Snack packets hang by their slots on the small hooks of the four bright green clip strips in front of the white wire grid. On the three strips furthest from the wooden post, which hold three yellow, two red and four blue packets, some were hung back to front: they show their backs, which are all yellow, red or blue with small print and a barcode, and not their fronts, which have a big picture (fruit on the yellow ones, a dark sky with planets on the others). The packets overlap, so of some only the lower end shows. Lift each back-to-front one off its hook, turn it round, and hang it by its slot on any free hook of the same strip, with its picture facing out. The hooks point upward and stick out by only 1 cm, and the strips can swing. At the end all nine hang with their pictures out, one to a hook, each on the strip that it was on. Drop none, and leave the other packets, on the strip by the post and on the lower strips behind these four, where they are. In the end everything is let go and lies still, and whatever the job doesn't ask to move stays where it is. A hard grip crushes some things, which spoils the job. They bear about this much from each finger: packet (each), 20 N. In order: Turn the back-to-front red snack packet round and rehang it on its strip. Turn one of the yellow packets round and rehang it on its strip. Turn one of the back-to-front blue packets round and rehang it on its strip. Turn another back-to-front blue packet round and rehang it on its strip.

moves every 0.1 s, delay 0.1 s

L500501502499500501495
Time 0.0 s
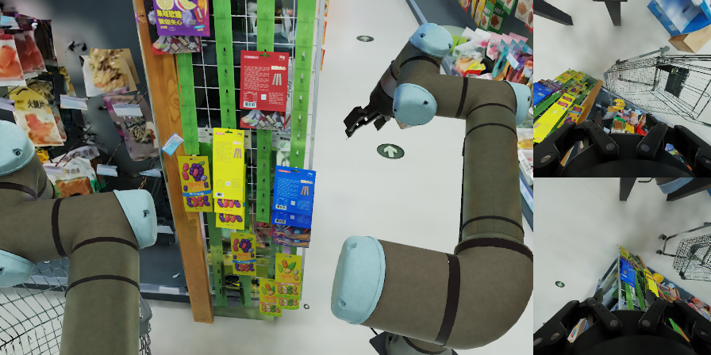C538 R559647481475589539412496453087 L399647392477589540411498454087

L500502505498500503495
L500504511495501507489
L500504516494501510494
L500505524492502516489
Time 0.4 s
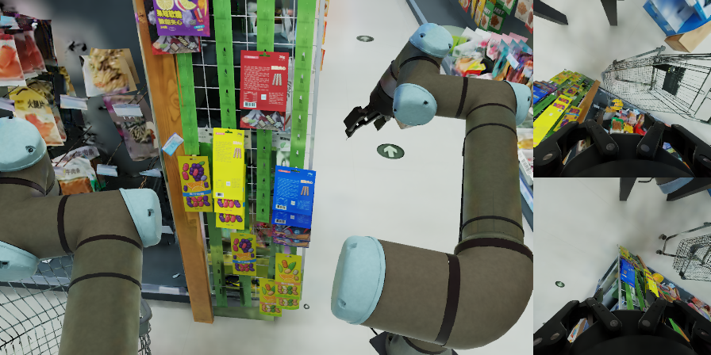C538 R559647481475589539412496453087 L399648395472589537411492454079

L501505529492502520495
L503504537494503527490
L505503541496503530494
L508500546500504534490
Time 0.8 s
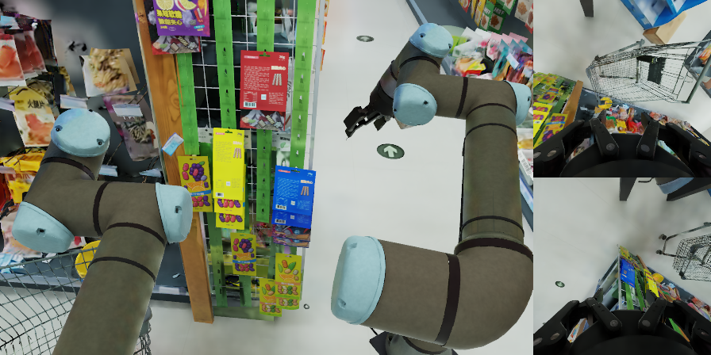C538 R559647481475589539412496453087 L399650406450581531416464458069

L511497549502505534494
L516493552507506535490
L519491554510506535494
L525489557514506535489
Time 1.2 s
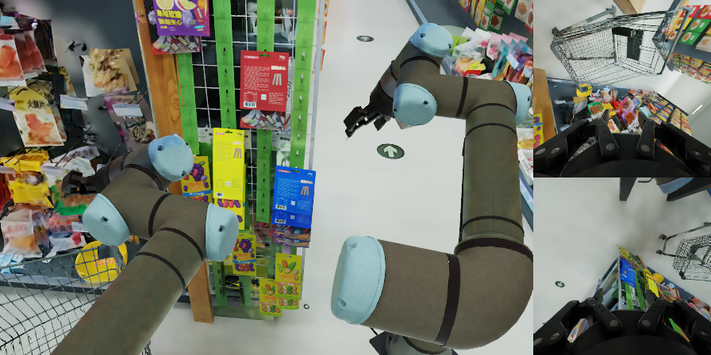C538 R559647481475589539412496453087 L403648424423551537437433461058

L529488559515506534494
L537488562516506533489
L542489563517507533495
L550491565517509532490
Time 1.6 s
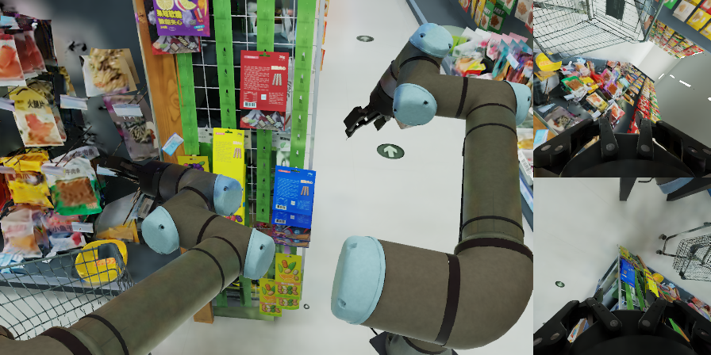C538 R559647481475589539412496453087 L414644445413507549466420450047

L554492565517511532494
L562495566515513531490
L566498565515515530494
L573503563513518529495
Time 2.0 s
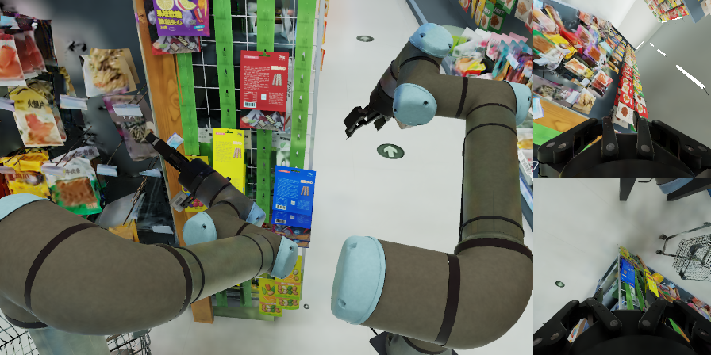C538 R559647481475589539412496453087 L434641469427463558490423437037

L577507561511521528500
L583513557508524527500
L585516553506525526500
L580520544504525522500
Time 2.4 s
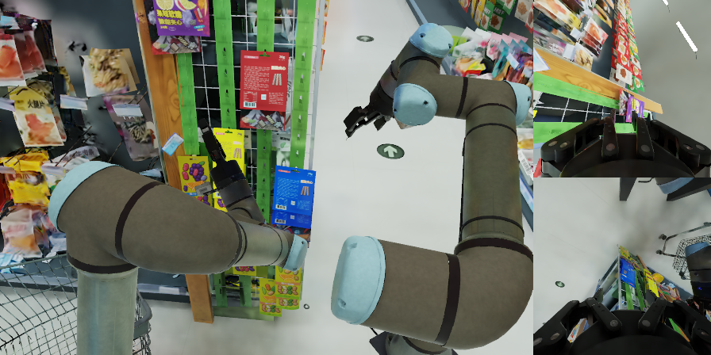C538 R559647481475589539412496453087 L463644491463435566497430429034

L574521537502524520500
L559520526500520515500
L549518520499517512500
L531513512499511507500
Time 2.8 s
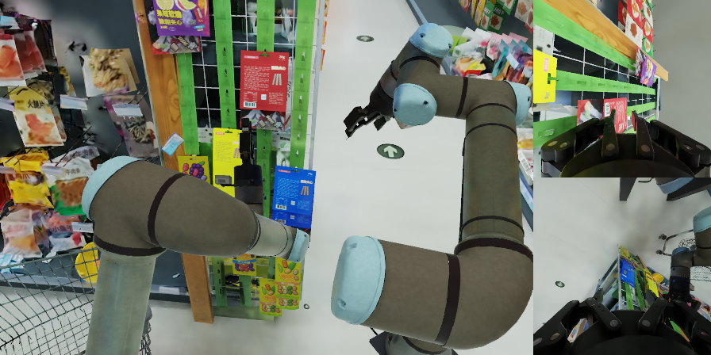C538 R559647481475589539412496453087 L488651503499428570494430429034

L521509508499508505500
L509505504500503502500
L504502502
hold
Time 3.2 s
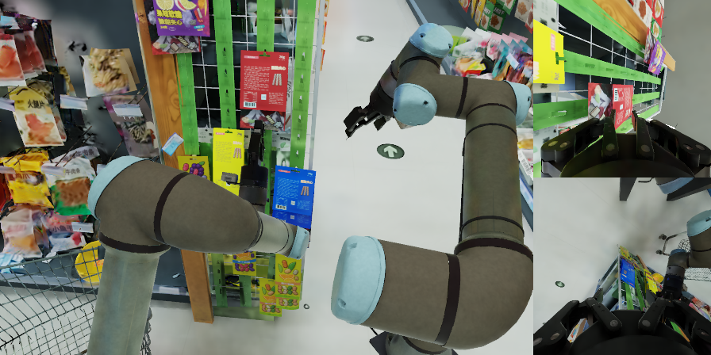C538 R559647481475589539412496453087 L495654506509429570491429430034

hold
hold
L503495514
L505490528
L505489530
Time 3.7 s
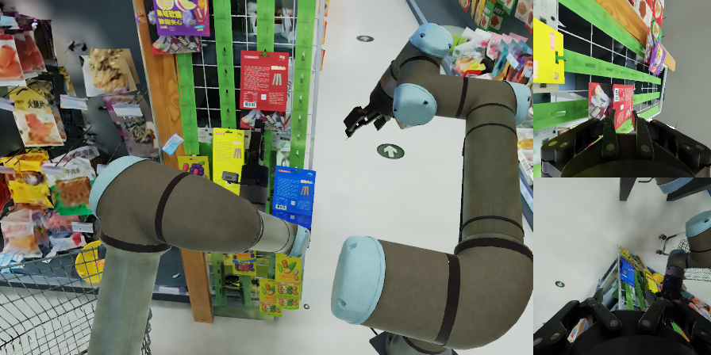C538 R559647481475589539412496453087 L496653509509429570491430430034

L503492521
L502492511
L501490507
L500489501
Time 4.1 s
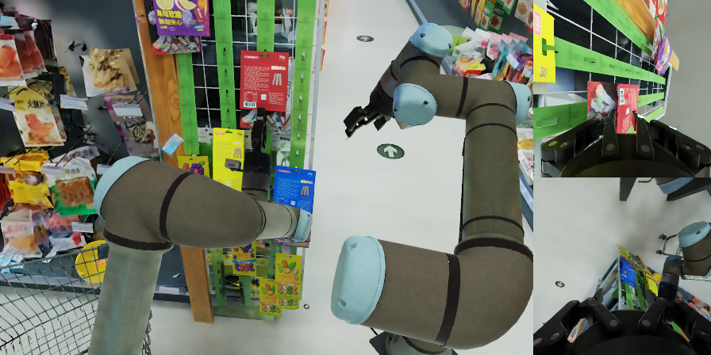C538 R559647481475589539412496453087 L497650516509429570491429430034

L499485498
L498480492503501500489
L498478487506501499489
L499477490509500499482
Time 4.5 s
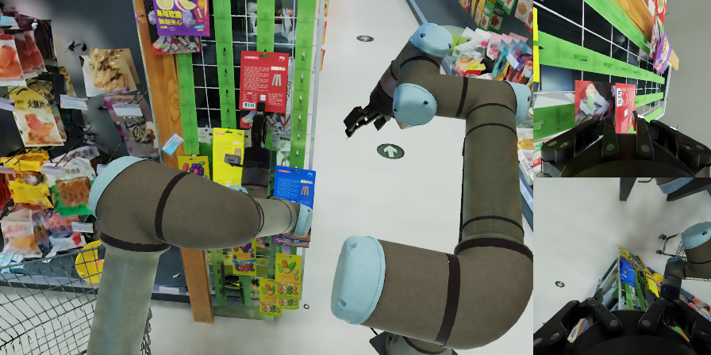C538 R559647481475589539412496453087 L497645515509428569491431429029

L500478497510500498492
L501483503507500499493
L500490505503500500500
L500496503500500501494
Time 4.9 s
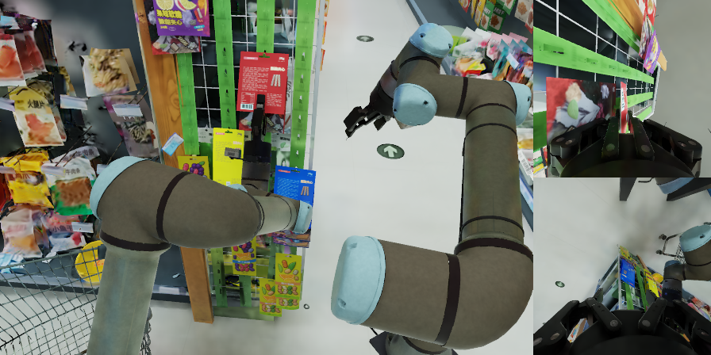C538 R559647481475589539412496453087 L497637514508421561490438422016

L500498502500500500494
L500500500500500500494
hold
hold
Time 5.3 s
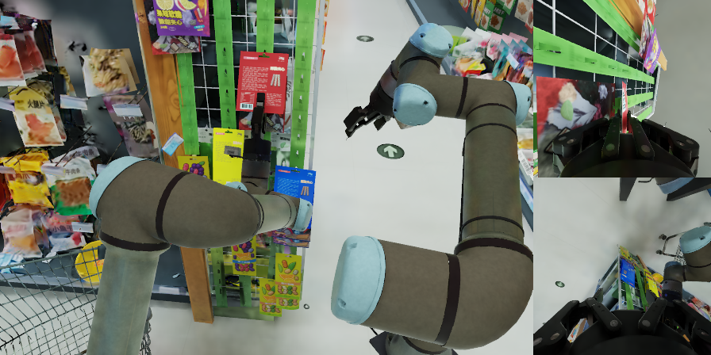C538 R559647481475589539412496453087 L497637514508421561490438422011

hold
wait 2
L500495498
L499490496
L499483493
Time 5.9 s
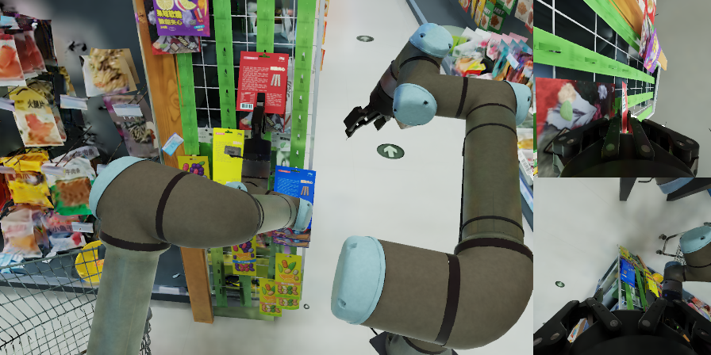C538 R559647481475589539412496453087 L497636514508422561490438422011

L498481492
L498484486
L497490482
L497495478503496503500
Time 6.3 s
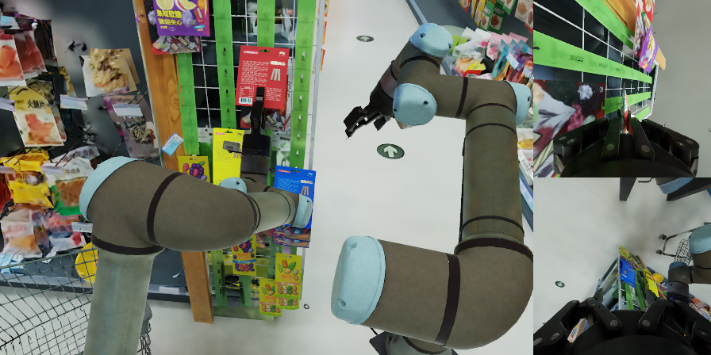C538 R559647481475589539412496453087 L496631511508422561490438422010

L496496479506491506500
L496498481512478514500
L497498483516469519500
L497500487520456524500
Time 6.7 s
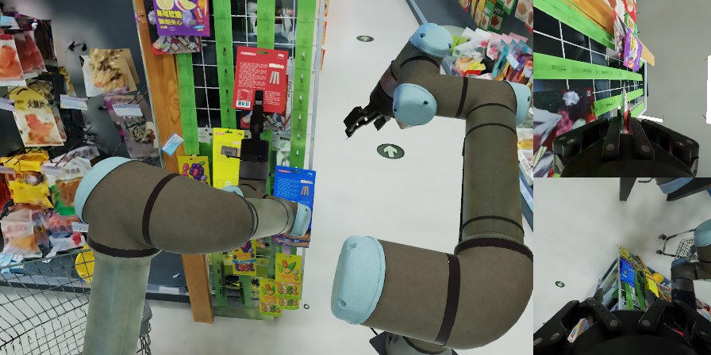C538 R559647481475589539412496453087 L495630503507417555510446417010

L497501489521450524500
L497501491519444524500
L497501492517444522500
L497501495513443521500
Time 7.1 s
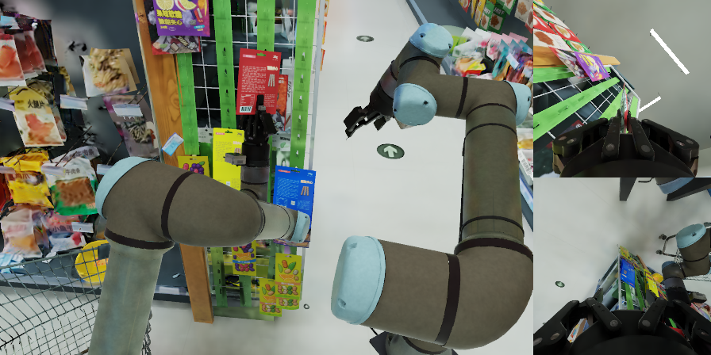C538 R559647481475589539412496453087 L495630499505407537572478434010

L498501497510443520500
L498501499505442520500
L498501500502442520500
L498502503498442521500
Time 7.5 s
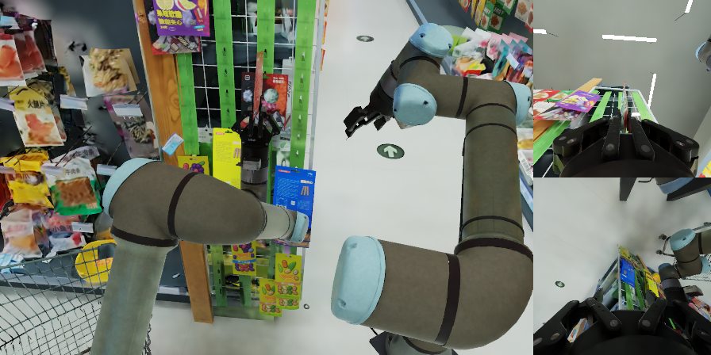C538 R559647481475589539412496453087 L494630498506405531600506498010

L499500503495443523500
L499499506492444526500
L499499507490445528500
L499499510490451528500
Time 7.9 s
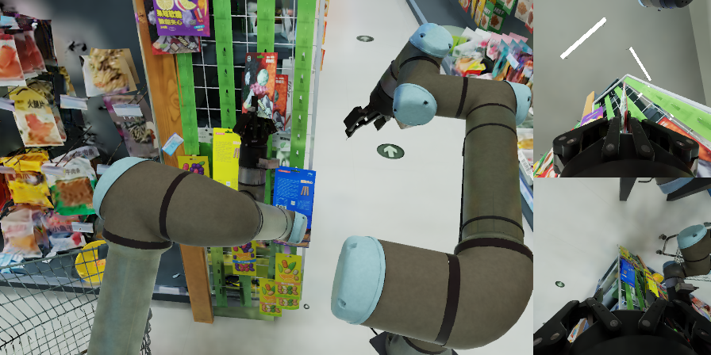C538 R559647481475589539412496453087 L494631500509410543570536561010

L500500510490457527500
L501499514492471520500
L502499517495481514500
L501498512498492506500
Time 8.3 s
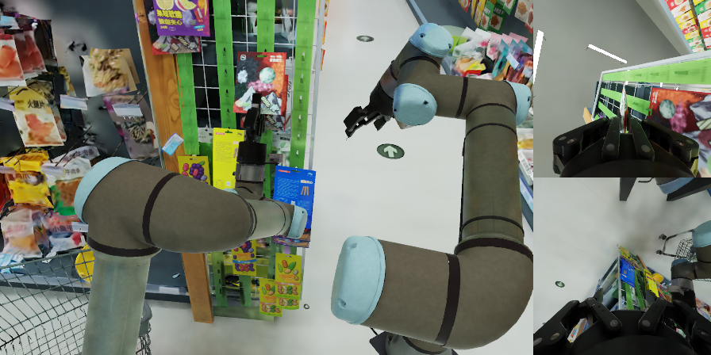C538 R559647481475589539412496453087 L494632505510419558520559578010

L499499505499497503500
hold
hold
hold
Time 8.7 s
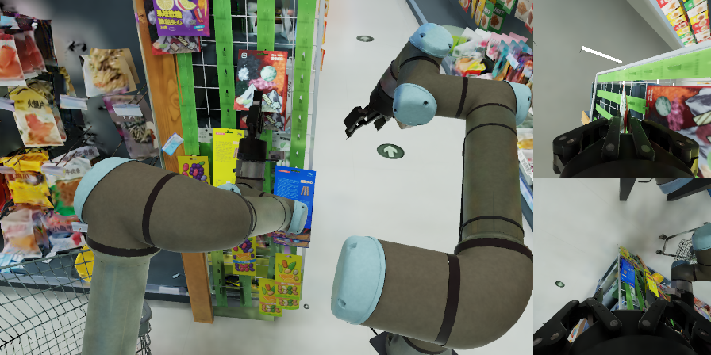C538 R559647481475589539412496453087 L495632507511421560514561578010

hold
L501497505501500501500
L504495511501500503500
L505499515
L504506515
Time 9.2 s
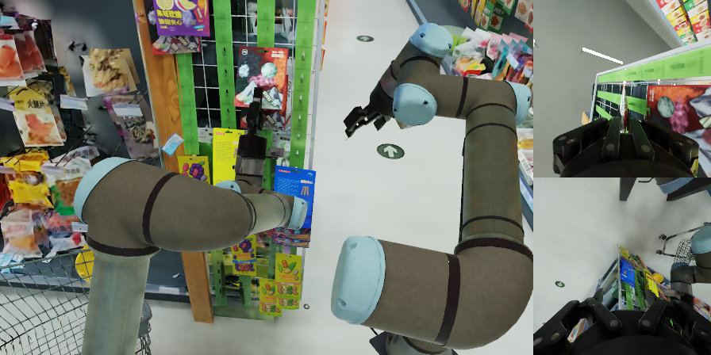C538 R559647481475589539412496453087 L495630509513420559513560579010

L502509512
L502508510
L501509507
L501509506
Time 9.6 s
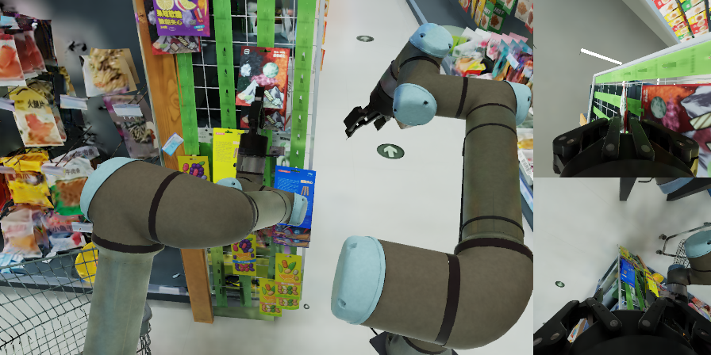C538 R559647481475589539412496453087 L496632513513420559512560579010

L500507502
L501506500
L500505497
L500505495
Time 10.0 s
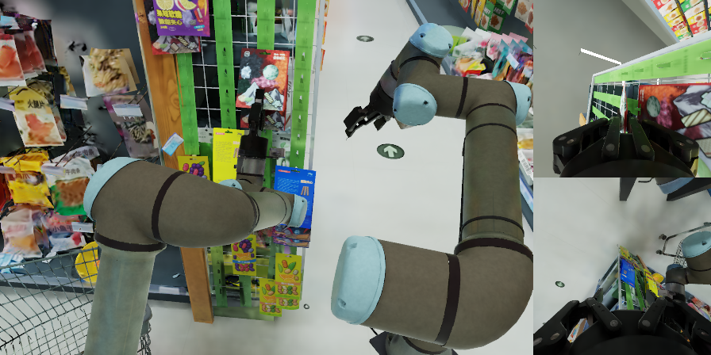C538 R559647481475589539412496453087 L496634513513420559512560579010

L500504496
L500500497
hold
hold
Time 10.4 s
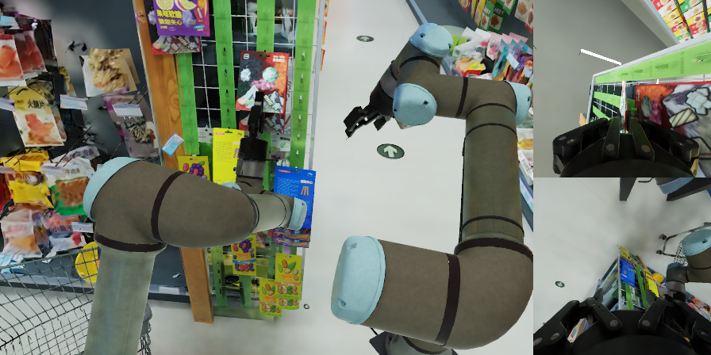C538 R559647481475589539412496453087 L496635512513420559512561579010

hold
hold
L501501504498500498515
L500501507496499497515
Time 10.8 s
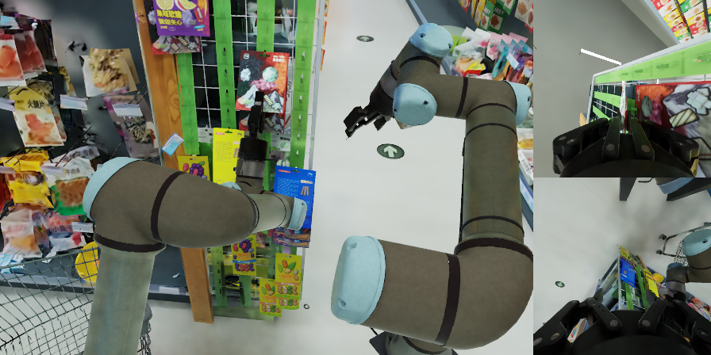C538 R559647481475589539412496453087 L496635512513421559512561578010

L500511505493500498522
L499519499493500500510
L500528497492500501509
L500530499492500502500
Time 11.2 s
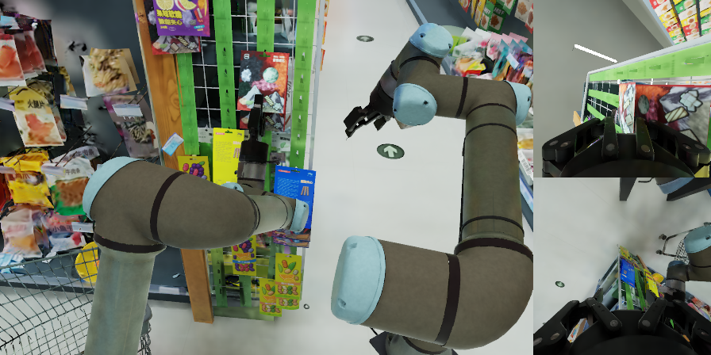C538 R559647481475589539412496453087 L496640513512425565513566574032

L501527501494500501500
L500524500
L499520493
L498521486
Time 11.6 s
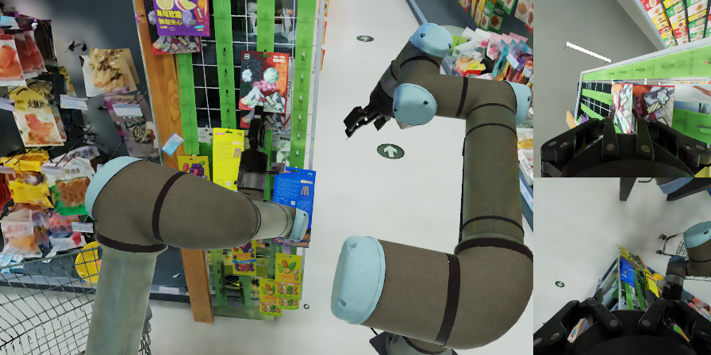C538 R559647481475589539412496453087 L496648513512429570512571570034

L496518480
L495514480
L491521479
L488530478
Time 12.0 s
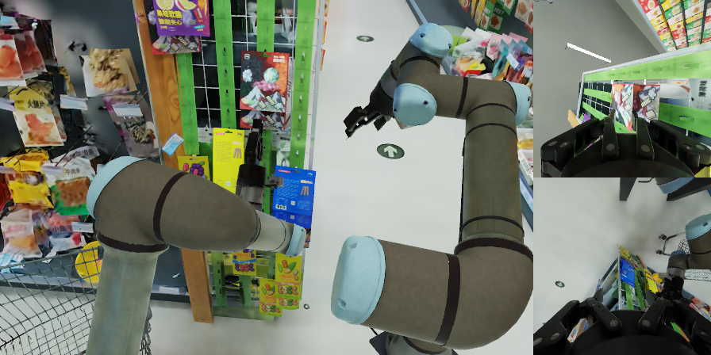C538 R559647481475589539412496453087 L494655506512430570512571569034

L482547480
L479558484
L477567489500499501500
L477569492
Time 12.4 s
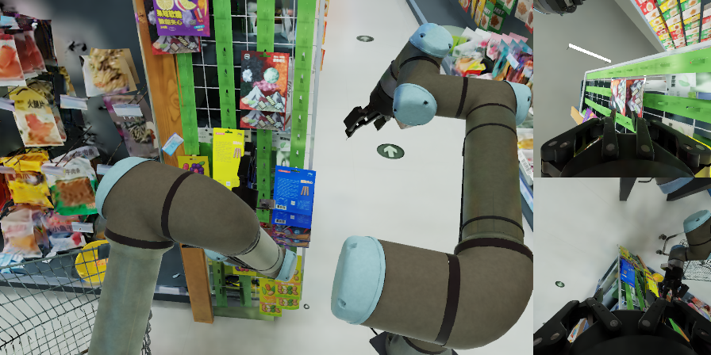C538 R559647481475589539412496453087 L488671499512429570512571570034

L476572496
L475572499
L476572502
L476570503
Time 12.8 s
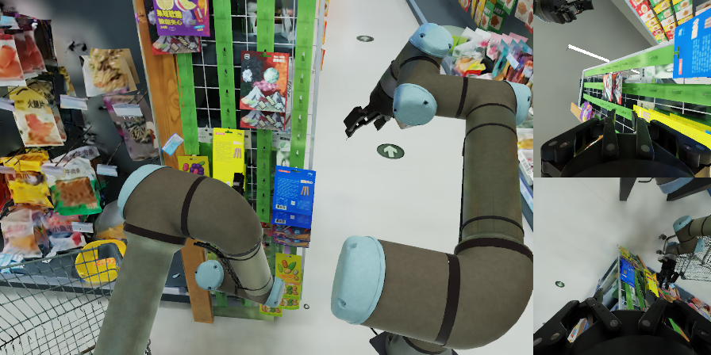C538 R559647481475589539412496453087 L479695497512429570511571570034

L477569505500499500500
L477567506
L481559508
L484552508
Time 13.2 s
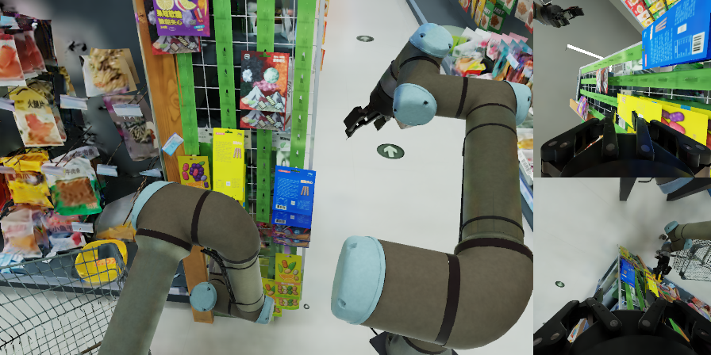C538 R559647481475589539412496453087 L471719499511429570511571570034

L489538508
L491530508
L495516505
L498509502
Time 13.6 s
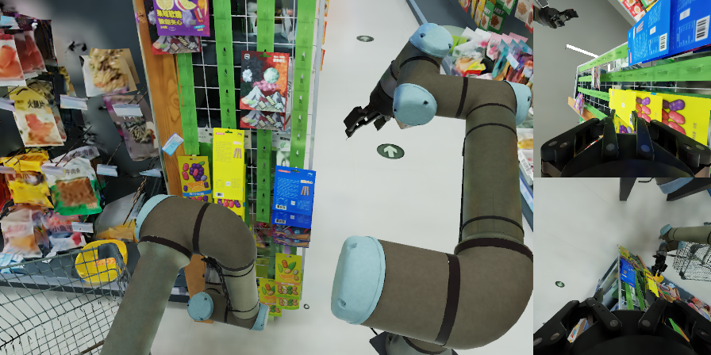C538 R559647481475589539412496453087 L467732502511429570511570570034

L500503500
L500502500
hold
hold
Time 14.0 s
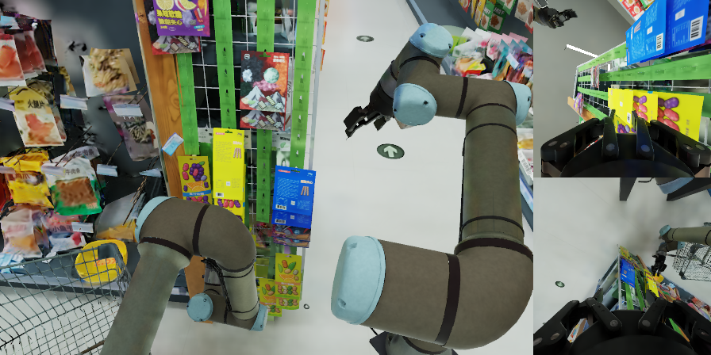C538 R559647481475589539412496453087 L467733502511429570511571570034

hold
L502495512
L504489523500499500500
L504487527
L503487521
L502488513
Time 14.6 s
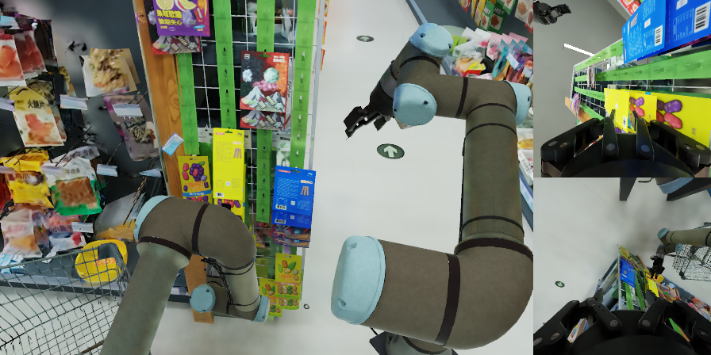C538 R559647481475589539412496453087 L468731509511430570510571570034

L501485508
L500483502
L499483499
L496466486503500499489
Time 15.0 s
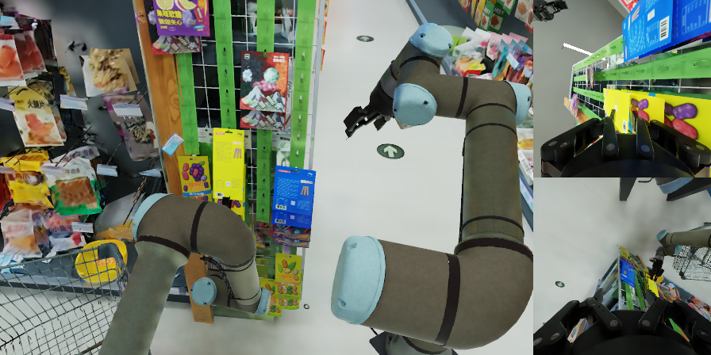C538 R559647481475589539412496453087 L468727512511430570510571570034

L494448475506500499489
L496445481510500498482
L499457497511500498492
L501475507507500499493
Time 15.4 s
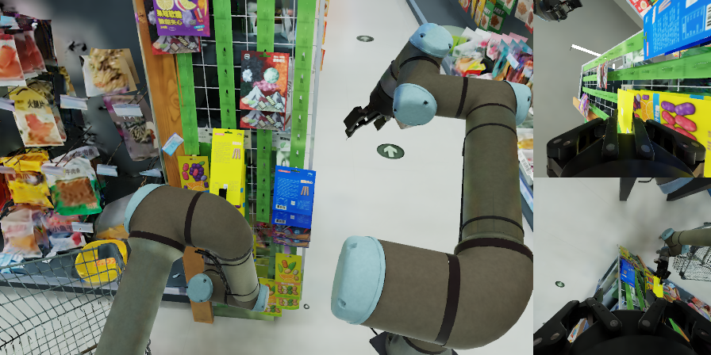C538 R559647481475589539412496453087 L467712506510424564511565575020

L500486506
L500494503500500500493
L500494502501500500493
L500496500501500500493
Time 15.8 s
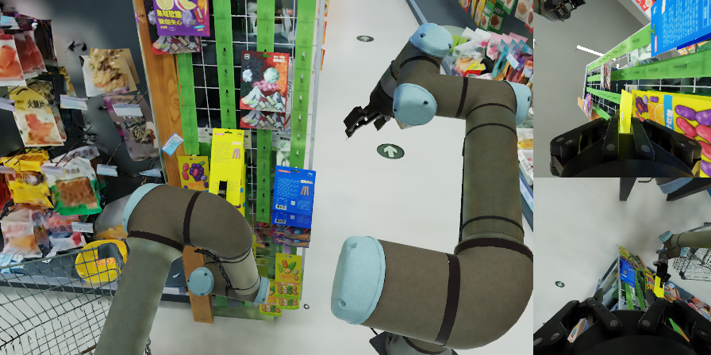C538 R559647481475589539412496453087 L467708508509422562512562577013

L500497500
L500497500
L500497500
L500497500
L500497500
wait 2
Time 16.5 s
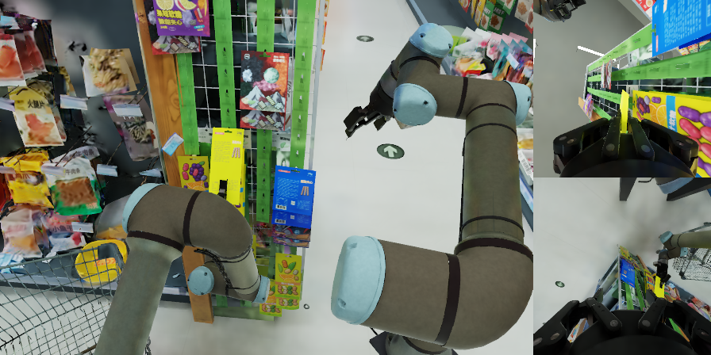C538 R559647481475589539412496453087 L467707508510421561512562578009

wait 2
L499495498
L499490496
L499485493
L499485492
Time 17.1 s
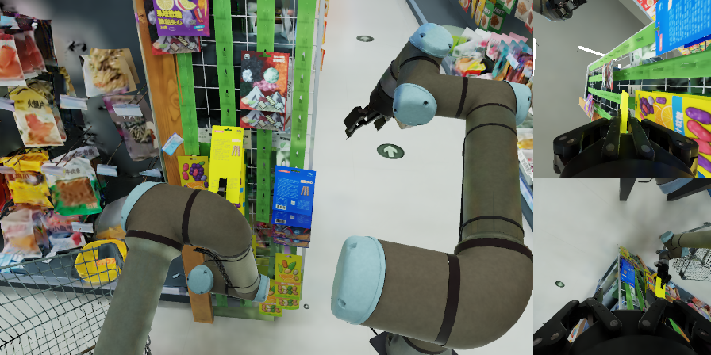C538 R559647481475589539412496453087 L467704507510421561512561578009

L495488488
L491492484
L487502479502504496500
L486509476504507493500
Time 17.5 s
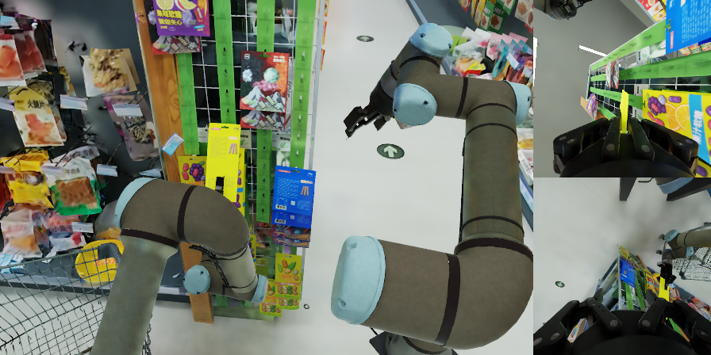C538 R559647481475589539412496453087 L465700502509421561512561578009

L489515477508518486500
L492516480511526482500
L496514484516540476500
L497512485518546475500
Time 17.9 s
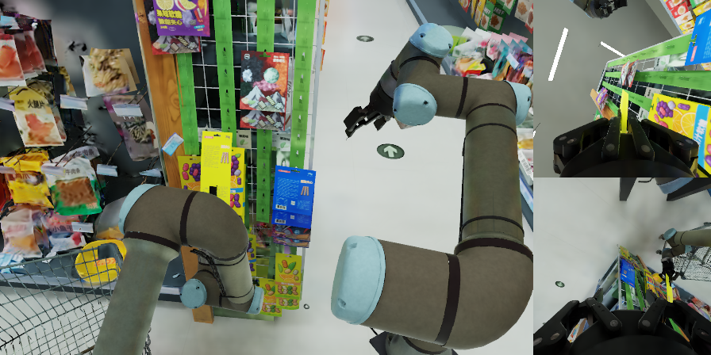C538 R559647481475589539412496453087 L461703494507413548541547578009

L498512487517553476500
L499511488516553480500
L500510491512555484500
L501509493509555486500
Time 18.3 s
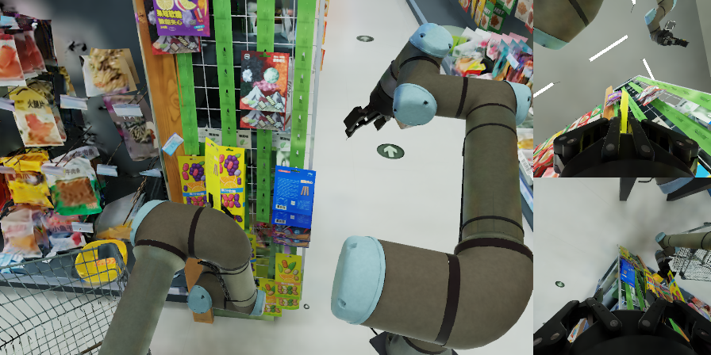C538 R559647481475589539412496453087 L461706490504403524591513540009

L502508497504556489500
L502507498501555490500
L503505501495555491500
L503504502491555491500
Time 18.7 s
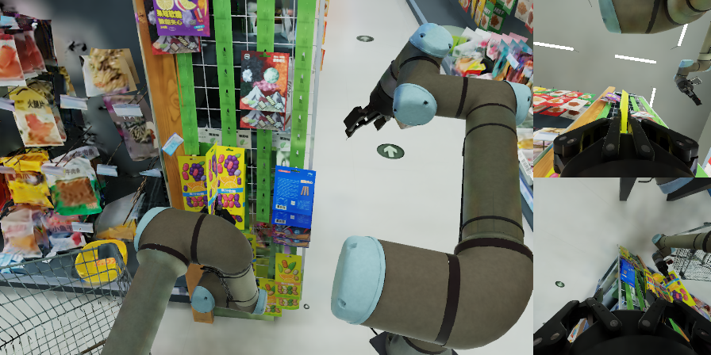C538 R559647481475589539412496453087 L461707489503401516596498472009

L504502506485555489500
L504500508483555488500
L504499511478553485500
L504498513476552483500
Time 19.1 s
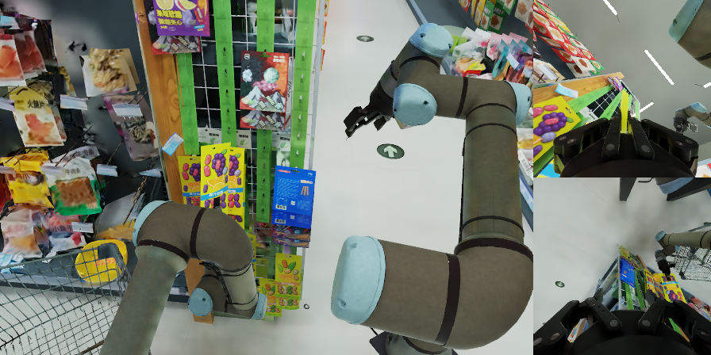C538 R559647481475589539412496453087 L462708491505405531555476420009

L505496515475545482500
L507495516478539482500
L508492520484525487500
L508490523489516491500
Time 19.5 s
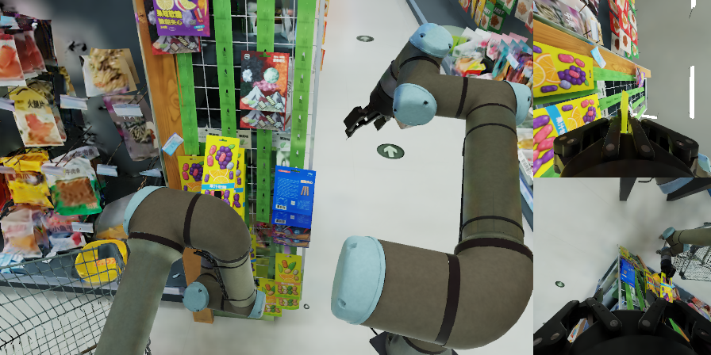C538 R559647481475589539412496453087 L464706496508416554499446416009

L505493516495506497500
L503497507498503498500
hold
hold
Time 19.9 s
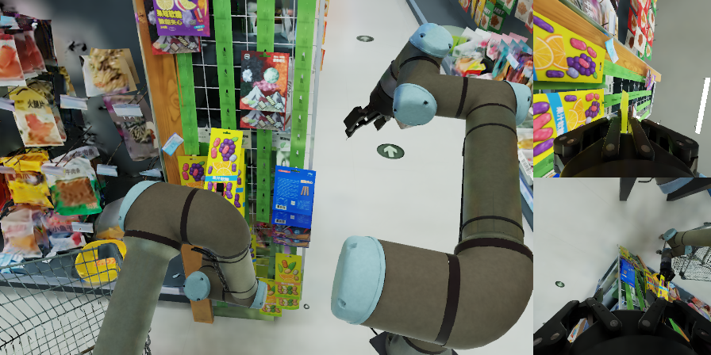C538 R559647481475589539412496453087 L466704501509419558488441420009

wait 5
L502499506499499499500
L503496511499498498500
L504499515
L503501513
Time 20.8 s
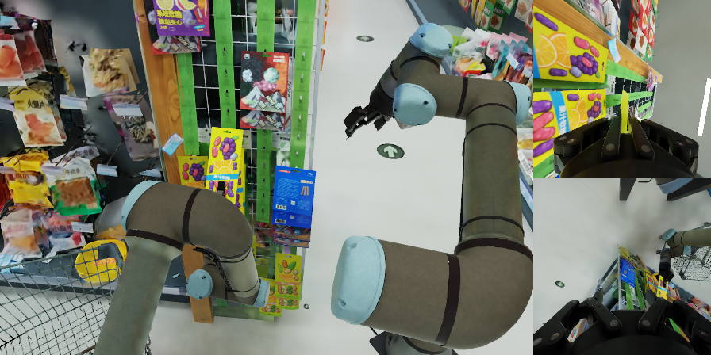C538 R559647481475589539412496453087 L467704503507420559488440421009

L502505511
L501507509
L500507507
L500507505
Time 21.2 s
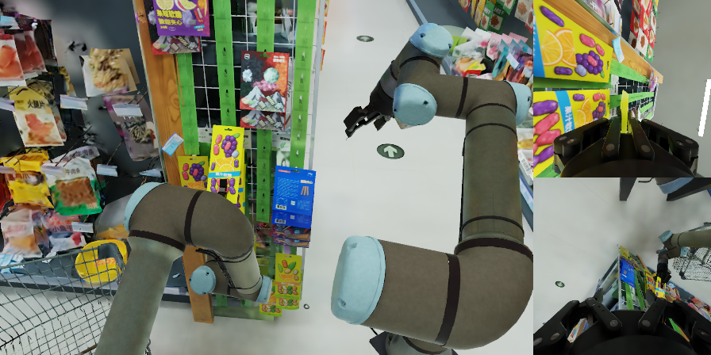C538 R559647481475589539412496453087 L467705507507419559488441420009

L500506501
L500505499
L499504495
L498503493
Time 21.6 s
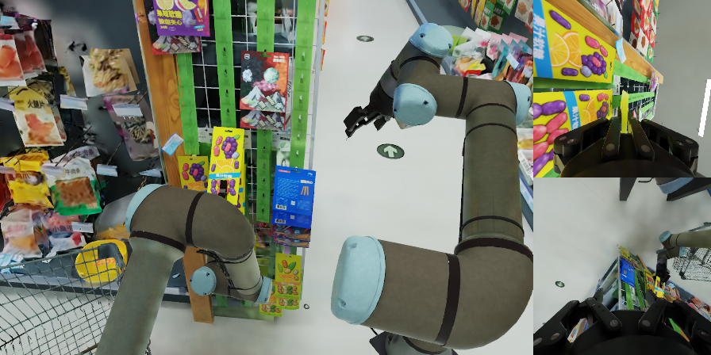C538 R559647481475589539412496453087 L467707508507419559488441420009

L499502494
L500500498
hold
hold
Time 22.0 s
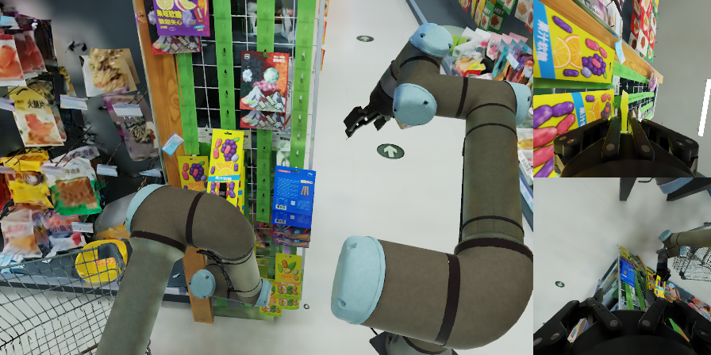C538 R559647481475589539412496453087 L467708506507420559488441421009

hold
L499501504498501501516
L499503509495502503516
L498514502493502503524
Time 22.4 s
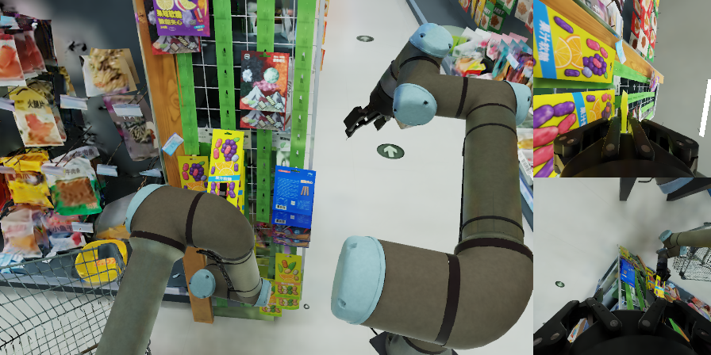C538 R559647481475589539412496453087 L467708507508421560488439422016

L497524491493501503511
L497538487492500502508
L499546492491500502500
L500541499494500501500
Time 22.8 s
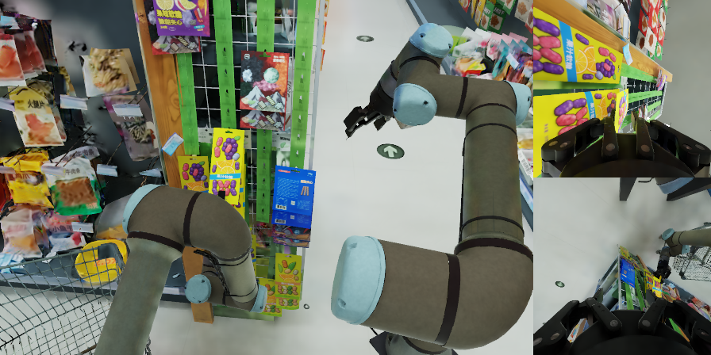C538 R559647481475589539412496453087 L466717505511427567489432428034

L500533502
L499523495
L497520486
L504518483
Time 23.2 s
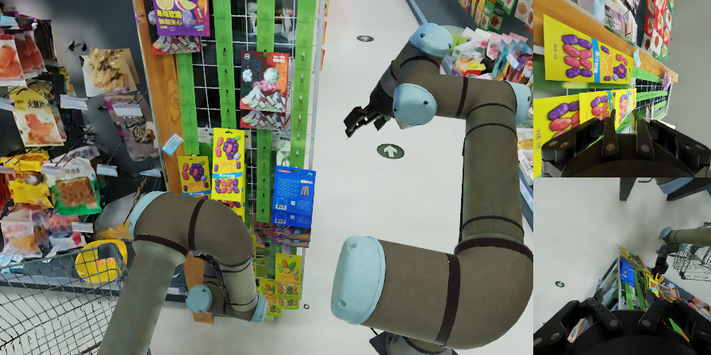C538 R559647481475589539412496453087 L466728504511429570489429430034

L512519488
L532521492500501500500
L544522494500502500500
L559522497
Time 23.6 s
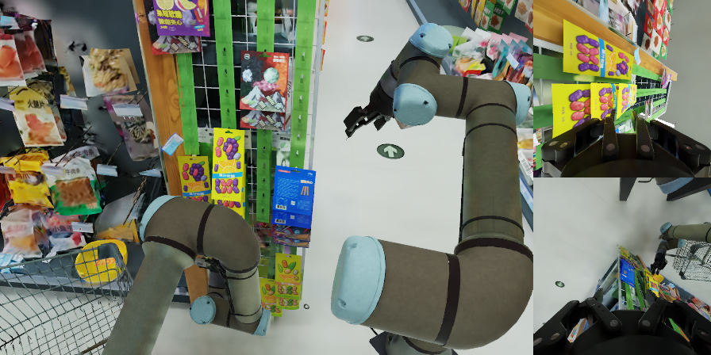C538 R559647481475589539412496453087 L473735500512429570489429430034

L562521499500502500500
L566521500500503500500
L566520501500503500500
L563518504
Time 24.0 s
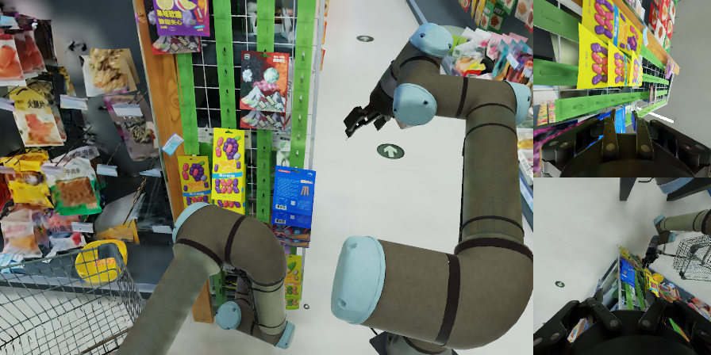C538 R559647481475589539412496453087 L496742500514429569486429430034

L559516506500502500500
L545512507
L534510507
L516506505
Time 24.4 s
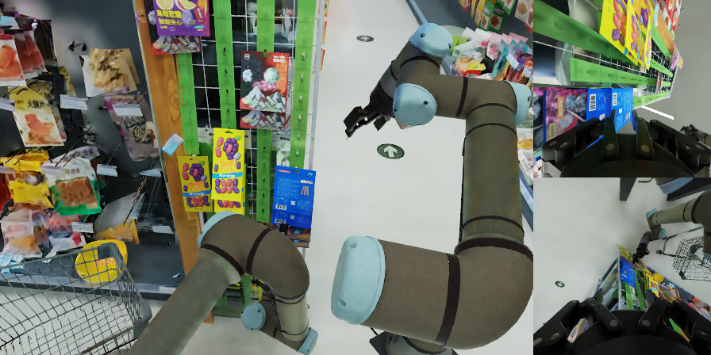C538 R559647481475589539412496453087 L515747502516429569484430431034

L507504502
hold
hold
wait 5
L502494511500501500500
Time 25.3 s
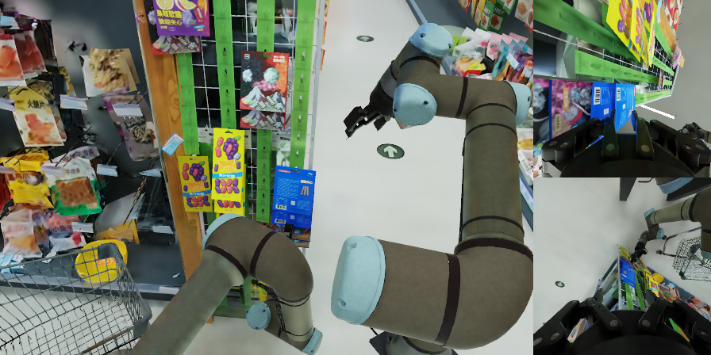C538 R559647481475589539412496453087 L518748503516429569485430431034

L505488523
L506486525
L505486519
L503487511
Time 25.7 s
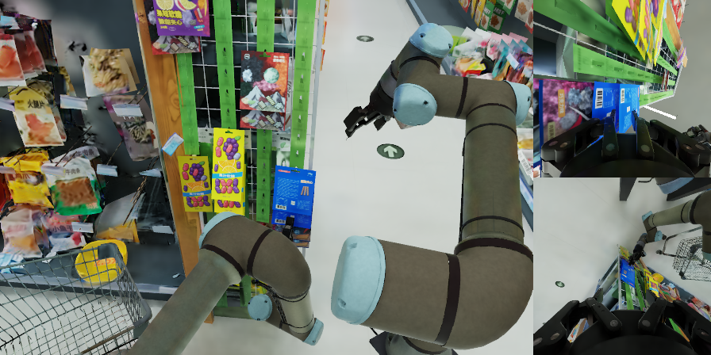C538 R559647481475589539412496453087 L520746509516430569484429431034

L503484508
L501482502
L500483499
L498478491503501499490
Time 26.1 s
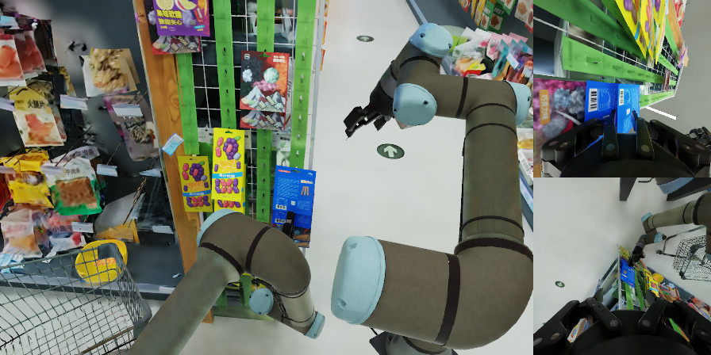C538 R559647481475589539412496453087 L520742511516429569484429431034

L497473485506501498490
L498471488509501497483
L500474497510500497492
L502481504508500498493
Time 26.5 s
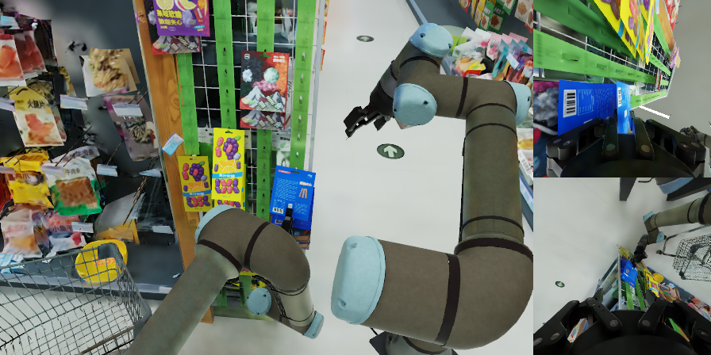C538 R559647481475589539412496453087 L519734507515424564482435426020

L501490505503500500500
L501495503500500500493
L501496502500500500493
L500495500501500500493
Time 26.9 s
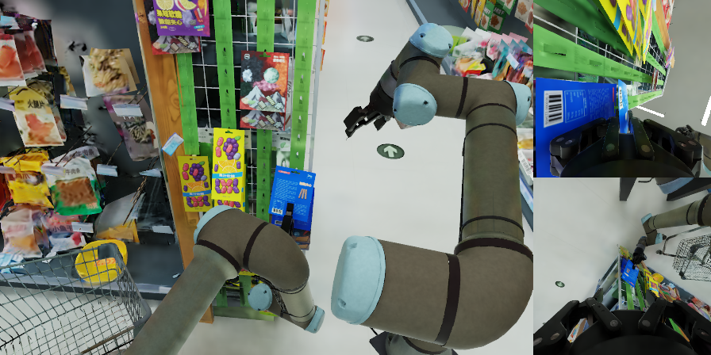C538 R559647481475589539412496453087 L519731509515422561482438424014

L501496500
L501497500
L500497501
L500497501
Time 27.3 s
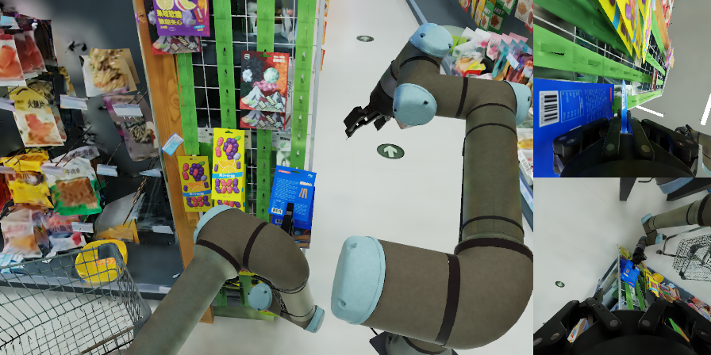C538 R559647481475589539412496453087 L519730508515421560482438424010

L500497500
L500498500
hold
hold
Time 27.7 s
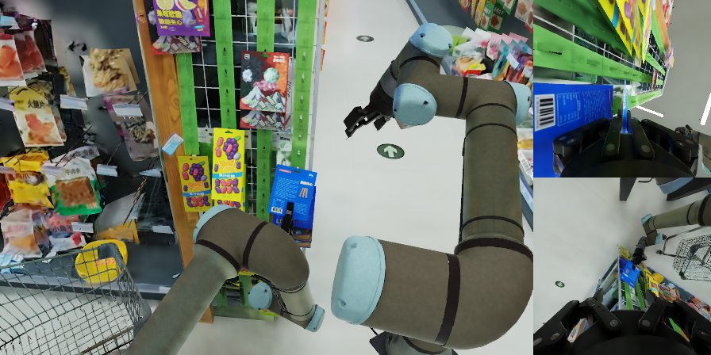C538 R559647481475589539412496453087 L519730509515421560482438423010

hold
L500495498
L499490496
L499484494
L499483492
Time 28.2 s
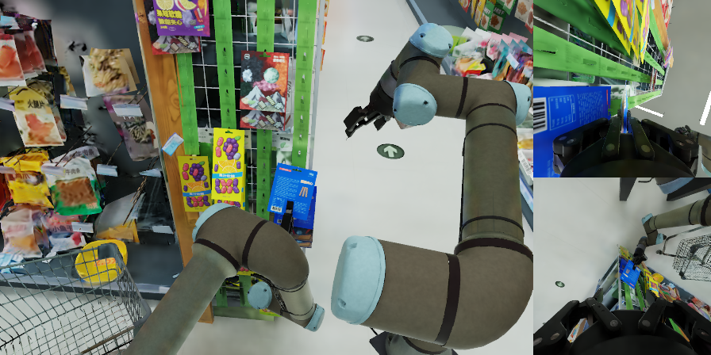C538 R559647481475589539412496453087 L519727508515421560482438423010

L498487487
L496492483
L495502479502496503500
L495508478504491506500
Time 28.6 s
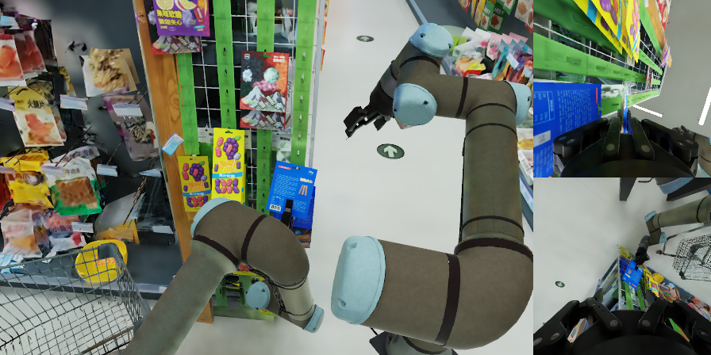C538 R559647481475589539412496453087 L518723503515421560482439423010

L496507479511478513500
L497504481515469518500
L497497485519457524500
L497494487519451525500
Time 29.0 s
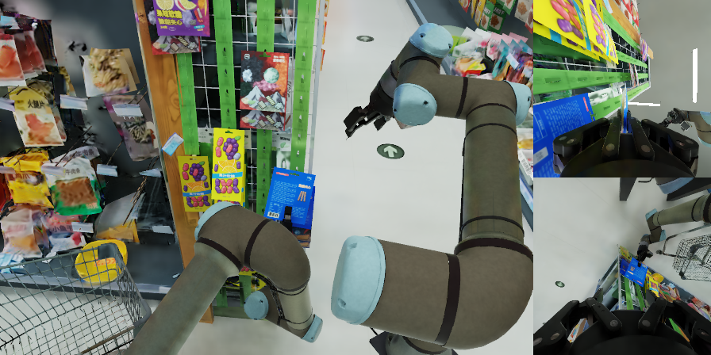C538 R559647481475589539412496453087 L517723496512415551515451414010

L496490490518446525500
L497489491517445524500
L498487493513444523500
L499486495511444523500
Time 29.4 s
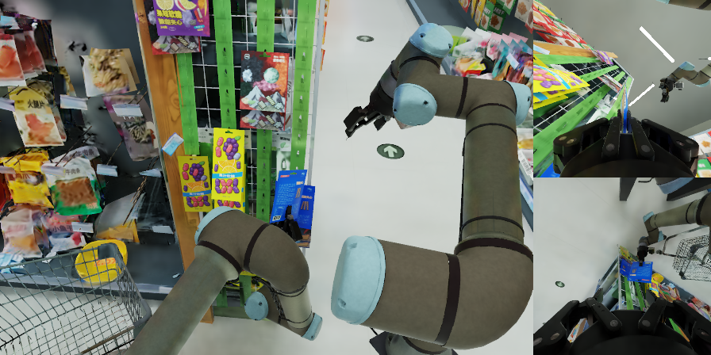C538 R559647481475589539412496453087 L515718492510408538578483440010

L500484498507444523500
L500480500505444524500
L500478503502444525500
L501477504500444526500
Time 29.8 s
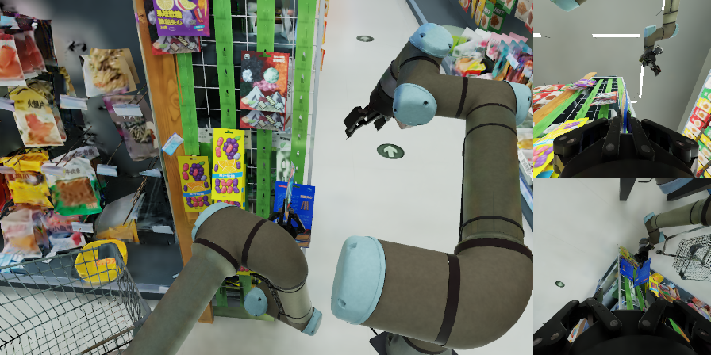C538 R559647481475589539412496453087 L515712492511408537599514506010

L502475507497445528500
L502475509496446530500
L503474511495452530500
L503476512495458529500
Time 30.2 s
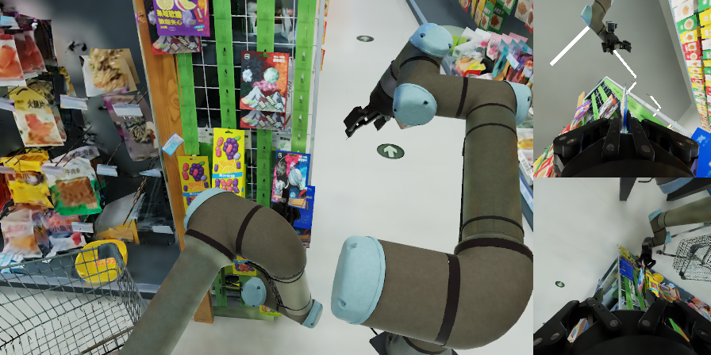C538 R559647481475589539412496453087 L516703494514414548563546563010

L505477516496471521500
L505478520497481515500
L504487514499492506500
L501494506499497503500
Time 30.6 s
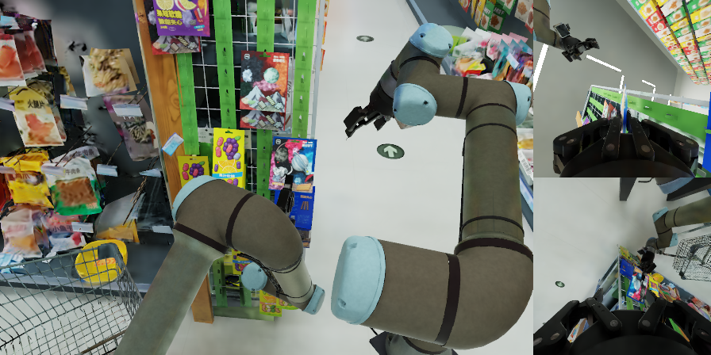C538 R559647481475589539412496453087 L517694500517420558524560576010

hold
L501503500
hold
hold
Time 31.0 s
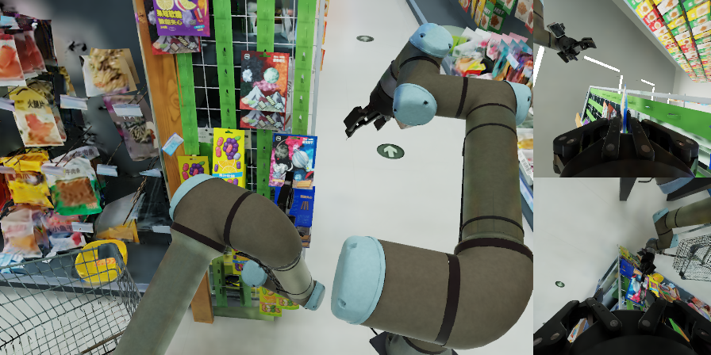C538 R559647481475589539412496453087 L517693501517420558522561576010

L500501505501503503500
L501500509503507506500
L502503513503506505500
L504508512501503502500
L504510511
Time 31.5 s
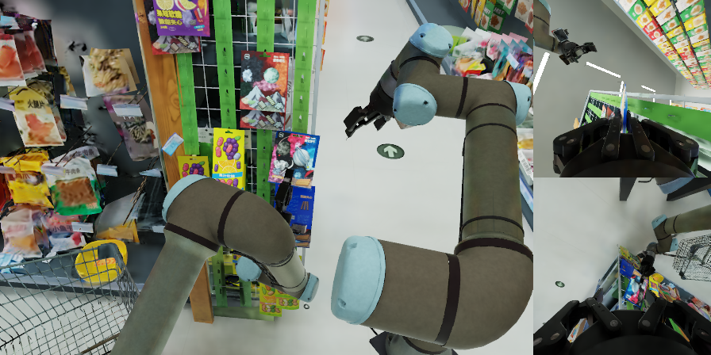C538 R559647481475589539412496453087 L518693504524420554524559577010

L503509509
L502509507
L501509505
L500508502
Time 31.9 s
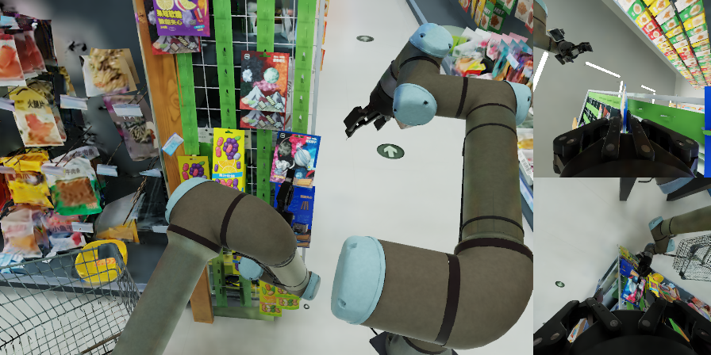C538 R559647481475589539412496453087 L519696507524420555524559577010

L500507500
L499506496
L498505493
L498504494
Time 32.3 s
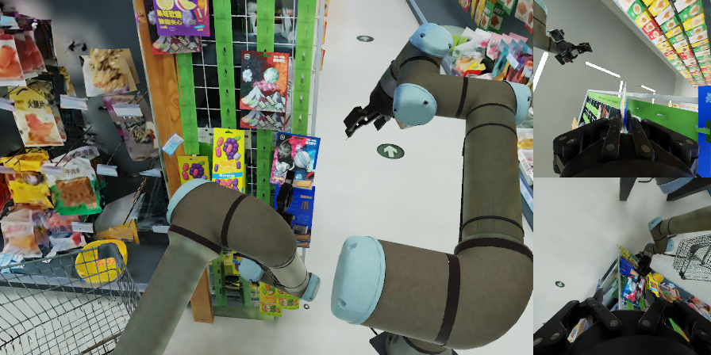C538 R559647481475589539412496453087 L519697507524420555524559577010

L500502497
hold
hold
hold
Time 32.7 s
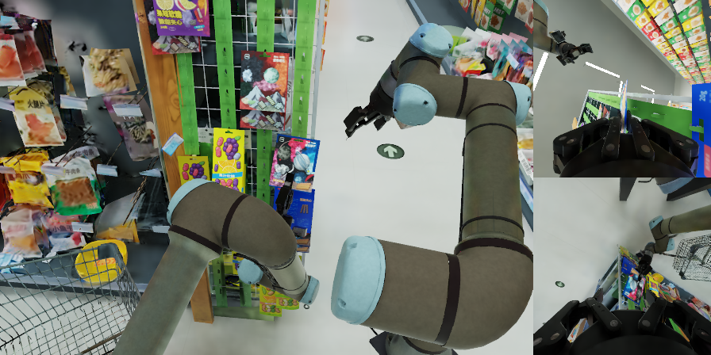C538 R559647481475589539412496453087 L518698505524420555524560577010

hold
L502500503497496498515
L505501507494493496515
L504511505491494497523
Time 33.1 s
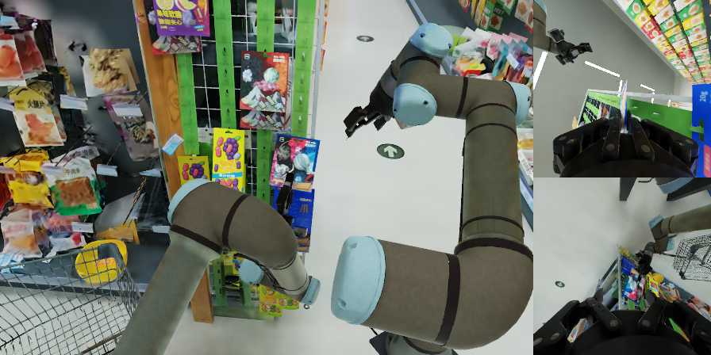C538 R559647481475589539412496453087 L519698506522421557523561576016

L501519501492497500511
L499527499492500502509
L501528501492500503500
L501529501494500502500
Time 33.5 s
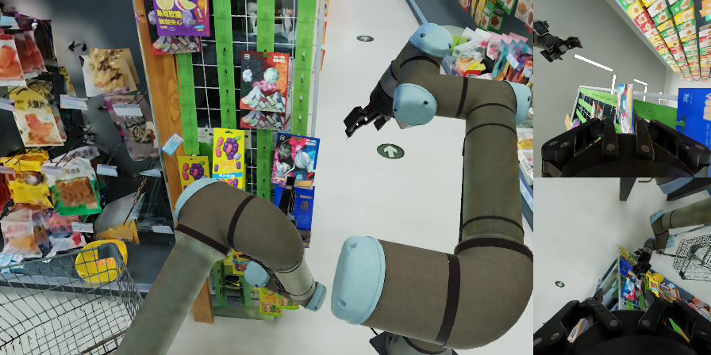C538 R559647481475589539412496453087 L519704507519427565520568571033

L500527500497500501500
L498523492
L496520486
L495525484
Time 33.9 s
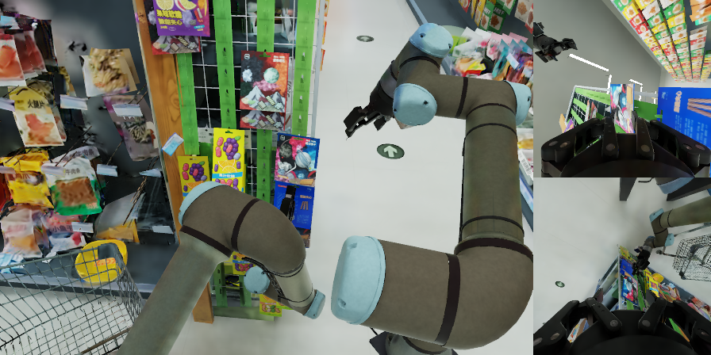C538 R559647481475589539412496453087 L519712505519429568520570568034

L496531487500499500500
L498548491500497500500
L499561493500497500500
L500573496499496501500
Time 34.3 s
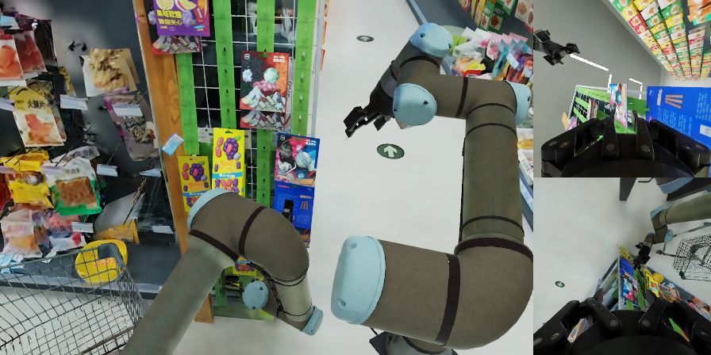C538 R559647481475589539412496453087 L518725501518429568519570569034

L500575498499497501500
L502574501499496500500
L502572503
L503557506500497500500
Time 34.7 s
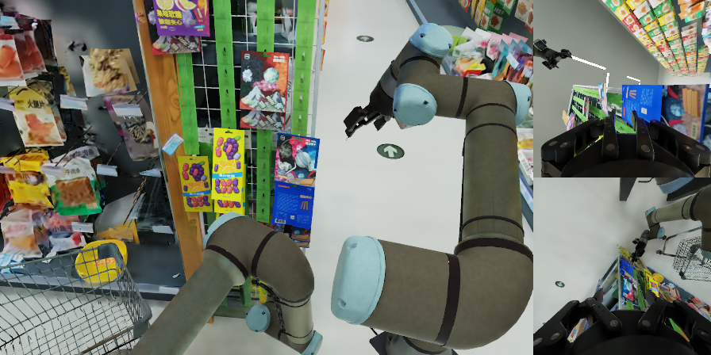C538 R559647481475589539412496453087 L518750501515429569516571569034

L503543508
L502522506
L501512502
L499503500
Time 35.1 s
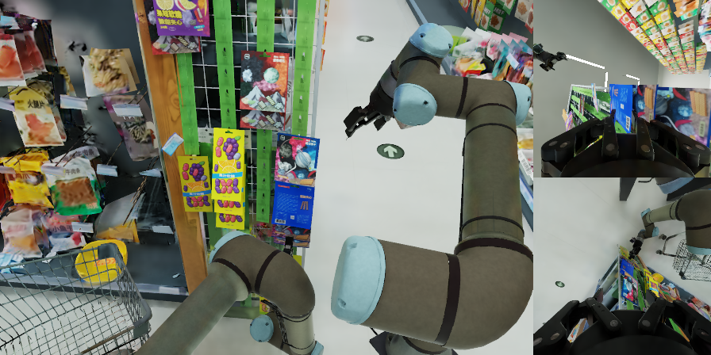C538 R559647481475589539412496453087 L519763503514429569514570570034

L499503500
L499503500
L499502500
hold
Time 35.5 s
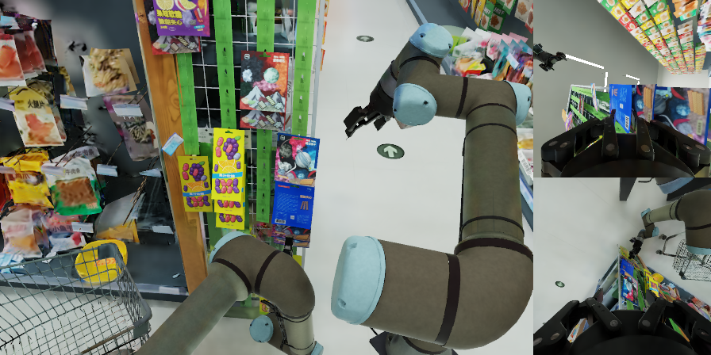C538 R559647481475589539412496453087 L519764503514429569514571569034

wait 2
L502494511500502500500
L504488522500505500500
L504486525500505500500
L504486519
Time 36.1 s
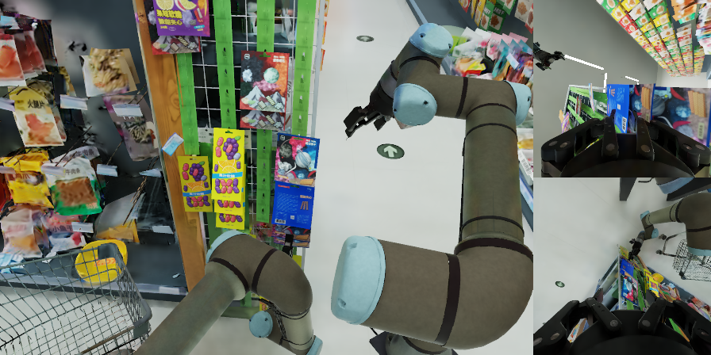C538 R559647481475589539412496453087 L520763507516430569516571568034

L503487510
L503485507
L501483502
L500484499
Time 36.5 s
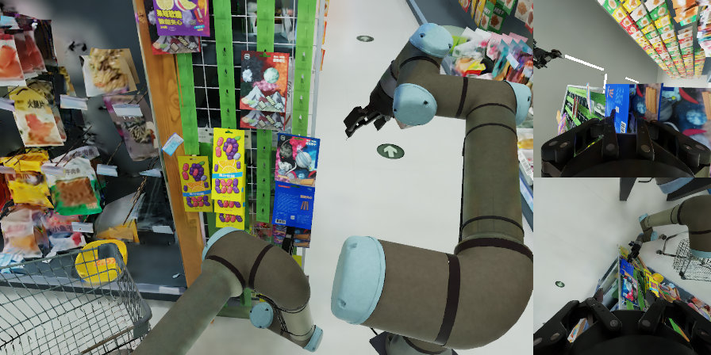C538 R559647481475589539412496453087 L521759511517430569517571568034

L497478491503500499489
L495473484506500498489
L496472488510500497482
L499474496511500497492
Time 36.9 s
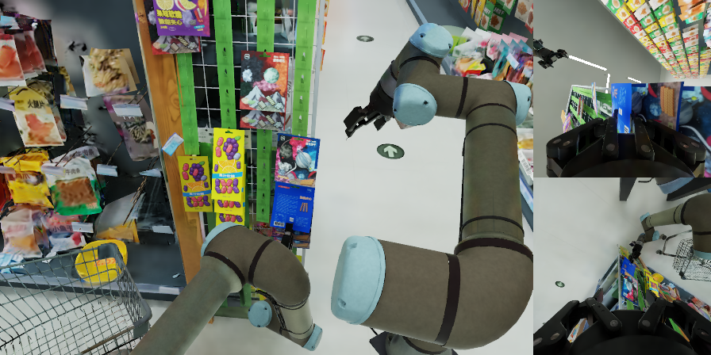C538 R559647481475589539412496453087 L519752508516427566518568571023

L502481504508500498493
L501490504
L501495503500500500494
L500495502500499500494
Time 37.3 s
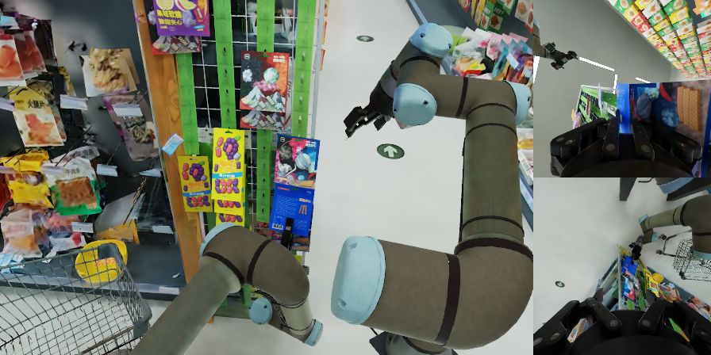C538 R559647481475589539412496453087 L519747508515421560519562576016

L500495501500500500494
L500497500
L501498500
L500498500
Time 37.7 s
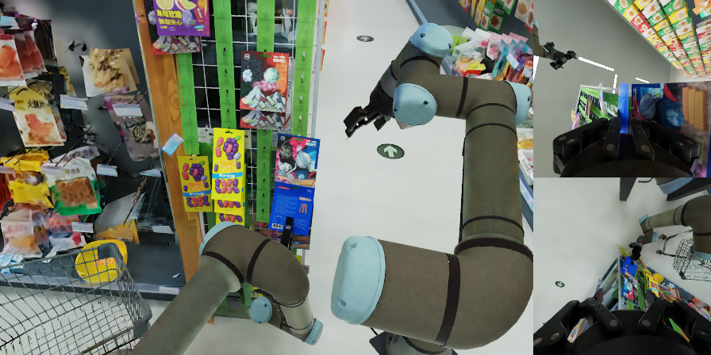C538 R559647481475589539412496453087 L519746508515422560519562576010

L500498500
L500498500
hold
hold
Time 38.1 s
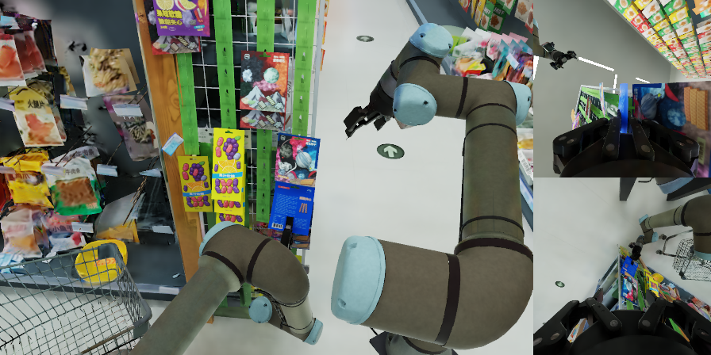C538 R559647481475589539412496453087 L519746508515421560519562576010

L500494498
L499489496
L499484494
L498483493
L497487488
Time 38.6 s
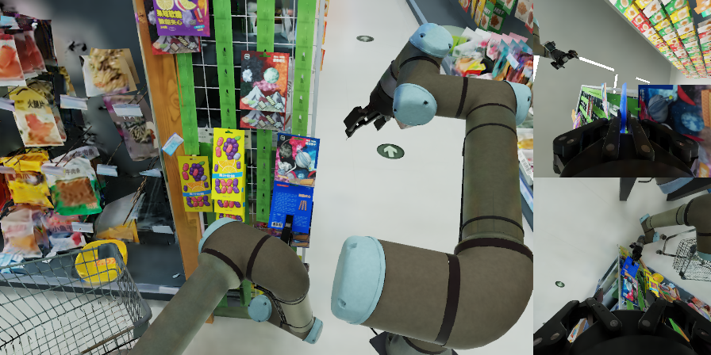C538 R559647481475589539412496453087 L519742507515421560519562576010

L496492483
L495504479501504496500
L495511478501509493500
L495516480503522483500
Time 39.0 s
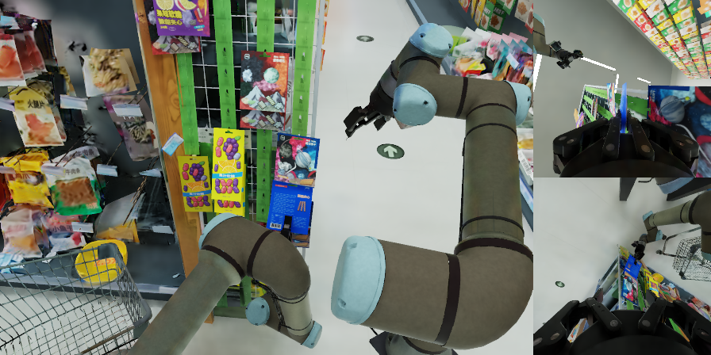C538 R559647481475589539412496453087 L517739501514420559523560576010

L496517482504532477500
L497515485506545470500
L496513487506551470500
L496511489505556470500
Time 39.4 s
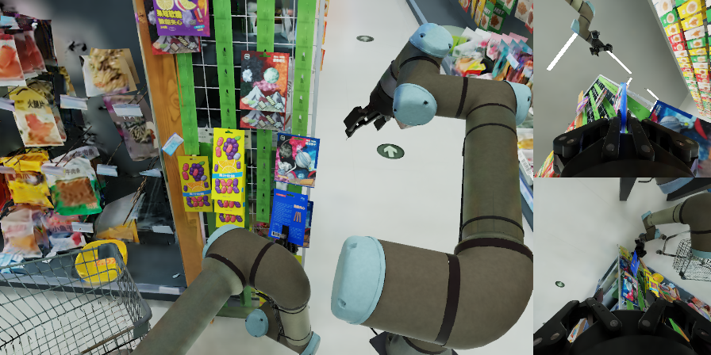C538 R559647481475589539412496453087 L516744495512413548568542560010

L497510491503556472500
L498508494500557474500
L498507496498558476500
L498505498494558478500
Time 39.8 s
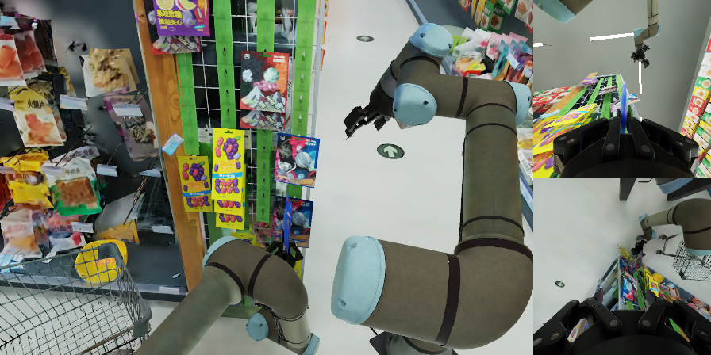C538 R559647481475589539412496453087 L515746492510407536600509497010

L499504499492558479500
L500502502488557479500
L501498505486557478500
L501497508482556477500
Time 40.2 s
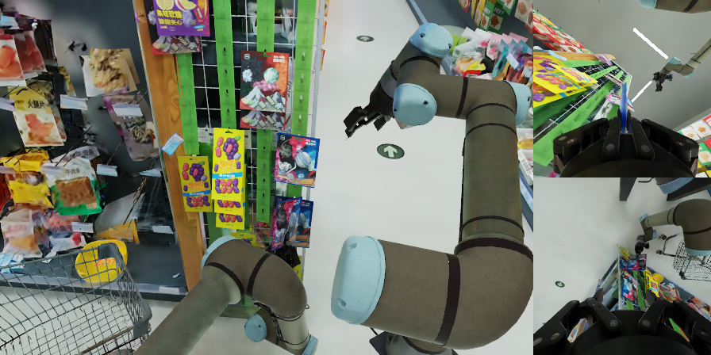C538 R559647481475589539412496453087 L515747492511409539571480432010

L503496509480556475500
L503494512479549476500
L504492513480544477500
L504488517486529484500
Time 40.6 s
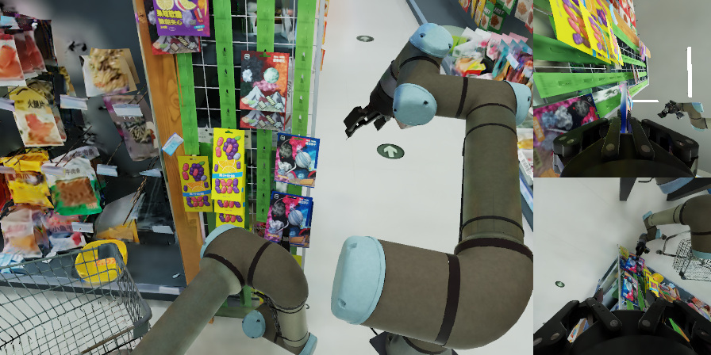C538 R559647481475589539412496453087 L516745496515416552505448415010

L505486520490520488500
L503490514496508495500
L501496507498504498500
hold
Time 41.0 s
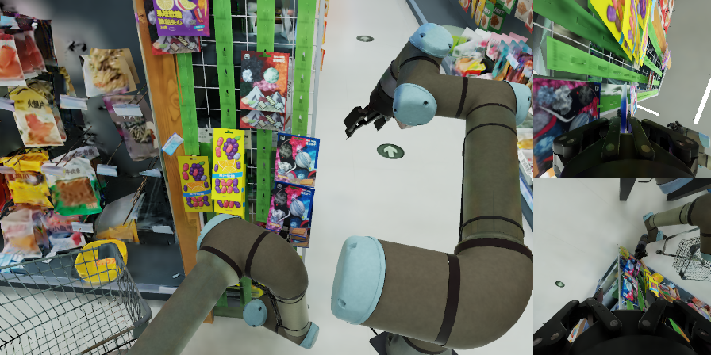C538 R559647481475589539412496453087 L517740501516420558478440423010

hold
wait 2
L502497507499499499500
L503493515498498497500
L503495518499499497500
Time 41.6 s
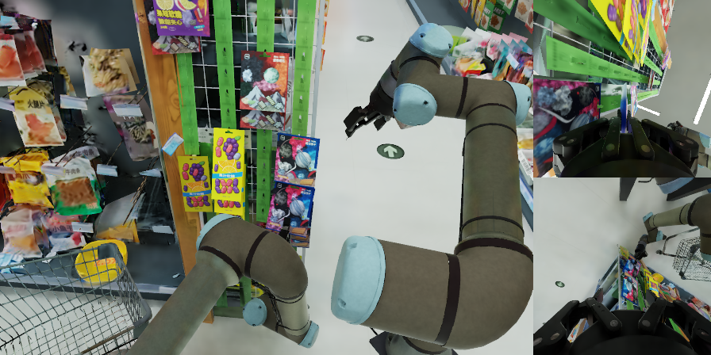C538 R559647481475589539412496453087 L517740503516420559478439424010

L504500515
L503506510
L502510508
L501509505
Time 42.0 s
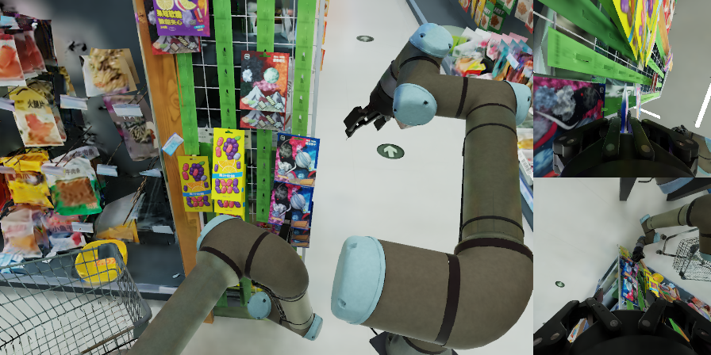C538 R559647481475589539412496453087 L518739508514420558477440423010

L501510504
L500509501
L500508499
L499506495
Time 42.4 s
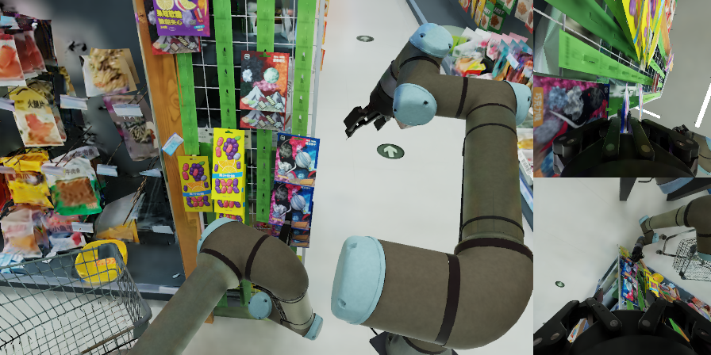C538 R559647481475589539412496453087 L519742509514420558477440423010

L498505493
L498504494
L499502497
hold
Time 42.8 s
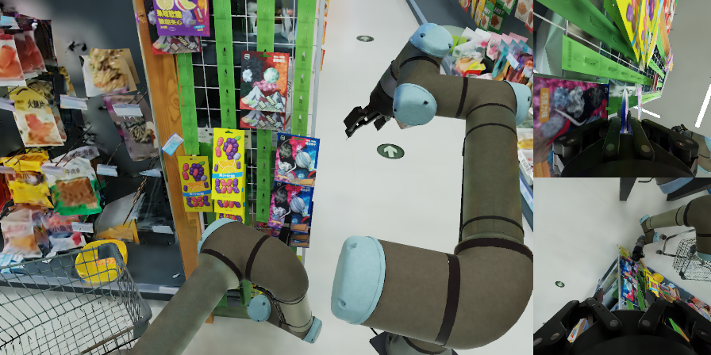C538 R559647481475589539412496453087 L518743508514420559477440424010

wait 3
L501496501
L501491502
L500484500
L499480496
L497489490
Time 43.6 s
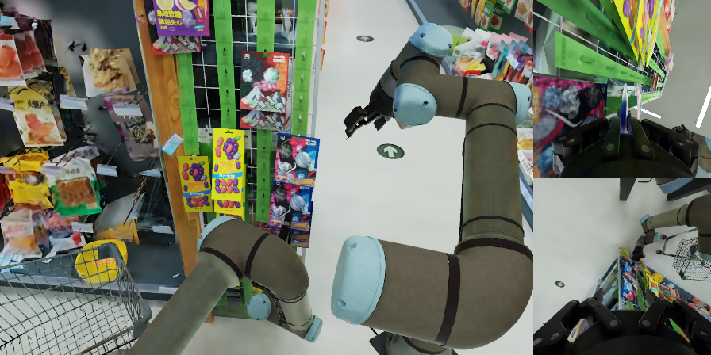C538 R559647481475589539412496453087 L518740507514421559477439424010

L496498485
L496505487
L497506491
L499504496
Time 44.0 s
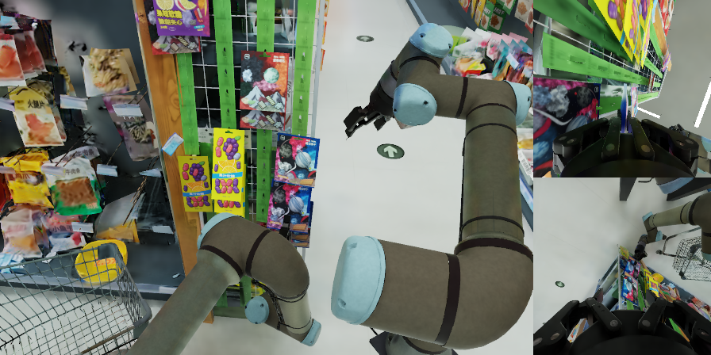C538 R559647481475589539412496453087 L517739503514420559477440424010

L499504498
L500502500
hold
hold
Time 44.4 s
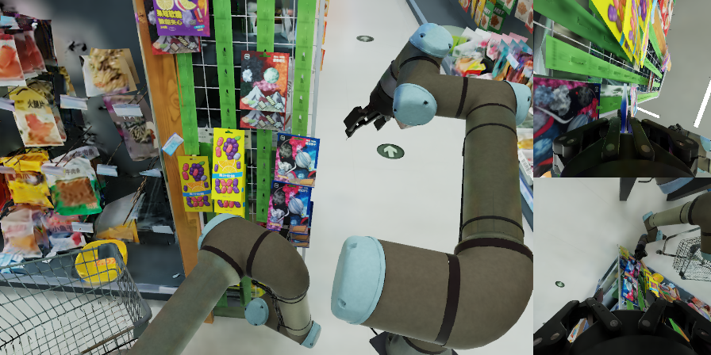C538 R559647481475589539412496453087 L517740502514420559477440424010

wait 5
L502493509500503502500
L505487518501506504500
L506489520501505504500
L506496515502502502500
L504504511
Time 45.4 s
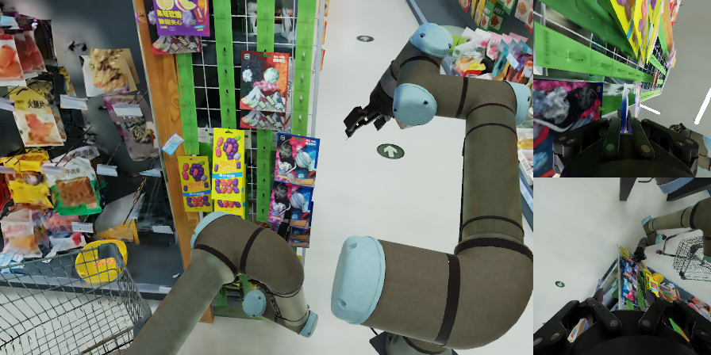C538 R559647481475589539412496453087 L518737508520421558476439425010

L503507511
L502508508
L501508505
L500507500
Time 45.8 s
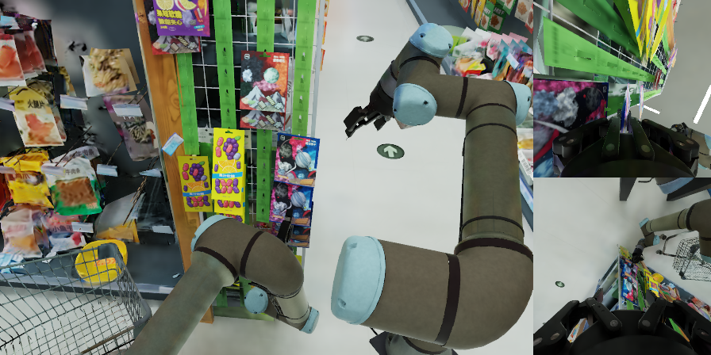C538 R559647481475589539412496453087 L519739511520420556476440424011

L499507497
L498506494
L498504492
L499502494
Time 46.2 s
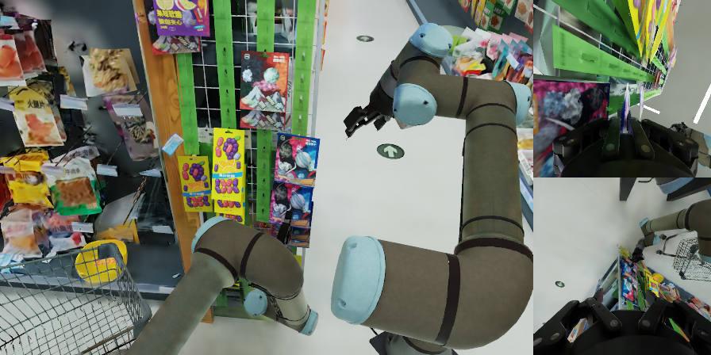C538 R559647481475589539412496453087 L519741510520420557476440424010

L500501497
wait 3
L501494501
L501489502
L500483499
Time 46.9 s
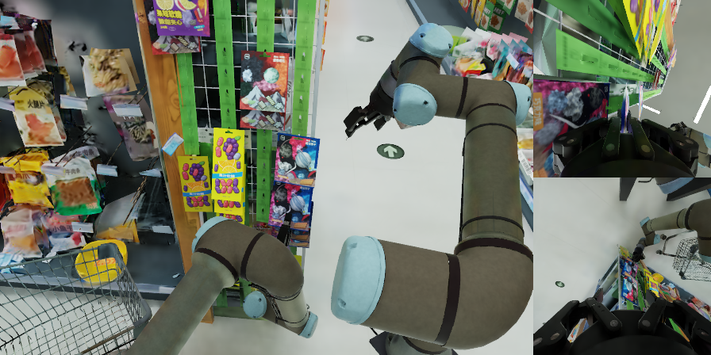C538 R559647481475589539412496453087 L519741509520421557476439424010

L499479496
L497487489
L496496485
L496504486
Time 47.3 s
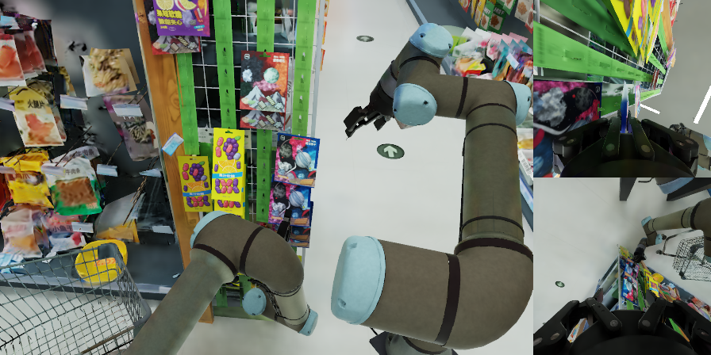C538 R559647481475589539412496453087 L518737507520421557476439424010

L498505491
L499503496
L500503498
hold
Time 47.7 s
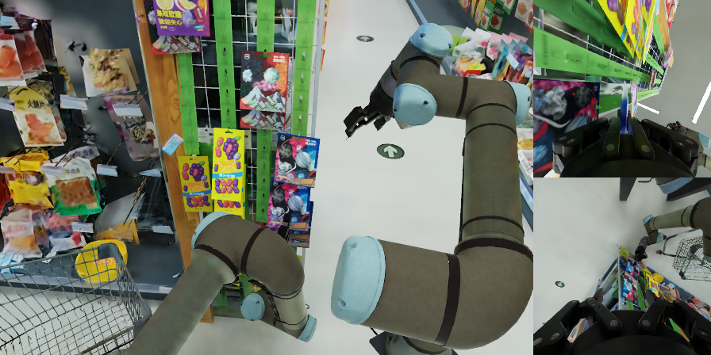C538 R559647481475589539412496453087 L517738504520420557476440424010

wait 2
L503494508500505504500
L506488517501509509500
L506490520501508508500
L504497516501503504500
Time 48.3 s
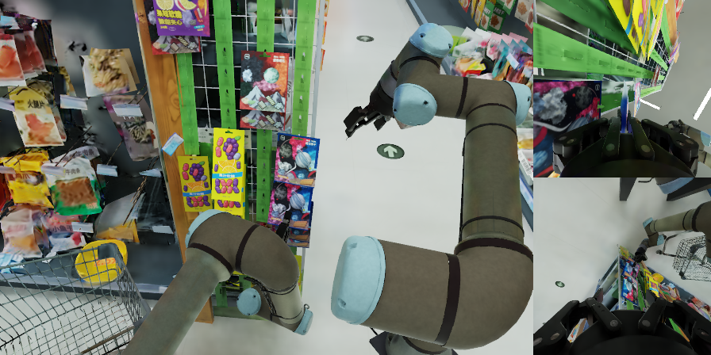C538 R559647481475589539412496453087 L518737507529422555475438426010

L503505513
L502509513
L502509510
L501509507
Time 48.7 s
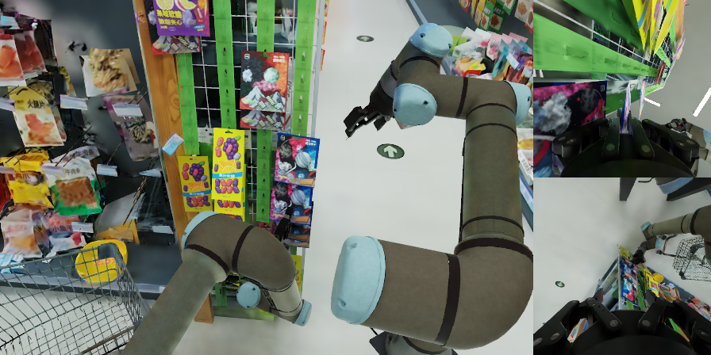C538 R559647481475589539412496453087 L520737511531422554475439425012

L499506502
L498505498
L497504495
L497502493
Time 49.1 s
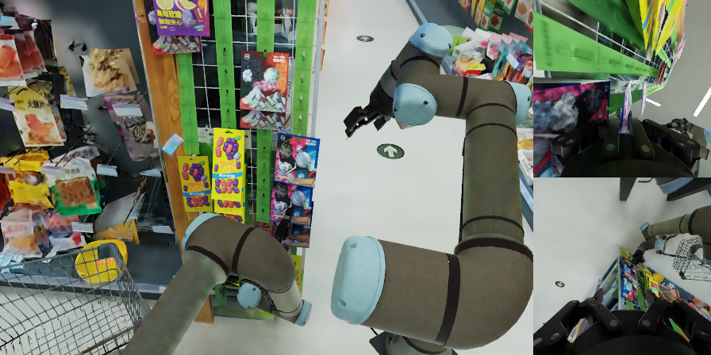C538 R559647481475589539412496453087 L520739512531422554475438425013

L498500496
L499498498
L500498500
L500498500
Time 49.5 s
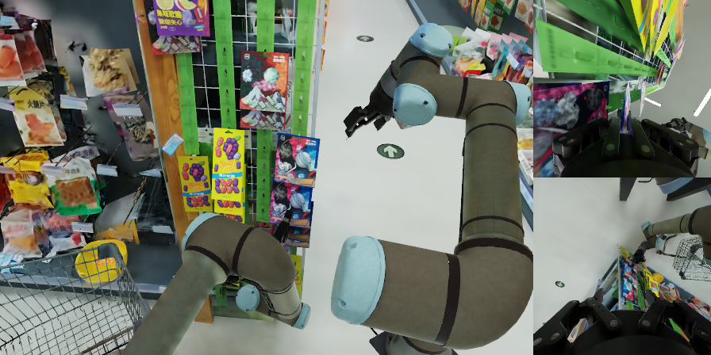C538 R559647481475589539412496453087 L519740510531422555475438426011

L500498501
L501498501
L501498501
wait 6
L498500494501500501500
L496502487
L495502483501501502500
L496501484501501503500
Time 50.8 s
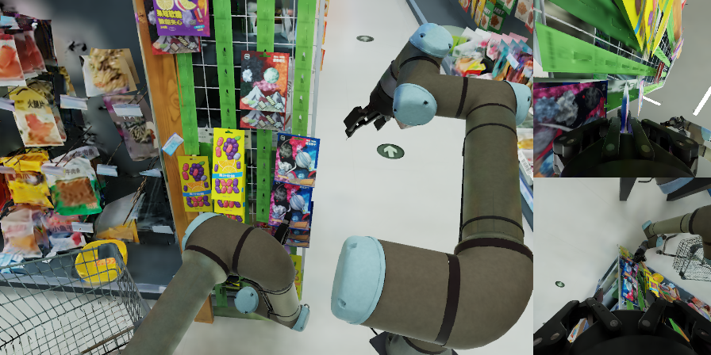C538 R559647481475589539412496453087 L519741507532422554476438425010

L497499485502501504500
L497499485502500503500
L498498490
L499498496
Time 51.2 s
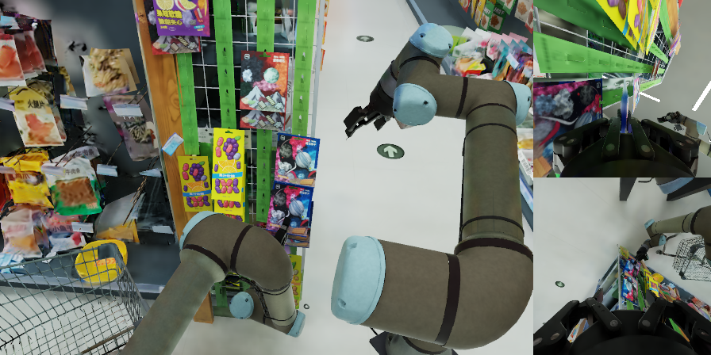C538 R559647481475589539412496453087 L517741502535423553477438425010

L500498499
hold
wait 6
L502498506498500501500
L504495511495500501500
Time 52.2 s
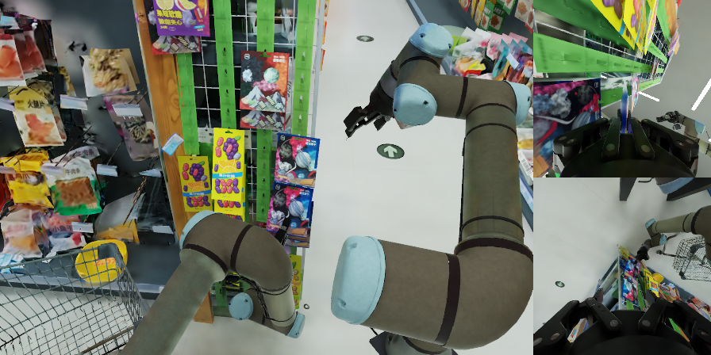C538 R559647481475589539412496453087 L517741501536423553477438425010

L505499514495500501500
L503504513
L503508511
L502510509
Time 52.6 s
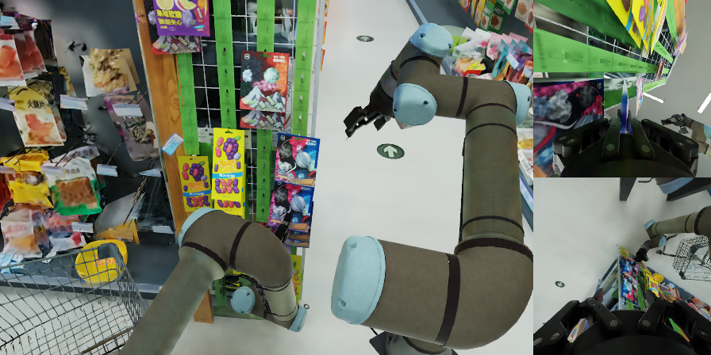C538 R559647481475589539412496453087 L519740506536425556478435427010

L502510506
L501510504
L500510501
L499510499
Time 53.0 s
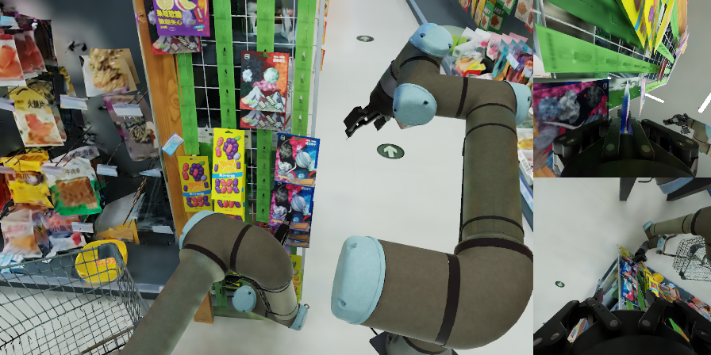C538 R559647481475589539412496453087 L519742508536425555478435427010

L498508496
L498506493
L498505494
L499504497
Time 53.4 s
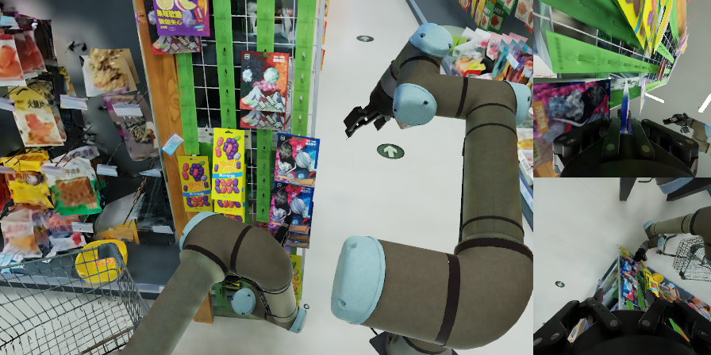C538 R559647481475589539412496453087 L519743507536425556478435427010

L500502500
L500502500
L500502500
L500502500
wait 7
L501500504500497498515
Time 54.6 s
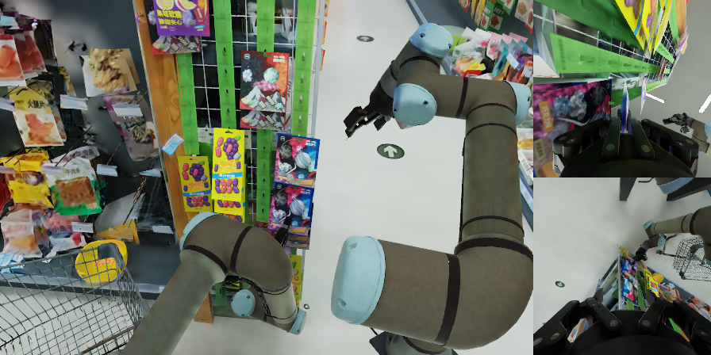C538 R559647481475589539412496453087 L519744506536426556478435427010

L501501508499494495515
L500511506496491493523
L498520500493491492510
L499529497492493494509
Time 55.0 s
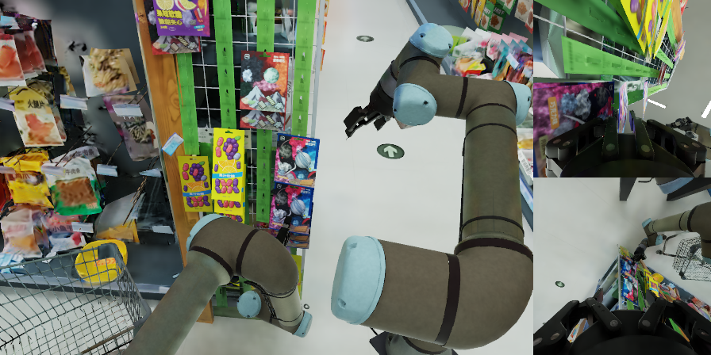C538 R559647481475589539412496453087 L519746508527425561480434428029

L499530498492495496500
L499528499496497498500
L500523499
L498519492
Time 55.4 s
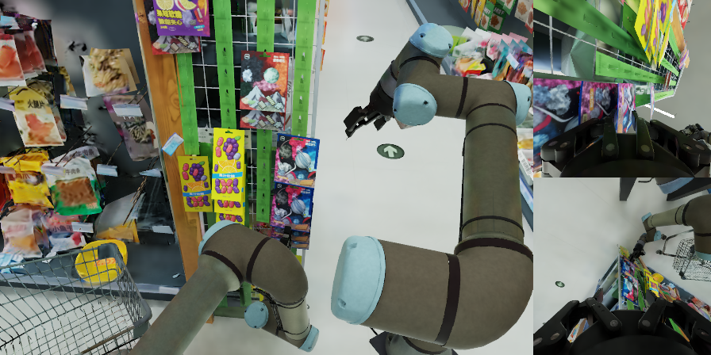C538 R559647481475589539412496453087 L518757507520429568481429432034

L496516485
L494514476
L494513472
L493510462
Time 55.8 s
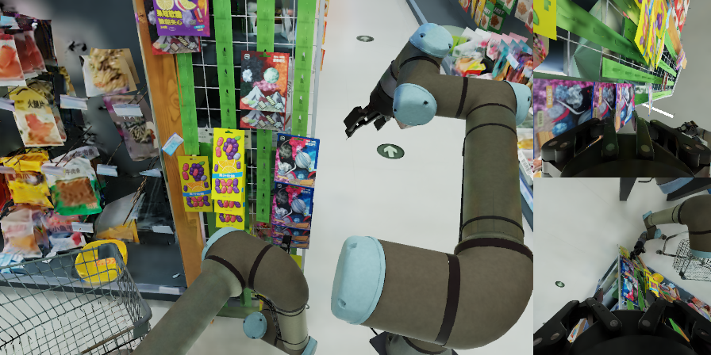C538 R559647481475589539412496453087 L517763502519429568480430432034

L492508454
L492505455
L494502462
L496500479
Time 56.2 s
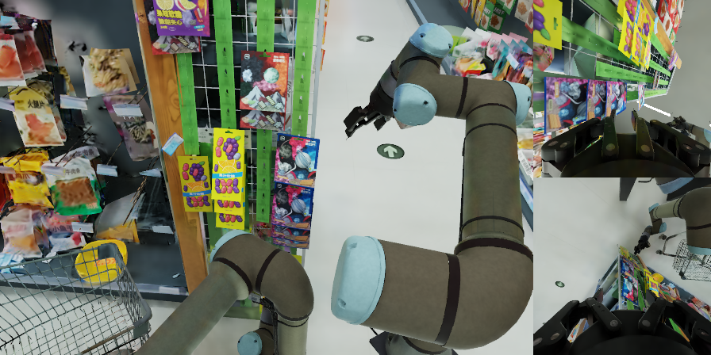C538 R559647481475589539412496453087 L515766487519429568480430432034

L499500491
L500499500
hold
hold
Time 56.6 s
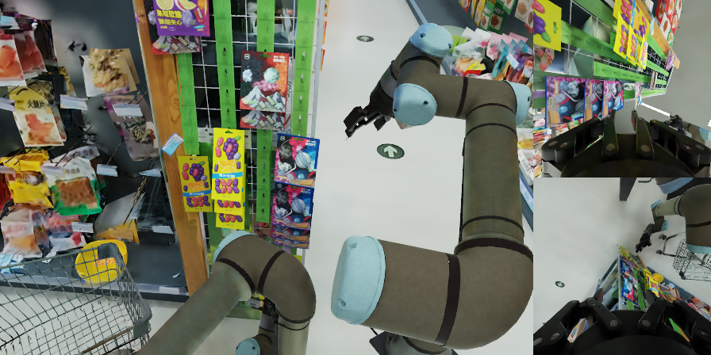C538 R559647481475589539412496453087 L514766483519429568480430432034

hold
hold
hold
hold
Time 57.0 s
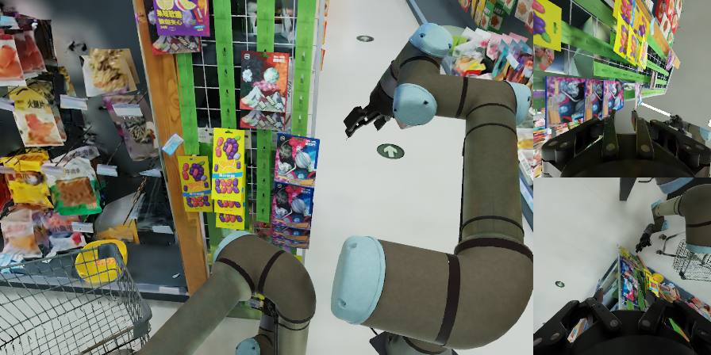C538 R559647481475589539412496453087 L514766483519429568481429432034

hold
hold
hold
hold
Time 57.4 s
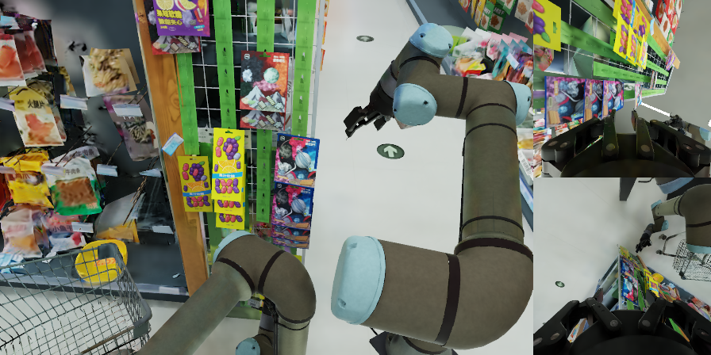C538 R559647481475589539412496453087 L514766483519429568481430432034

hold
hold
hold
hold
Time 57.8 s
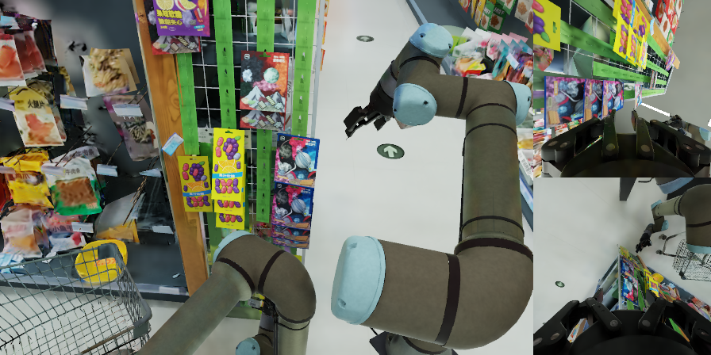C538 R559647481475589539412496453087 L514766483519429568480430432034

done
